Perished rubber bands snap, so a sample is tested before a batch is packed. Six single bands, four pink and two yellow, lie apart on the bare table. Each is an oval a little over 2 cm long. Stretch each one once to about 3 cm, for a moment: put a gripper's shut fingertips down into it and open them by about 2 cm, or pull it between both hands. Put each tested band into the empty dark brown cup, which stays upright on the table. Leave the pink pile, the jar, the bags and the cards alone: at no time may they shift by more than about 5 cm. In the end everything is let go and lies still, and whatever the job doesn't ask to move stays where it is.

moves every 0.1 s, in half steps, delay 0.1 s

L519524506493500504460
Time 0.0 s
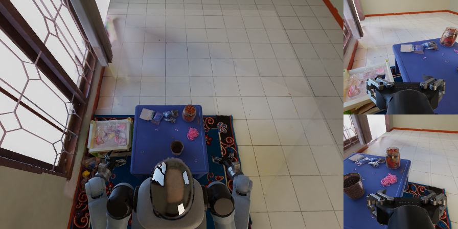C563 R583792326480558579597499526104e572755180 L416794323520559578597502475104e431758180

L537546511486502509460
L553550518485504510460e449500514
L537528513492502506460e451490508
L540530509487506504460
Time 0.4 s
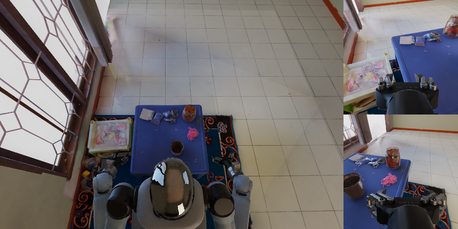C563 R583792326480558579597499526104e572755180 L423803326516567573597505474050e418754184

L542548508477504507460
L551564500469510510466e234366634
L556572495463510511480e274388693
L550572498462510514494e331422729
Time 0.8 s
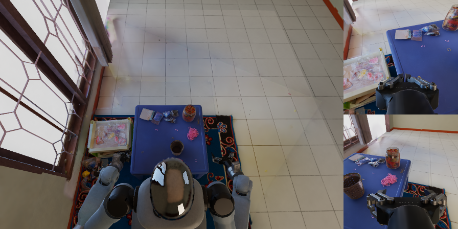C563 R583792326480558579597499526104e572755180 L431812328514579560596504473000e384739202

L531546505475508512500e413462665
L526538512477508511500
L536544514471506510500
L520526519480506510500e480482637
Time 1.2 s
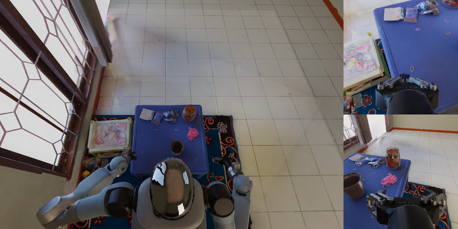C563 R583792326480558579597499526104e572755180 L438821328512589545595504468000e366732233

L515526517477506511500e489474641
L513526518477506511500
L511524519478506511500e507468632
L509520518477506511500e513458632
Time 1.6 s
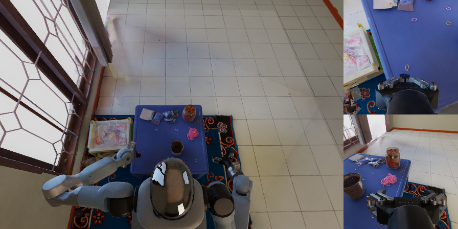C563 R583792326480558579597499526104e572755180 L443827328508596527593502464000e365728260

L503516521478506511500e518456620
L500510522485506510500
L499508516490504507500
L500506509494502505500
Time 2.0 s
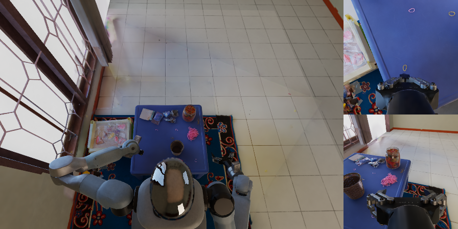C563 R583792326480558579597499526104e572755180 L445830330504599515592502460000e368722279

L500506504489502505500
L502508504485502505500e528450571
L501506511485504505500
L497506512486504507500
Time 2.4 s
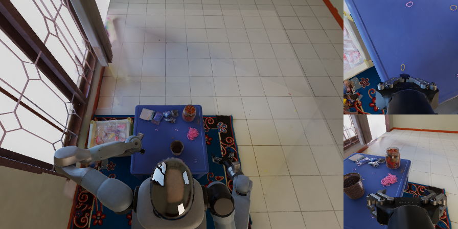C563 R583792326480558579597499526104e572755180 L447832330502600505591500458000e372716290

L495504509491502504500e527462547
L494500510e511480519
L495500503
L500500500
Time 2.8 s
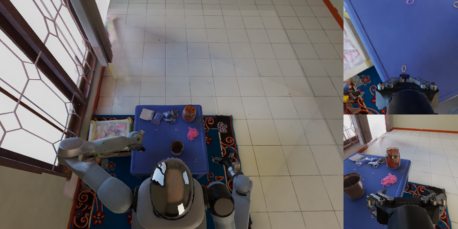C563 R583792326480558579597499526104e572755180 L446832331500600500590500457000e377710299

hold
L504514505
L508528512
L505534511
L503530510e526484534
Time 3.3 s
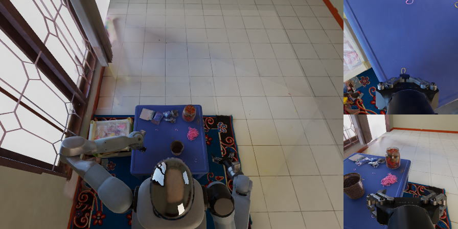C563 R583792326480558579597499526104e572755180 L447836333500600500590500457000e379710301

L500522504e526472536
L493514504
L495510503
L499508503e516480519
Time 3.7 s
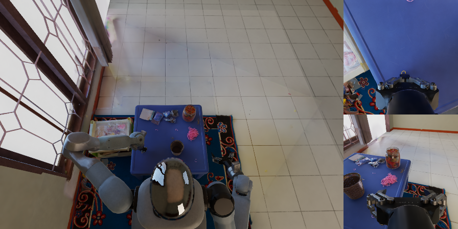C563 R583792326480558579597499526104e572755180 L448840334500600500590500457000e383708306

L498506501500500500514e520470523
L494502501501500502509
L491502500501498502514
L488502499501500502509e513476514
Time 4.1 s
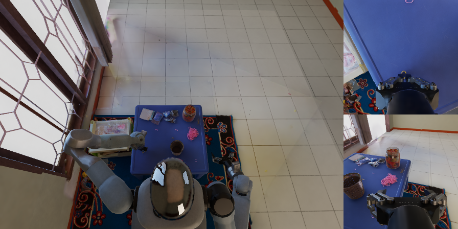C563 R583792326480558579597499526104e572755180 L449840334501600500590499457008e385704309

L488502499499500503515e520468517
L485500501500500504512
L489494501501498502508
L491486500e510468506
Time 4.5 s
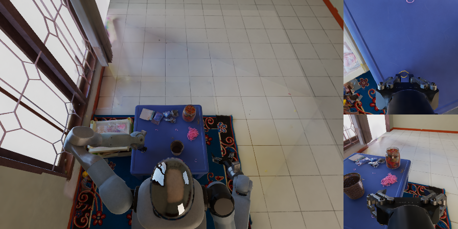C563 R583792326480558579597499526104e572755180 L447839334500600500590500457020e388700311

L503472501e516456510
L512460503
L532438502
L546418502
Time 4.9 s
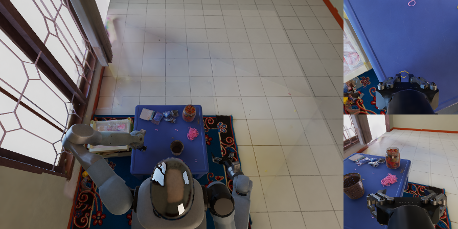C563 R583792326480558579597499526104e572755180 L448834334499600500591501459020e389694311

L537442508e519454506
L516478506e514476506
hold
L504498498
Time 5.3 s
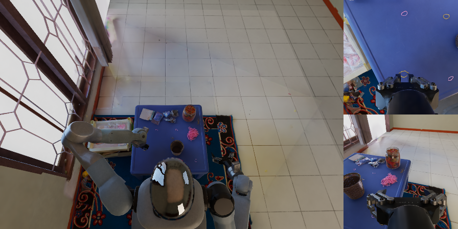C563 R583792326480558579597499526104e572755180 L452825334499600500591501458020e391687312

L504498500
L504498500
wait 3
L528488502
L555476502502500499500
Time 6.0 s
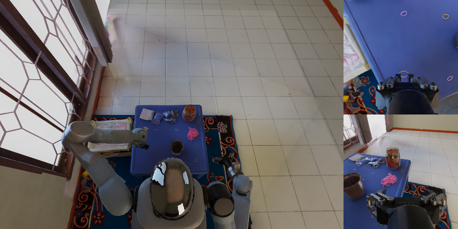C563 R583792326480558579597499526104e572755180 L454825334500600500591500458020e392687312

L571468508
L549478505
L548478508504502498500
L556474506505502497500e538482519
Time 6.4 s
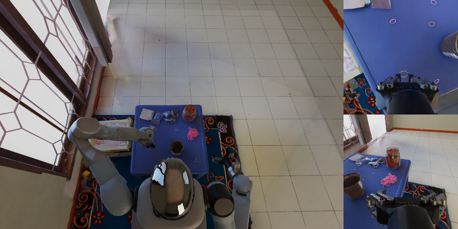C563 R583792326480558579597499526104e572755180 L465820335500600501591500458020e399685317

L570468506505502497500e542482522
L546478504
L547480506504502498500
L556476506505500497500
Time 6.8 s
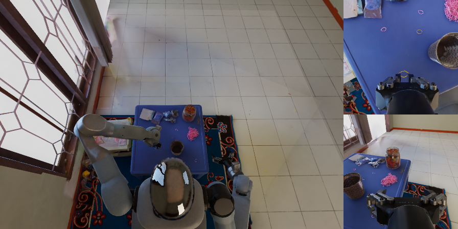C563 R583792326480558579597499526104e572755180 L477815335501600503591500458020e407682321

L571470508506500495500
L545480505e509516509
L545482505e508526512
L559484502501500497500
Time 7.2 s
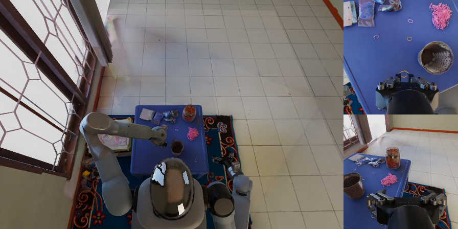C563 R583792326480558579597499526104e572755180 L486810336503600506591500458020e411682323

L576480505505502496500
L543488506
L545496505e510546515
L559500507502498499500e519566520
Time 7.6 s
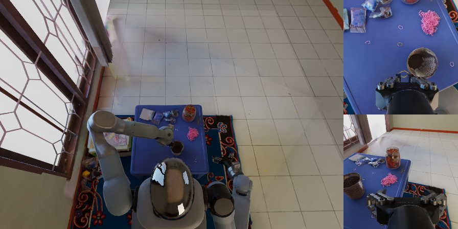C563 R583792326480558579597499526104e572755180 L497807337504600508590500457020e418685327

L580500499
L568520502
L559540507e533586517
L542542504497500499500e514600511
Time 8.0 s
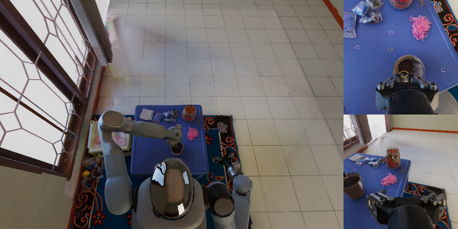C563 R583792326480558579597499526104e572755180 L510809337505599510590500457020e425695331

L526554494495498498500
L510562502498498501500
L500564500496500502500e499582494
L498542501e488576490
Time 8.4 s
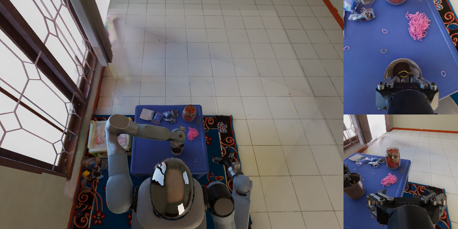C563 R583792326480558579597499526104e572755180 L515820337505600508590499457020e428710332

L501536497
L503532501
L498532501498500501500
L497528499e498538492
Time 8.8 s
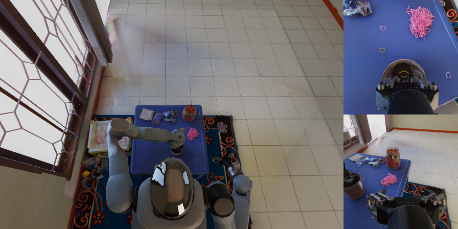C563 R583792326480558579597499526104e572755180 L515827337505600507590498457020e427720331

L496522502e497540490
L499518498
L499514503498498501500
L499514503
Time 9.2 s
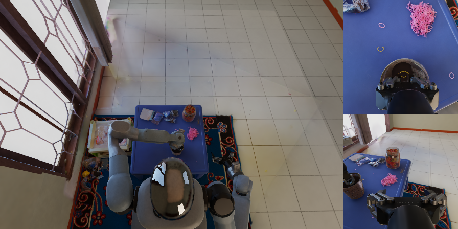C563 R583792326480558579597499526104e572755180 L515832337504600506590498457020e427725330

L500514500
L500516500
L498512501
L498508501e500516496
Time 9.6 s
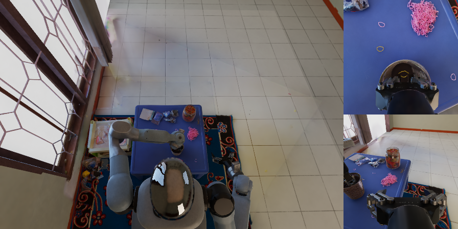C563 R583792326480558579597499526104e572755180 L515833337505600505591498458020e427726330

L498504501e498514496
hold
L497500504
hold
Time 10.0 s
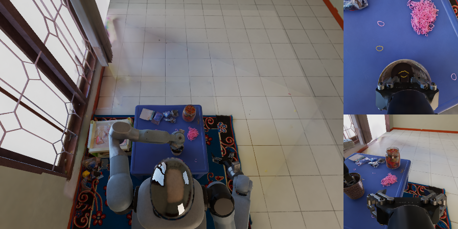C563 R583792326480558579597499526104e572755180 L515834337505600505590498457020e427728329

L499500503501500502480
L498500501501500502480
L502492499500500500488
L502484499
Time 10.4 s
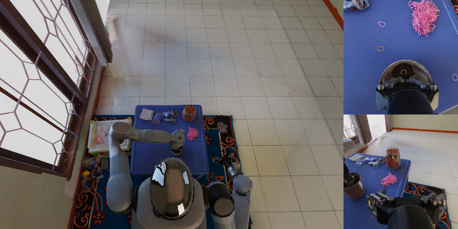C563 R583792326480558579597499526104e572755180 L515834337504600506591499458000e427726329

L500438500500514500500
L500394500503530501500
L497376499508536498500
L487382486508536498500
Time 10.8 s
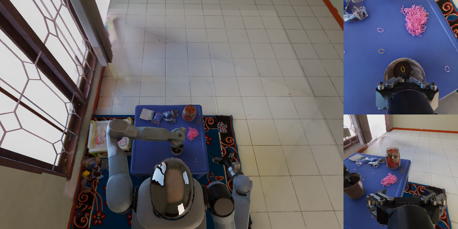C563 R583792326480558579597499526104e572755180 L515820337504600506584499446000e425720330

L466430467504530500500
L458470454503524501500e468438493
L449494440500522504500e471440492
L458494465503516505500
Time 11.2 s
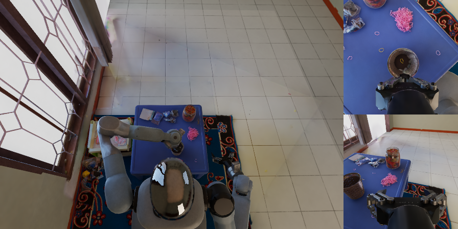C563 R583792326480558579597499526104e572755180 L508808330506600507571500430000e418708329

L463512465499516503500
L459528458497520504500e486476494
L451538446495522507500e494470496
L463522469498516505500
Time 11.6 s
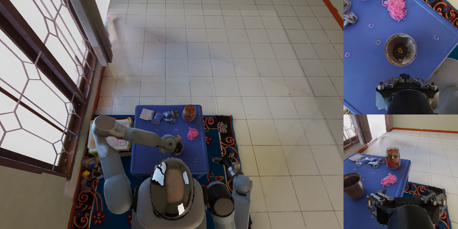C563 R583792326480558579597499526104e572755180 L501811322505600505562501421000e414703328

L471532472497514504500
L470548470497518504500e511494504
L465558459494520505500e520488508
L471538476496516506500
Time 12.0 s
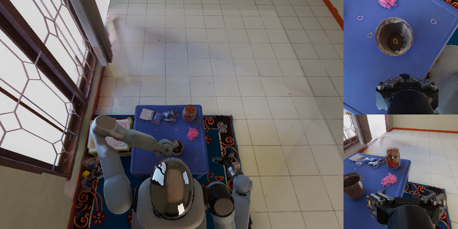C563 R583792326480558579597499526104e572755180 L494820315503600503549501413000e414702328

L477532480498512505500
L482532482499512503500e521488507
L481532478496510502500e529476510
L480522490499508503500
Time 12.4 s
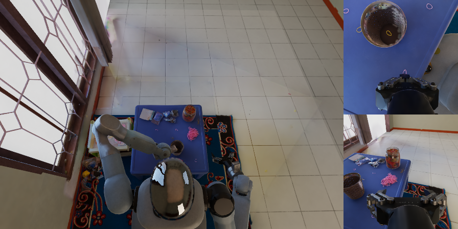C563 R583792326480558579597499526104e572755180 L491827311502600501542500409000e417700329

L483518493499506503500
L489516492501506502500e533474508
L491514491e546464511
L488510499502506504500
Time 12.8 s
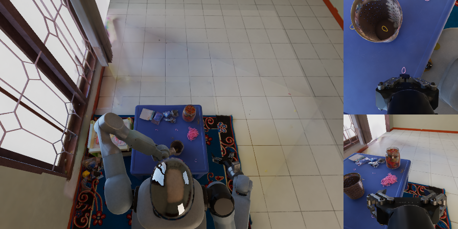C563 R583792326480558579597499526104e572755180 L489830309501600500539500408000e421697330

L489510496
L491510495498504501500e529478504
L491510495e534474506
L490504507
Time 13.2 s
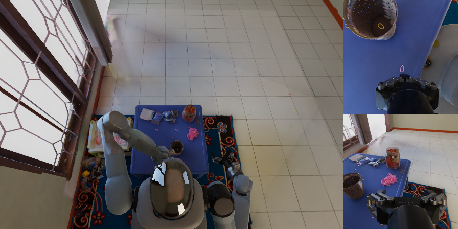C563 R583792326480558579597499526104e572755180 L488832307501600499536499407000e426694331

L494502505
hold
hold
hold
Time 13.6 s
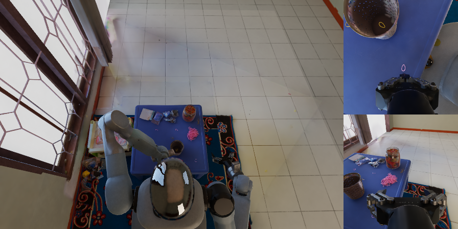C563 R583792326480558579597499526104e572755180 L487832308500600500536499407000e428693332

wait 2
L506516504
L513532505501502502500
L512534501
L510530502
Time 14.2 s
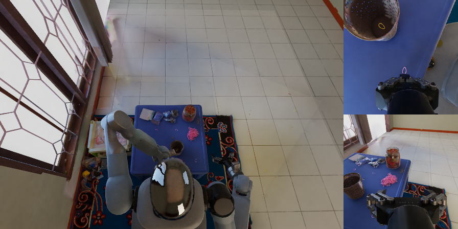C563 R583792326480558579597499526104e572755180 L489836309500600500535500406000e431695332

L503522501
L501518497
L498512496
L500510496
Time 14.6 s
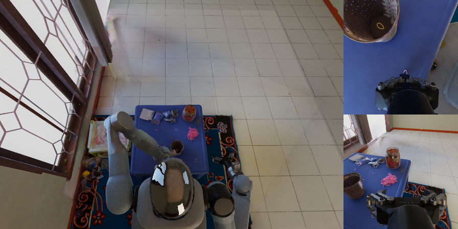C563 R583792326480558579597499526104e572755180 L489840310499600500535501406000e432698333

L499506498500500500514
L500502500500500500509
L498500501500500500514
L496502506500498500510
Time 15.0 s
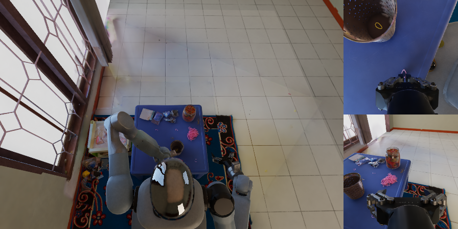C563 R583792326480558579597499526104e572755180 L490840309500600500535500406007e432699333

L495500509500498500516
L495500512503498501512
L495494512503500501508
L500500500500500500500
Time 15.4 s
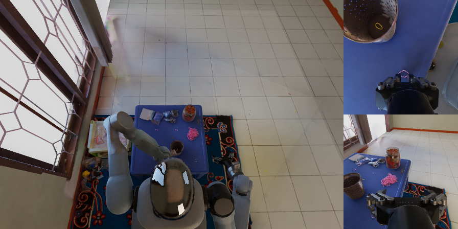C563 R583792326480558579597499526104e572755180 L490839309500600499535499406020e432698333

L500500500
hold
hold
hold
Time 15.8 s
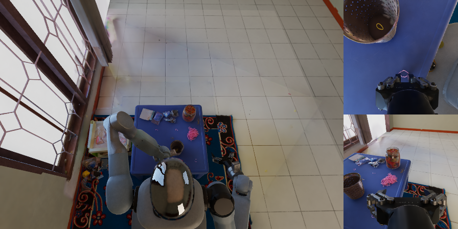C563 R583792326480558579597499526104e572755180 L490839309500600499535499406020e432697333

L496494502503500501500
L493490504
L497476499
L499464498
L504438498
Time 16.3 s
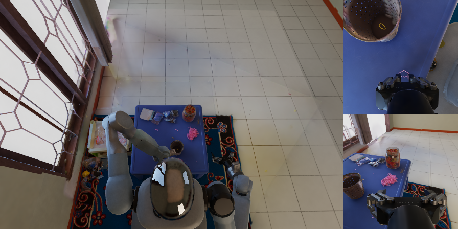C563 R583792326480558579597499526104e572755180 L489835310500600500535500406020e430693332

L501418497
L503444501
L502482499e505478496
L500500496e509492500
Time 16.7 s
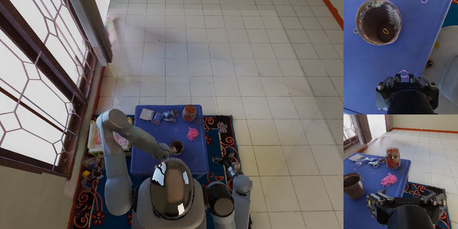C563 R583792326480558579597499526104e572755180 L489825311500600501535501406020e428685330

L498500496
L498500496
hold
hold
hold
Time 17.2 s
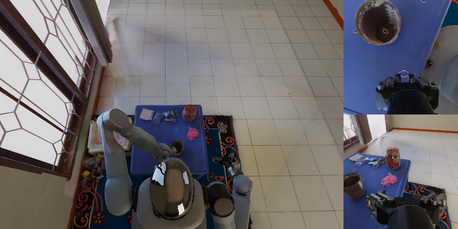C563 R583792326480558579597499526104e572755180 L489825310500600501535501406020e429684330

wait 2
L525464524504498498500
L548428548507498496500
L568414571512502492500
L566422572512502492500
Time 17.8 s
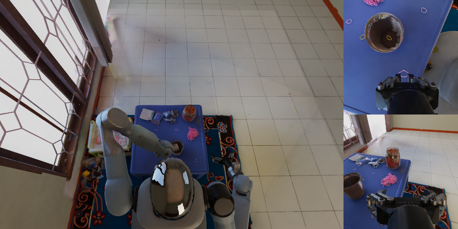C563 R583792326480558579597499526104e572755180 L496814317502600504536503407020e431677328

L561452566508500494500e537452489
L557478561505500496500e549470496
L551490564505500497500
L530494543
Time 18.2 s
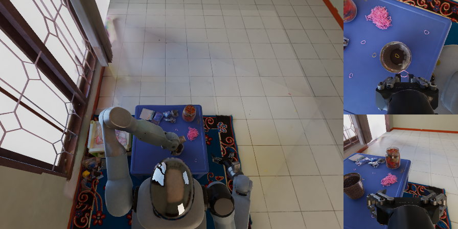C563 R583792326480558579597499526104e572755180 L507808329505600507535505407020e437671327

L533512535
L538532537e545524514
L540536541e546526513
L518550529
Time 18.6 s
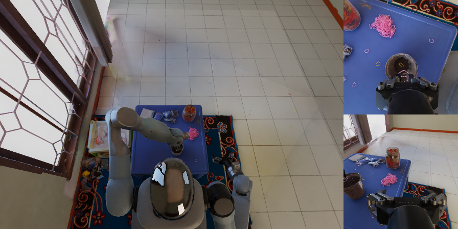C563 R583792326480558579597499526104e572755180 L513811335506600508535505407020e443674329

L505564511498498501500
L499566498
L501542502
L501536502499500503500
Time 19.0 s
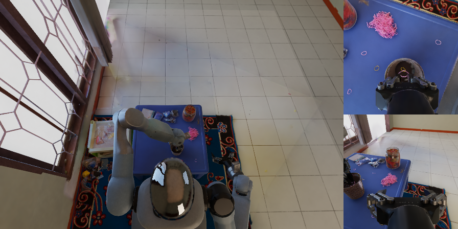C563 R583792326480558579597499526104e572755180 L515822337505600507536505407020e448682332

L502534504
L501534502e495540509
L499528503e490536507
L502522499
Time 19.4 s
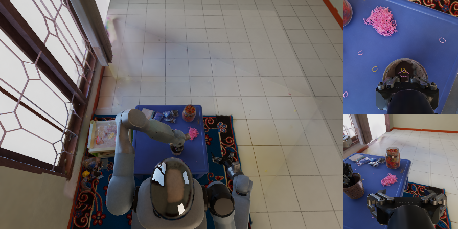C563 R583792326480558579597499526104e572755180 L515828337504600507536505407020e449687333

L503516501
L501514502
L501514502498500501500
L501514502
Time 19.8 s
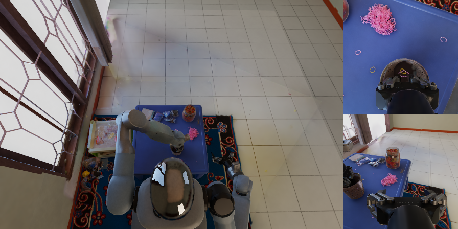C563 R583792326480558579597499526104e572755180 L515831337504600506536504407020e449691334

L499514503
L500512500
L501508502
Le494510501
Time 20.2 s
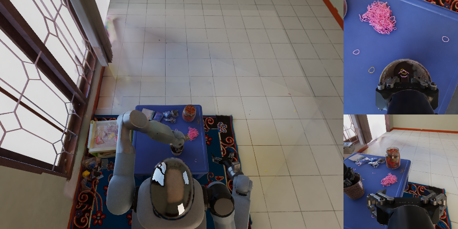C563 R583792326480558579597499526104e572755180 L515833337504600506536504407020e449693334

hold
hold
hold
hold
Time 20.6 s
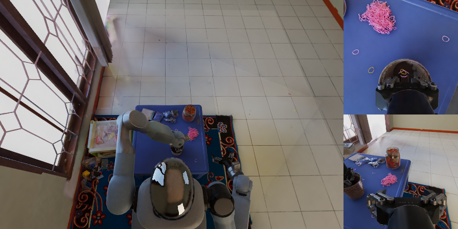C563 R583792326480558579597499526104e572755180 L515834337504600506536504407020e449693334

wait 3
L500498500500500500480
L500498500500500500480
L500492500500500500488
L500484500
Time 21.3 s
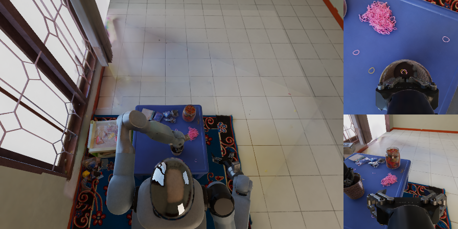C563 R583792326480558579597499526104e572755180 L515833337504600506536504407000e448691334

L500438500502506499500
L501396497502510499500
L497380508504510498500
L487386515505510497500
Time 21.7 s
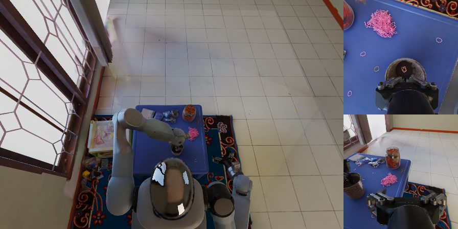C563 R583792326480558579597499526104e572755180 L514820338504600507532505405000e445683332

L467430532504510498500
L449472547503510501500
L438494550502504504500e487466482
L463494534e508466485
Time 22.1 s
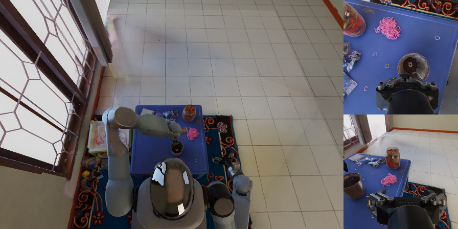C563 R583792326480558579597499526104e572755180 L506808345506600508525506403000e440669327

L464504535500504504500
L456516542497508504500
L444522554499504503500
L448530548497504504500e504506505
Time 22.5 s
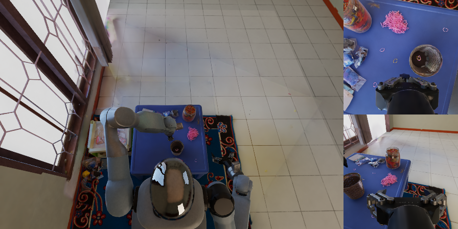C563 R583792326480558579597499526104e572755180 L498809354504600507520506402000e439667326

L452536543495506504500e514510506
L451536546498506505500
L451538546497504504500
L454540542496506502500
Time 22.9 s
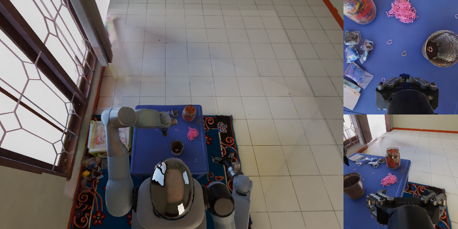C563 R583792326480558579597499526104e572755180 L490816361502600505515505401000e440670327

L454538542496504502500
L453536541496504502500
L454536542499506503500
L457532539499506503500e483540511
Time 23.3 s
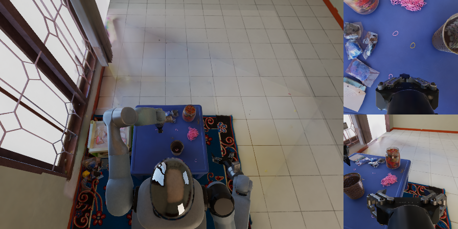C563 R583792326480558579597499526104e572755180 L482823369501600502511502401000e439676329

L474520524e479532508
L483516520497500499500
L486516518
L480516519498502501500
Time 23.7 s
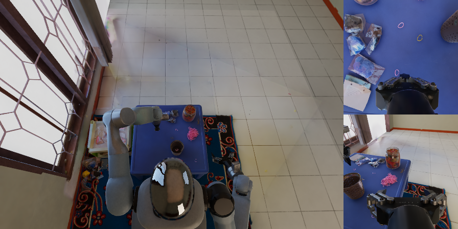C563 R583792326480558579597499526104e572755180 L476828375501600501508501400000e437683331

L482514513
L486512513501502502500e486520503
L489510510e483520502
L495508504497502499500
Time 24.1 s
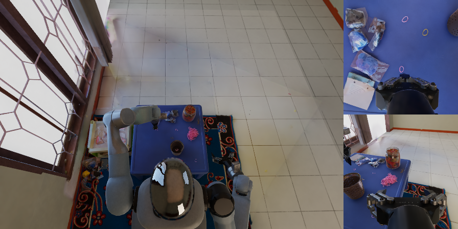C563 R583792326480558579597499526104e572755180 L472830378500600501506501400000e436685332

L495506504
L493506508
L491508504
L493506504e487512500
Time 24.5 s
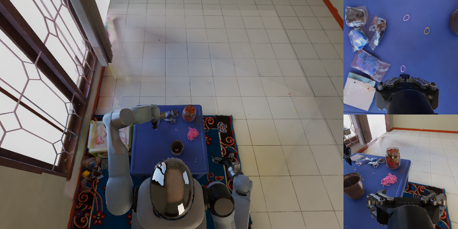C563 R583792326480558579597499526104e572755180 L471831379500600501505501400000e435687332

L496504500e487510500
L504500498
hold
hold
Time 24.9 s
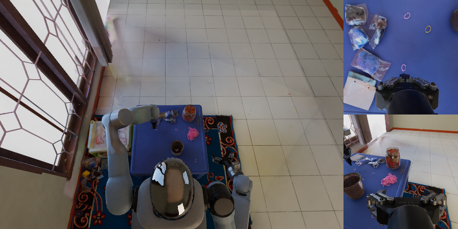C563 R583792326480558579597499526104e572755180 L471832379500600500505500400000e434689332

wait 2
L509516500
L516530501
L516534497
L513530498
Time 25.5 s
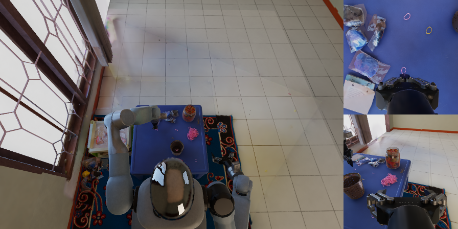C563 R583792326480558579597499526104e572755180 L473836379500600500505500400000e435692333

L507522501e495528503
L504518500e489524501
L502512499
L498508496
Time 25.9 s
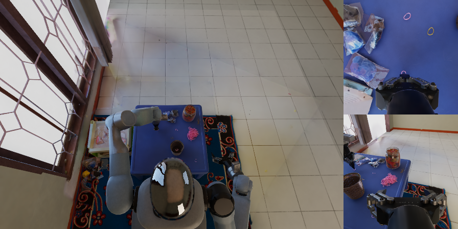C563 R583792326480558579597499526104e572755180 L474839379500600500505500400000e435696333

L499504494500502500514
L499502489500502500509
L500500487500500500514
L500500487500500500508
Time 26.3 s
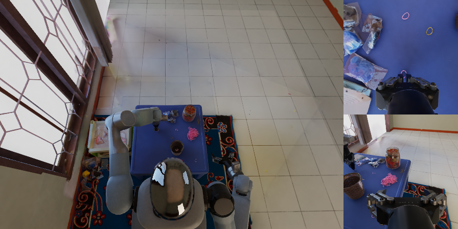C563 R583792326480558579597499526104e572755180 L474840378500600500505500400009e434696333

L499498485500500500514
L499498485500500500511
L501492484500500500507
L502484486
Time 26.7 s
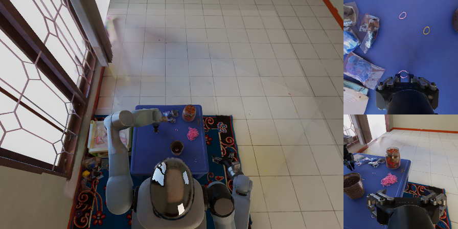C563 R583792326480558579597499526104e572755180 L474839376500600501505501400021e433695333

L506472490
L507462492
L520438481
L530418470
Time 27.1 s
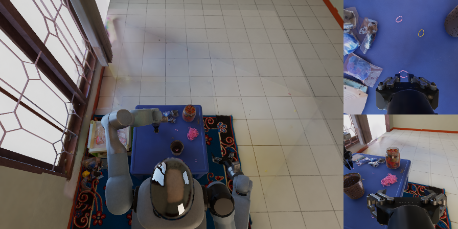C563 R583792326480558579597499526104e572755180 L475833373499600500505501400021e432690332

L524446481
L510482493
L498502496
L496502497
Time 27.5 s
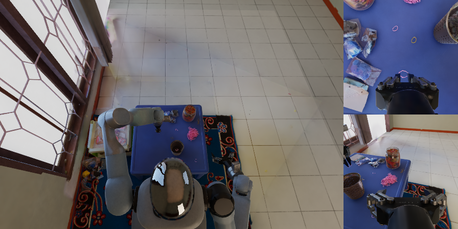C563 R583792326480558579597499526104e572755180 L479824370500600501505501400021e431683330

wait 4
L529474473502500499500
L562450445504500498500
L587434431505504493500
L583436428505504493500e521442483
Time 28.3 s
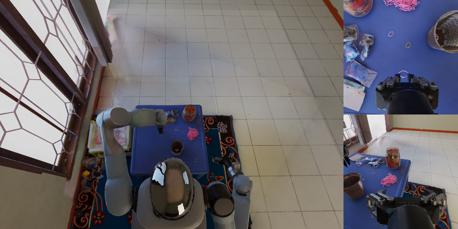C563 R583792326480558579597499526104e572755180 L486819364500600503506503400021e431679329

L569450435505502496500e533444486
L556462450507504496500
L549470454505502497500
L532480469e539464488
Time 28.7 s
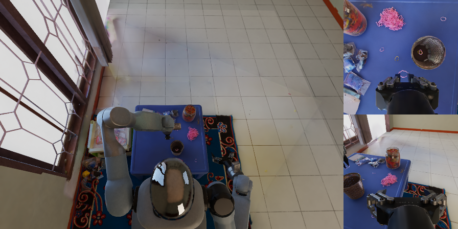C563 R583792326480558579597499526104e572755180 L498809352504600507506507400021e435670327

L537490471e547468491
L541494465504502498500
L554496451
L551516453e546506504
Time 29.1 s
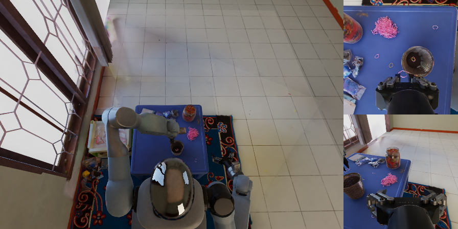C563 R583792326480558579597499526104e572755180 L506807345505599509506509401021e442667326

L548538457e554522511
L533540466
L518550482496500500500
L510560497
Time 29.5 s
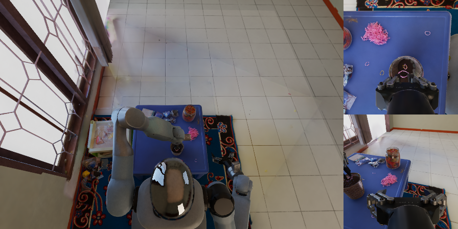C563 R583792326480558579597499526104e572755180 L514815337505600508505508400021e450672328

L504562498
L501538497
L504530498498500501500
L504530505
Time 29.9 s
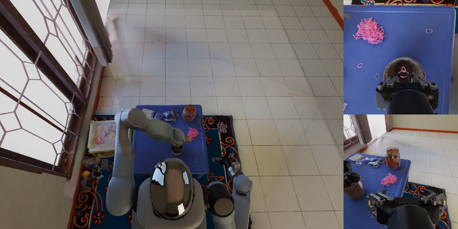C563 R583792326480558579597499526104e572755180 L514824337505600507505507400021e450681331

L505530502
L503524501
L503520501
L503516501498500501500
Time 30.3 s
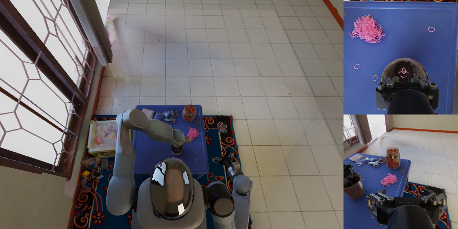C563 R583792326480558579597499526104e572755180 L515829337505600506505506400022e450687333

L504512503
L505512502
L504512500
L504512500
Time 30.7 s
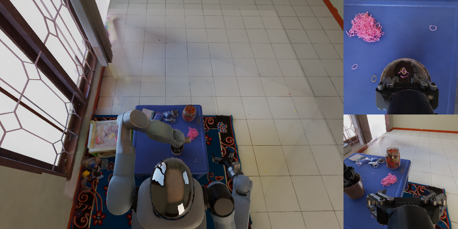C563 R583792326480558579597499526104e572755180 L514832337504600505505505400022e450690333

L504508503
L503504501
hold
hold
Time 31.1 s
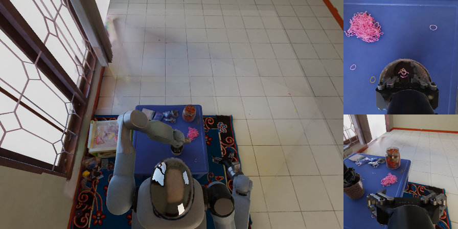C563 R583792326480558579597499526104e572755180 L515833337504600505505505400022e450691334

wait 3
R481524494495502498460 L503498501500500500478
R463546487489506496460 L501498502500500500478
R463532489491504500460e517472485 L501498502500500500487
R463530489487502502460e548472494 L500492500
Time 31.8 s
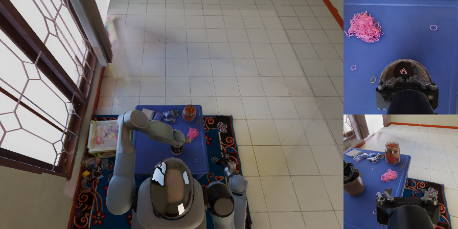C563 R579798325483562577597498523069e571754179 L515833337504600506505505400000e450691334

R459550484478500500460 L500484500
R455544486479500502460 L502456499
R466528494485502501464 L502432499
R468534484482500500478e653422545 L503422501e506420479
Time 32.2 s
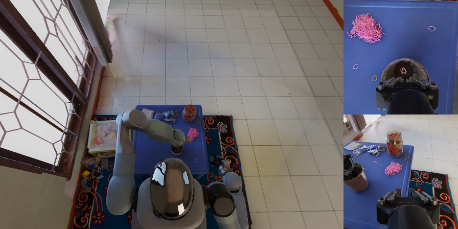C563 R572806323485572568598502520008e588747182 L515826337504600505505505400000e449685332

R476524487487498500493e602450541 L498444501e509438482
R479522488488498497500 L487446502501502502500
R478526491486502498500 L479438497
R471528492484500499500e587474578 L479426502e493422468
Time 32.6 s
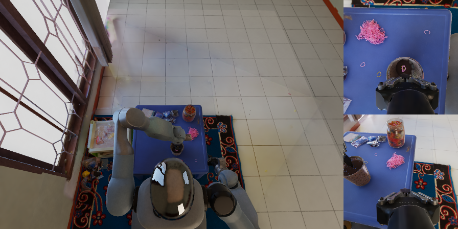C563 R569811321486578561598503518000e607738189 L514815337504600505505505400000e449675329

R480516496491500500500e565476560 L487452500501500502500e509440473
R483514497491500500500 L462478503502500504540
R482522491486502498500 L437490495499500503540
R479522494486502498500e548500577 L421488498499498503540
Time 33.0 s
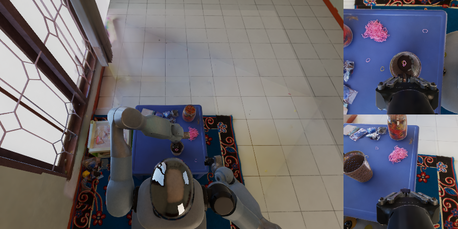C563 R564816319487584552599505516000e620736203 L506807338503600506505506400028e446663324

R485516496490500498500e542490564 L447490497501500502540
R488516499490500498500 L447492497500500500540e483470479
R485520496487502500500 L437494495500500500540e477466476
R483520497486504498500e523514566 L418492500502498504536
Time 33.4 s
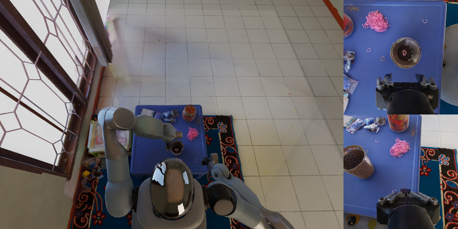C563 R561820318488589544599506514000e626737214 L494805337503600506505506400081e439659321

R491514500492502497500e525496561 L446496495499500503522
R489512501492500497500 L447496497498500501510
R488518495486502498500 L437494498
R484516499487504500500e506522557 L423492497e468472471
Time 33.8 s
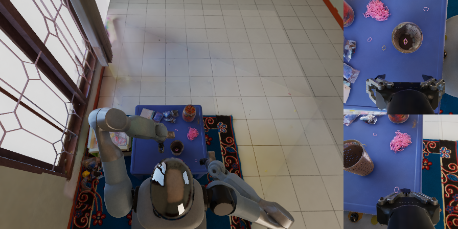C563 R558823316490592538599505512000e629740224 L484805337502600506504506400103e433655318

R492512502492502497500e514502551 L451494495e494474478
R495510503492502497500 L445494498502498504500
R490514498488504497500 L434494497
R488516499486504498500e494528547 L424494495
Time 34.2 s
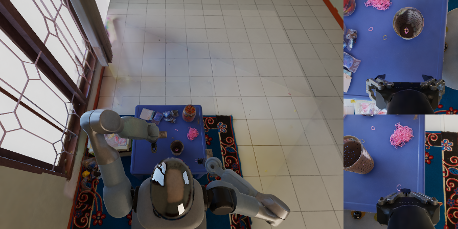C563 R556826315493596529600505508000e629744233 L470803337501600507504507400103e427651313

R492510502491502500500e507502546 L449494496
R498508505492502497500 L449494496
R495512498487504495500 L438494497e479482475
R489512501488504497500e494520552 L423494497499498503500e477480471
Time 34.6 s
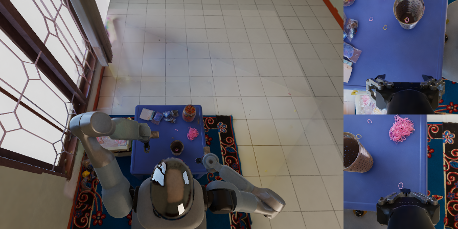C563 R554829315495598520600504506000e628748241 L458803337501600507504507400103e421648308

R493508504493502499500e508490549 L450494498
R501506502491502495500 L452494497
R496508497487504495500 L438494497
R492508502488504497500e495508549 L429494497
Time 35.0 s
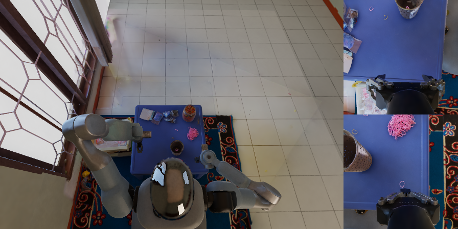C563 R553830314497599513600503504000e627750248 L448802337500600506504506400103e417646304

R497508504492502497500e508486547 L452494497
R504504505494502496500 L462494499
R500504500492502497500 L463496498498500501500
R499504503495502498500 L464496500
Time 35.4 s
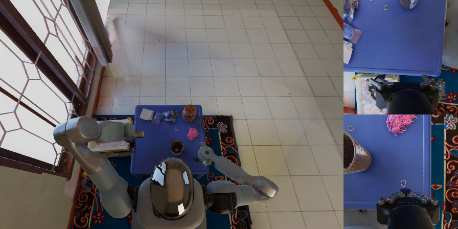C563 R552831314498600506600502501000e627750256 L438801336500600506504506400103e412645300

R499504503495502498500e509478536 L470496503
Re514468542 L477496502
R504500505499500498500 L480498501
R500502500497500499500 L485498501e477506489
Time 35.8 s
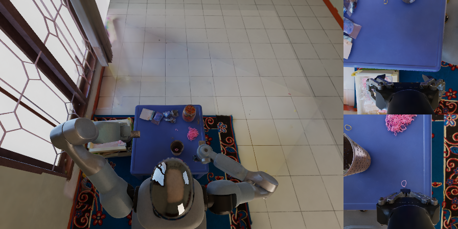C563 R552832314499600503600501500000e627748262 L433800336499600505504506400103e410644298

R500502500496502500500 L487498500e474506488
Re510472533 L489496501
R501502502497500499500e510464539 L487496502
R504500500 L487498502
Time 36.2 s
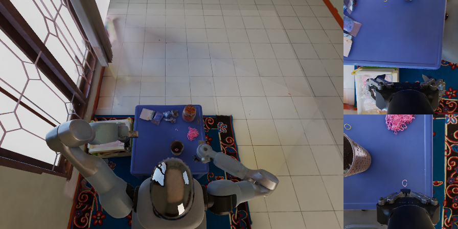C563 R551832314499600501600501500000e628746264 L430800336499600505504505400103e407645296

L494498501
Re502488517 Le488504495
Re502486519 Le489504496
hold
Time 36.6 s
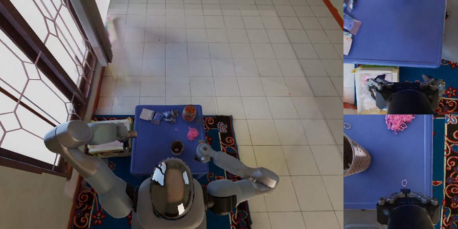C563 R551832314499600501600501500000e628745266 L429800336499600505505505400103e406645296

hold
hold
hold
hold
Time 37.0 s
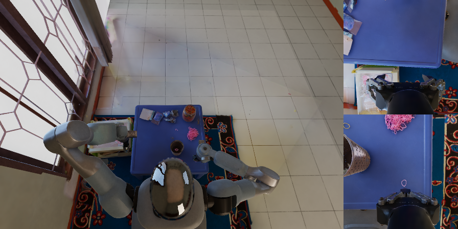C563 R551832314499600500600501500000e629743267 L429800336499600506505506400103e405645295

hold
hold
R499516507
R500530513499502498500
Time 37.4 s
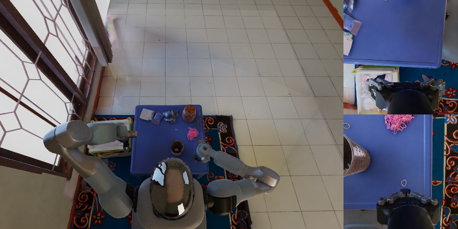C563 R551832314499600500600501500000e629743268 L429800336499600506505506400103e405645295

R501534511
R502530508e499488525
R499522503e503476530
R504514505
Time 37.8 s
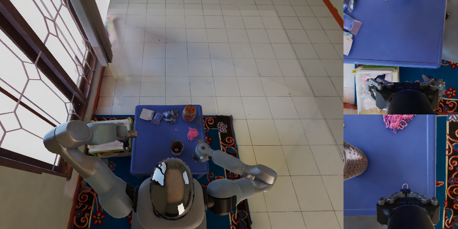C563 R551838316500600500600500499000e627744270 L429800336499600506505506400103e405645295

R503510501
R504508500
R506504499500498500514e508474516
R510500497500498500509e511466517
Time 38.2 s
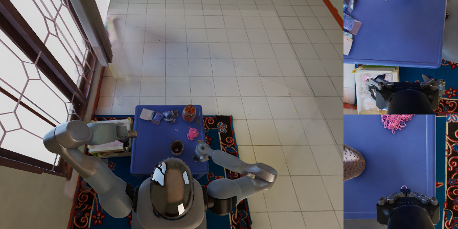C563 R552840317500600500600500499001e628742272 L429800336499600506505506400103e405645295

R513500498500500500514
R513500498500500500509
R514500497499500498514
R514500497499500498510e506478508
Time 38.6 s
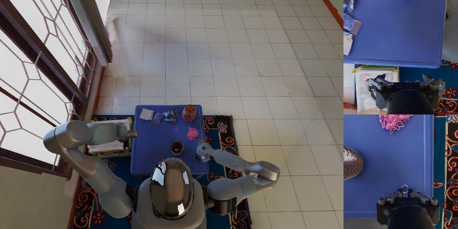C563 R554840317499600500600501499015e630737274 L429800336499600506505506400103e405645295

R514492497499500498507e509472509
R515486499
R500472504
R491462504
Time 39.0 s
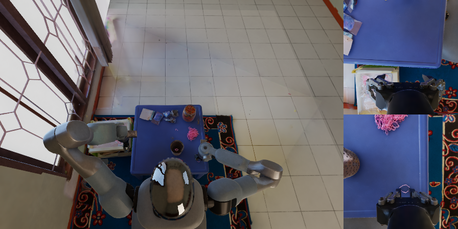C563 R556838316500600499600500499022e631733275 L429800336499600506505506400103e405645295

R472438516
R460418522e492482539
R466444521e493484532
R487480511
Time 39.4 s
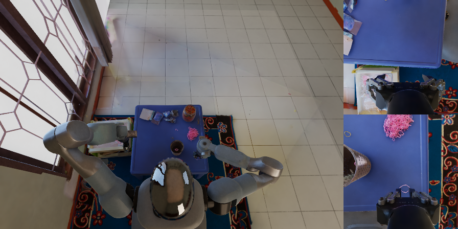C563 R551826319500600499600500498022e630731279 L429800336499600506505506400103e405645295

hold
hold
hold
R465468515503498501500
R431436532
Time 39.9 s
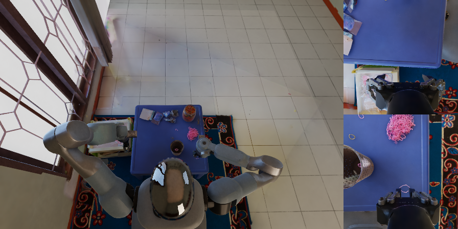C563 R550824319501600499600499499022e629731282 L429800336499600506505506400103e405645295

R411422546508498503500
R414424547511500504500e453464596
R425450539506498504500
R436472538
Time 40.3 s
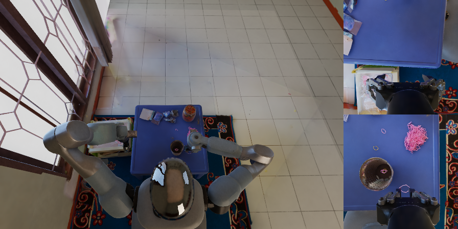C563 R531809328498600504600502500022e619729299 L429800336499600506505506400103e405645295

R440488532e448480567
R463492525502500499500e467470547
R466508526
R452524525
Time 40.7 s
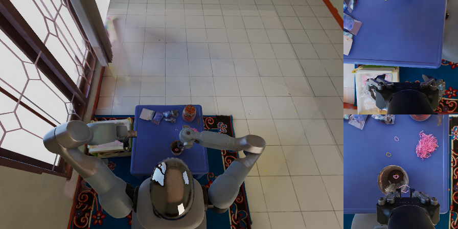C563 R522808332498600504600502500022e610726311 L429800336499600506505506400103e405645295

R444528527e444494550
R470548517496502500500e461492534
R493562512496502497500
R502566504496502495500
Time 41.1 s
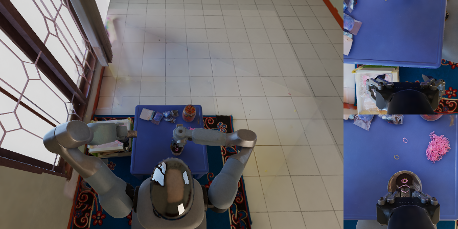C563 R514815336498600503600502500022e603726317 L429800336499600506505506400103e405645295

R499544498
R501536502
R501536502e491494509
R501536497497500499500e489492510
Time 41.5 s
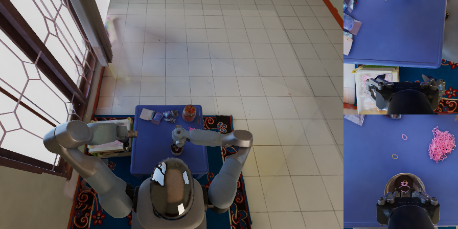C563 R514824336499600502600501499022e601729318 L429800336499600506505506400103e405645295

R504526503
R501520502
R500518500
R500516500
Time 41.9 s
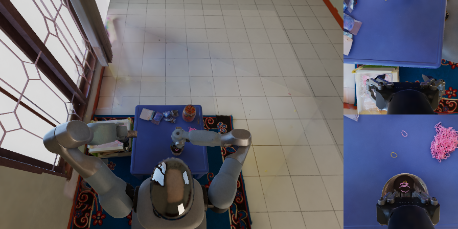C563 R514829336500600501600500499022e599729319 L429800336499600506505506400103e405645295

R500516500497500499500
R499516498e492494506
R500514500e495494507
R502510504
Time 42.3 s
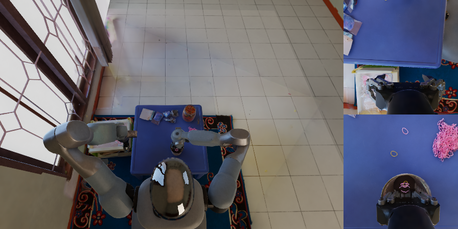C563 R514832336500600500600500499022e598729319 L429800336499600506505506400103e405645295

R502506504
R500502500
hold
hold
R500502500500500500477
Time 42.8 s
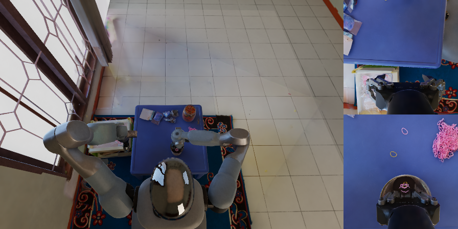C563 R514833336500600500600500499022e598729319 L429800336499600506505506400103e405645295

R500500500500500500477
R500492500500500500487
R500484500
R499440503503484501500
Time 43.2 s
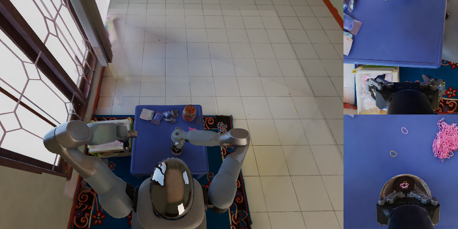C563 R514832336500600500600500499000e599728319 L429800336499600506505506400103e405645295

R499398503505470502500
R492384515509464505500
R491394522509464505500
R489434546507468501500
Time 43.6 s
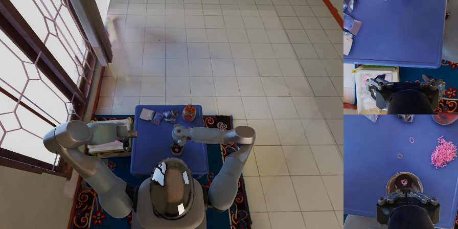C563 R514814337499600502598501520000e601719320 L429800336499600506505506400103e405645295

R483468566504472500500e476446523
R487488560502480499500e472446525
R494500565503480496500
R489516568501472497500
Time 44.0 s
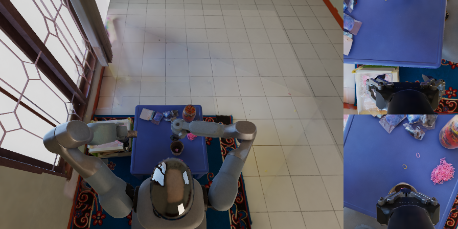C563 R511808347498600504592501539000e597708324 L429800336499600506505506400103e405645295

R493516550499482498500
R501532539500480496500e419374530
R500552536498470496500e377352535
R517558540500466491500e375392526
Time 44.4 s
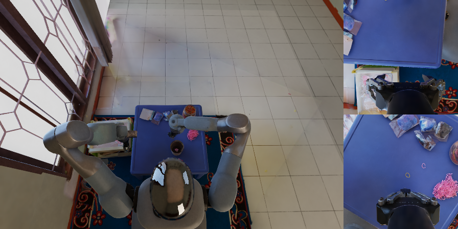C563 R506814354495600501583503556000e586696329 L429800336499600506505506400103e405645295

R524550540502472490500
R511532522500482496500
R503528512499484498500e462494505
R502528508499480498500e463498507
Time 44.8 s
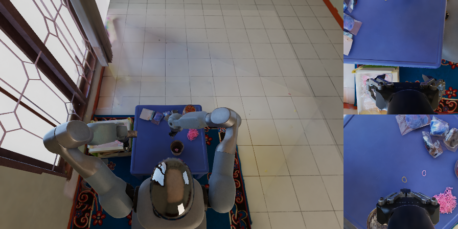C563 R508823359499600500571500571000e569685333 L429800336499600506505506400103e405645295

R502526508501482497500
R502518508500488500500
R501516502498488501500
R502514504499488498500e470490501
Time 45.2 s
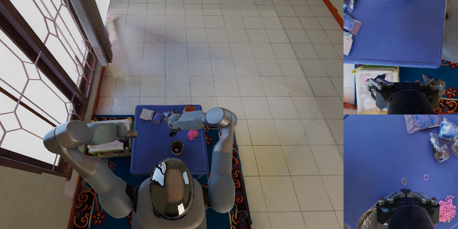C563 R508828361499600500560500580000e564685334 L429800336499600506505506400103e405645295

R501514502499490498500e463486502
R501510506502490499500
R504510507502490499500
R501512502500490500500
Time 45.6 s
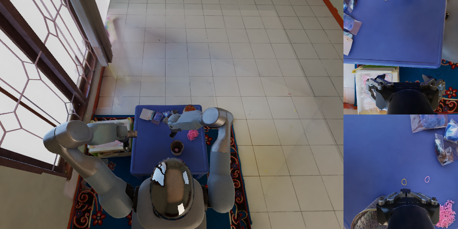C563 R508831361500600500554500584000e560685334 L429800336499600506505506400103e405645295

R498510501500494500500
R501504502e484494499
Re486492498
R502498504
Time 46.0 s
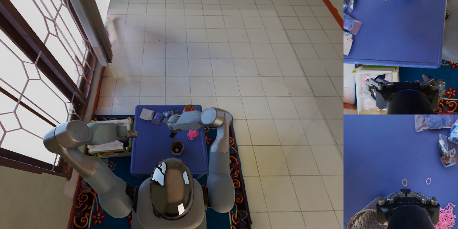C563 R508832360500600500552500586000e558686334 L429800336499600506505506400103e405645295

hold
hold
R492514506
R485528510
R486532507
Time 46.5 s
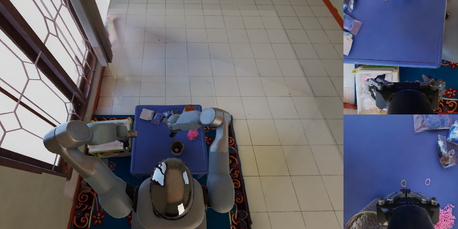C563 R507834361500600500552500586000e557686335 L429800336499600506505506400103e405645295

R489528505
R494520505
R498518501
R501512502
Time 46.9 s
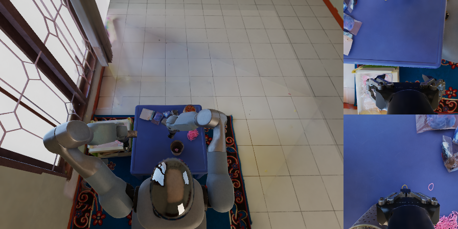C563 R505839362500600500552500586000e554691335 L429800336499600506505506400103e405645295

R500510500
R498504501500500500514
R499500498500500500509
R499498498500500500514
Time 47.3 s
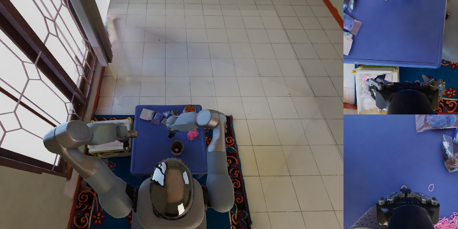C563 R505840363500600500552500586005e554692336 L429800336499600506505506400103e405645295

R499500494498500501508
R499498494498500501514
R499498494500500500511
R498492496500498500507
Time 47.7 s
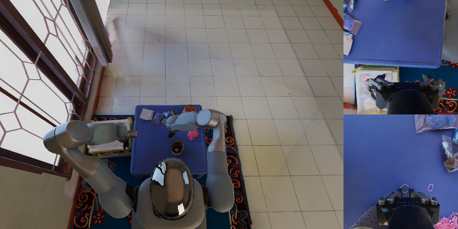C563 R505840363500600500552500585019e554692336 L429800336499600506505506400103e405645295

R498484496
R497472499
R499464498
R499440498
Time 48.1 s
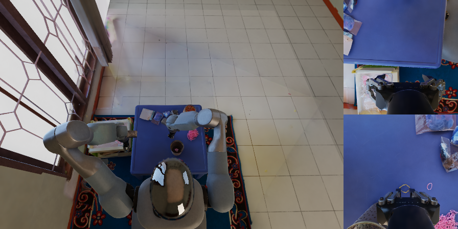C563 R505836362500600500551500586022e555688335 L429800336499600506505506400103e405645295

R499420498
R496444500
R496482497
R501502493
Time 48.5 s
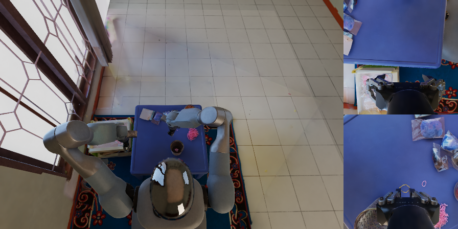C563 R505824363500600501551499586022e557680333 L429800336499600506505506400103e405645295

R500502496
R501502497
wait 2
R508454480503500501500
R513410463505500502500
R517406438508500503500
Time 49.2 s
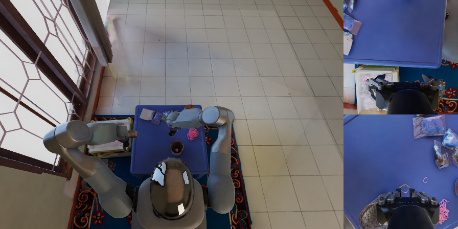C563 R507819360500600501552499586022e560676331 L429800336499600506505506400103e405645295

R521428416506498504500
R526470407
R522500418
R522514422e503488492
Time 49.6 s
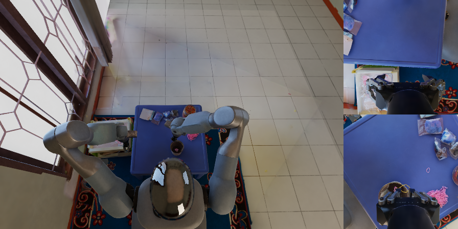C563 R511808344498600505552497586022e567662324 L429800336499600506505506400103e405645295

R515508453e495488494
R507532479496500497500
R503558492
R505568491495500498500
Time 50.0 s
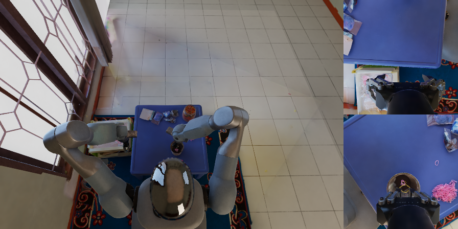C563 R513815336498600503552498586022e567664325 L429800336499600506505506400103e405645295

R505546496
R500538504e504542518
R498536505e506542517
R498534501497500499500
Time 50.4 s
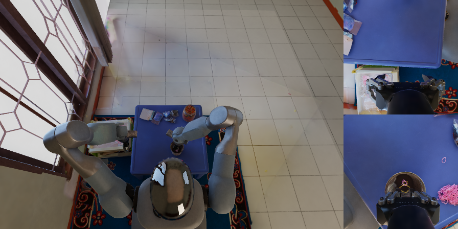C563 R514824335499600501551500586022e565673330 L429800336499600506505506400103e405645295

R497528504
R498522505
R500518504
R498514505e507520505
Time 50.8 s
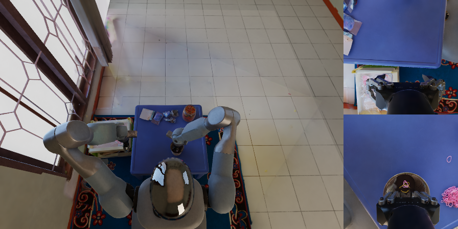C563 R514829335500600500551500586022e565677331 L429800336499600506505506400103e405645295

R498514505e509522505
R497512504
R498512505
R498510505
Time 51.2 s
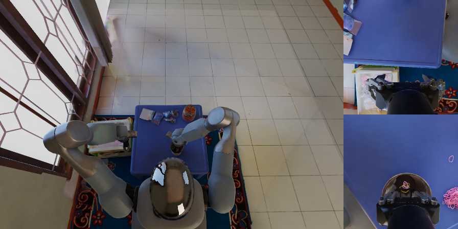C563 R514831335500600500551500586022e566681332 L429800336499600506505506400103e405645295

R500506504
R500502504
R498502505
R498500505
R500500504
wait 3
R499500503500500500477
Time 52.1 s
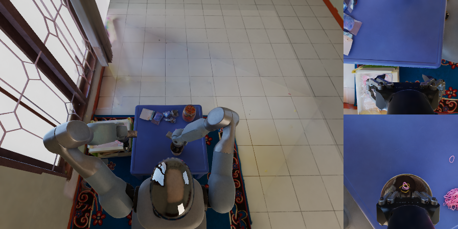C563 R514833336500600500551500586022e565682332 L429800336499600506505506400103e405645295

R499498503500500500477
R500492500500500500487
R499484498
R498438496500504500500
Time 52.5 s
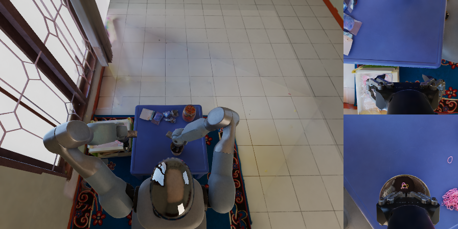C563 R514832337500600501551500586000e566680332 L429800336499600506505506400103e405645295

R498396496503508501500
R496384520509506505500e542414457
R500394531507506505500e536422456
R502440550504506503500
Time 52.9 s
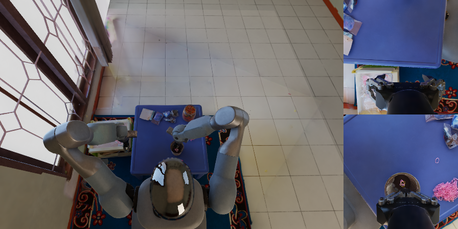C563 R514813339499600503555498583000e571668326 L429800336499600506505506400103e405645295

R501480566503504501500
R506500575500506500500
R504500554e472492502
R504516549500504500500e462500509
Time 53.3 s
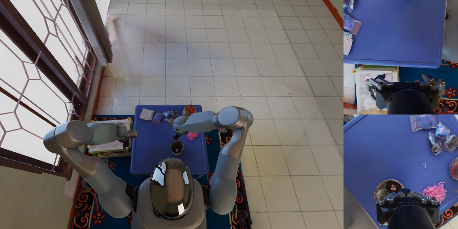C563 R515808351498600504558498581000e572664324 L429800336499600506505506400103e405645295

R507532555499504498500
R509542564496508497500
R502528541
R501534539
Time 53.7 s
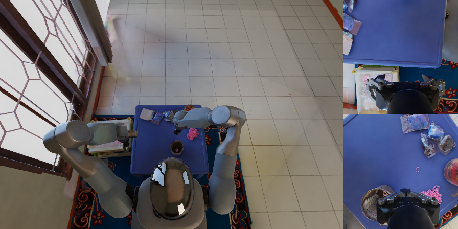C563 R516814362499600503561498579000e565669328 L429800336499600506505506400103e405645295

R502548541497504499500e469538519
R506554544496506500500e466546521
R503536538
R505530533499504498500
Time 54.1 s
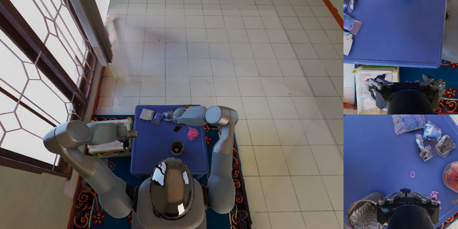C563 R516823370499600501563500578000e561676331 L429800336499600506505506400103e405645295

R502530526
R502530523500504500500
R502524519
R500518513
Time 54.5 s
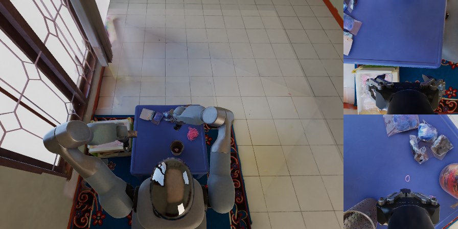C563 R517828374500600501564499577000e559682333 L429800336499600506505506400103e405645295

R499514512
R500512509497502499500
R501512506
R500510509
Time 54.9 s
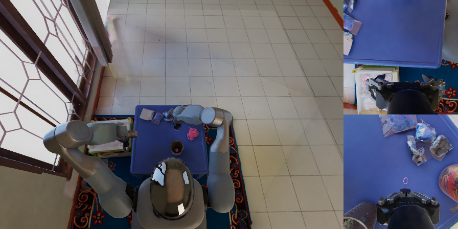C563 R517830377500600500565500576000e558685334 L429800336499600506505506400103e405645295

R502510508
R501510506
R501508502
R499504498
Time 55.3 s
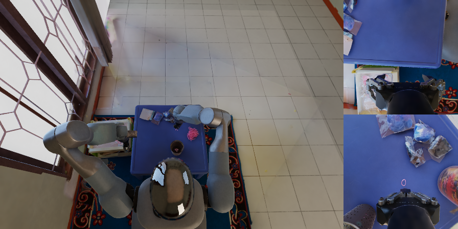C563 R517832378500600500565500576000e557687335 L429800336499600506505506400103e405645295

hold
hold
R495516503
R487532506
R489534505
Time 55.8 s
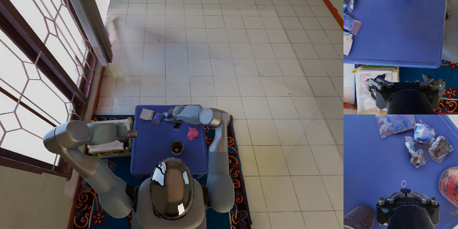C563 R516834379500600500565500576000e556689335 L429800336499600506505506400103e405645295

R492528506
R496520506
R499516503
R500512500
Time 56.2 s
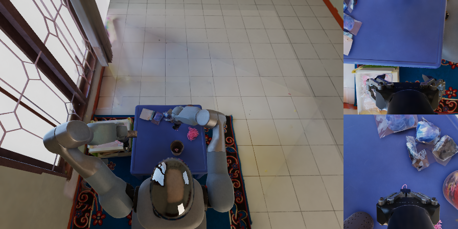C563 R515839380500600500565500576000e554694336 L429800336499600506505506400103e405645295

R498508501
R497504499500502500514
R497500499500502500509
R498500496500500500514
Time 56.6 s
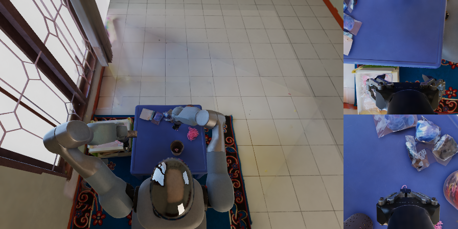C563 R515840380500600500565500576005e554695336 L429800336499600506505506400103e405645295

R495500494498500501508
R494498492498500501514
R494498492498500501511
R496492493500500500507
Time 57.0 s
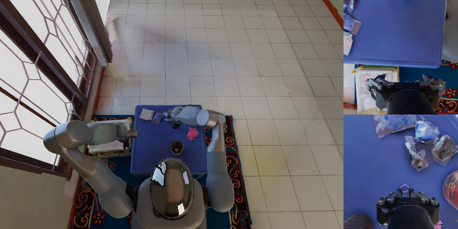C563 R515840380500600500566500576020e554694336 L429800336499600506505506400103e405645295

R497484495
R496472491
R497464490
R498440472
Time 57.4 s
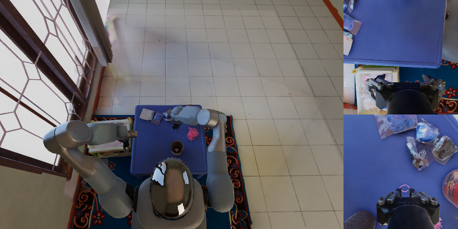C563 R514836379501600500566499575020e555690335 L429800336499600506505506400103e405645295

R499418456
R498444468
R497484484
R500502491
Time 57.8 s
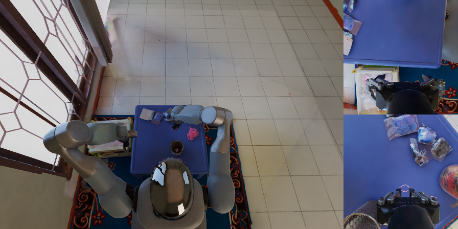C563 R514825373501600500565499576020e558680333 L429800336499600506505506400103e405645295

R500500496
hold
hold
R499464467501500502500
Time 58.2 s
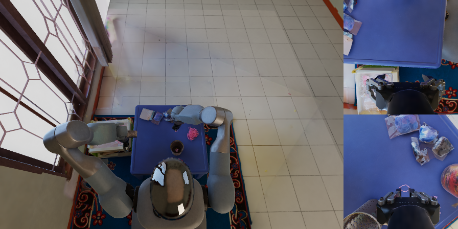C563 R514825373501600500565500576020e558678332 L429800336499600506505506400103e405645295

R499430434504500503500
R496418413506498504500
R496426404505496502500
R498454405
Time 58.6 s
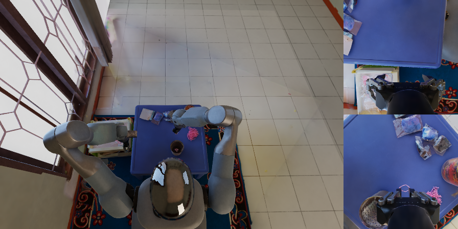C563 R514812361499600504566498575020e563667327 L429800336499600506505506400103e405645295

R498480414e524472481
R501492420499498503500e525488488
R497512426499500503500
R500530431497500499500
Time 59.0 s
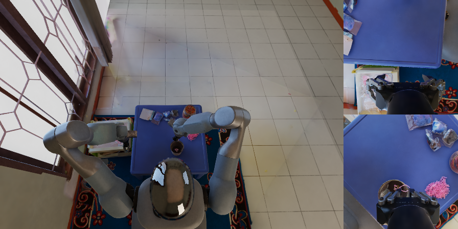C563 R514808346498600505566497575020e567660323 L429800336499600506505506400103e405645295

R500534440495498498500
R501548466495498498500e510552524
R501562488495500498500e513570531
R498562492495502498500
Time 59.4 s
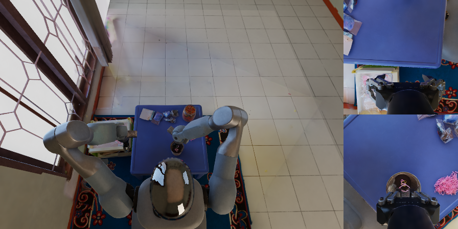C563 R514818336499600502565499576020e567667327 L429800336499600506505506400103e405645295

R498536501
R499530503e506534513
R500532504498500501500e512540512
R499532498
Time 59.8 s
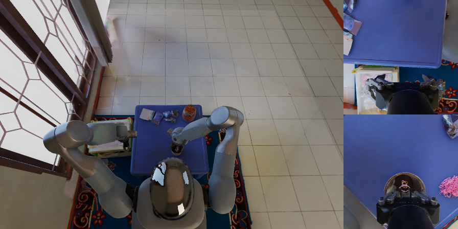C563 R514824336500600501565499576020e567675330 L429800336499600506505506400103e405645295

R498524501
R498518501
R500516500
R501514502e507522505
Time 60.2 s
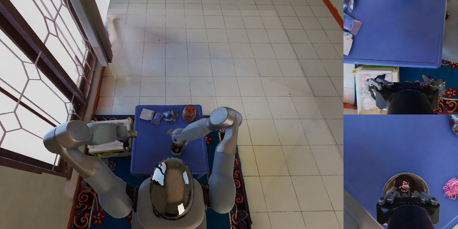C563 R514829336499600500565500576021e568680331 L429800336499600506505506400103e405645295

R501514502e509522505
R498514501
R499512503
R499508503
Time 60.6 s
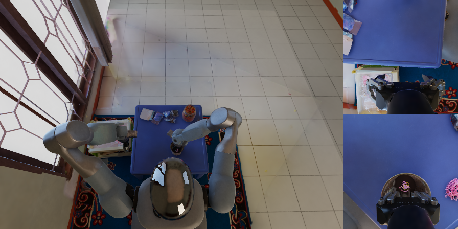C563 R514831336499600500565500576021e569683332 L429800336499600506505506400103e405645295

R499504503
hold
hold
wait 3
R500500500499500498479
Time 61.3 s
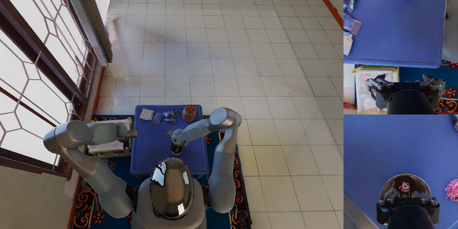C563 R514832336499600500565500576021e569683332 L429800336499600506505506400103e405645295

R500500500499500498479
R500492500500500500488
R500484500
R500438500
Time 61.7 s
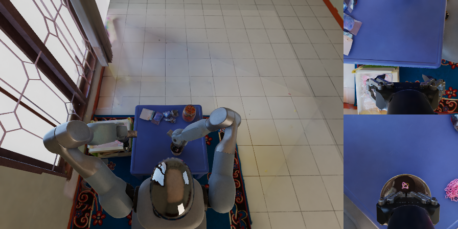C563 R514831336500600500565500576000e569682332 L429800336499600506505506400103e405645295

R499396498
R506382504
R521392501504498500500e544416449
R542426500505498502540
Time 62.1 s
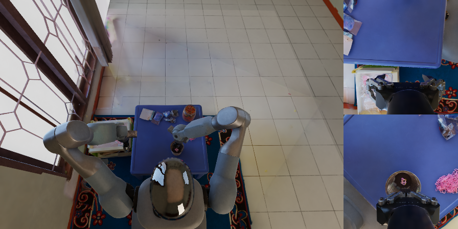C563 R516813336500600501566500575000e574669326 L429800336499600506505506400103e405645295

R555456498505498502540
R558476492502502499540e522452463
R536484491500500500540e487450473
R535486499501498497540
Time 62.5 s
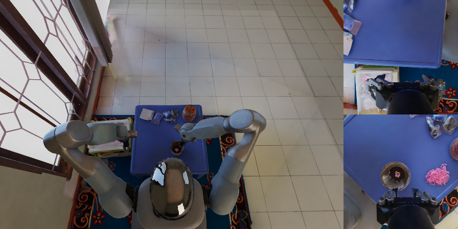C563 R525804337498600504565498576045e583659317 L429800336499600506505506400103e405645295

R535488499501500497540
R530490497500502500537e489466478
R524492495500500500524e475462481
R524492499501500497511
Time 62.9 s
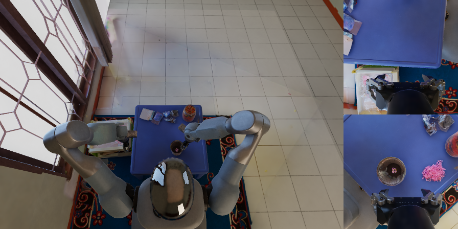C563 R532802337499600505565497576101e581652313 L429800336499600506505506400103e405645295

R517494498
R513496498e481478489
R514496497e474474488
R515494499
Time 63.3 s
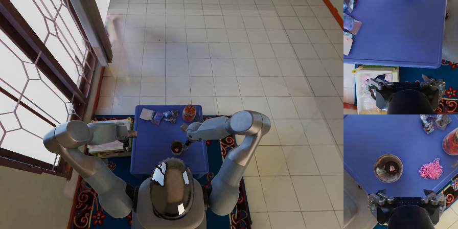C563 R534801337499600504566497575103e579649311 L429800336499600506505506400103e405645295

R514494497
R507496496
R505498496e488490495
Re485490496
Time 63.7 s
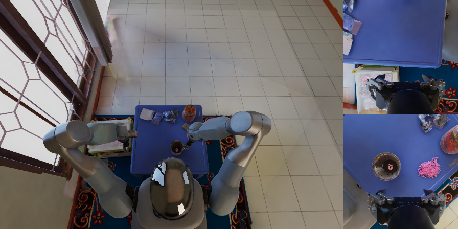C563 R536800337499600505566497575103e578647310 L429800336499600506505506400103e405645295

hold
hold
hold
hold
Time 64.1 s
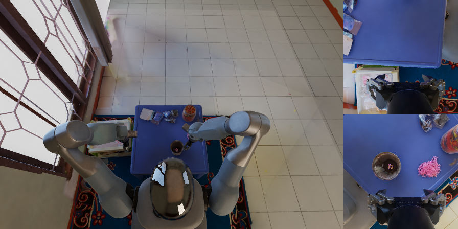C563 R536800337499600505566497575103e577646310 L429800336499600506505506400103e405645295

hold
hold
hold
hold
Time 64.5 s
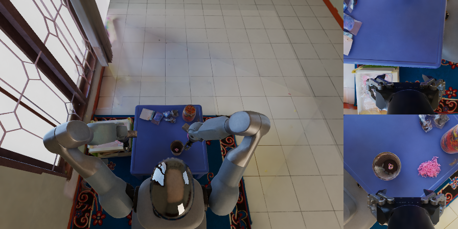C563 R536800336499600504566497575103e577646310 L429800336499600506505506400103e405645295

hold
hold
hold
hold
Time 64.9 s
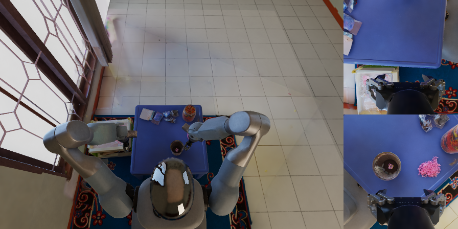C563 R536800336499600504566497575103e577646310 L429800336499600506505506400103e405645295

hold
hold
hold
hold
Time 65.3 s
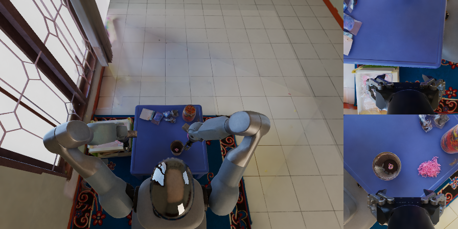C563 R536800336499600504566497575103e577646310 L429800336499600506505506400103e405645295

done
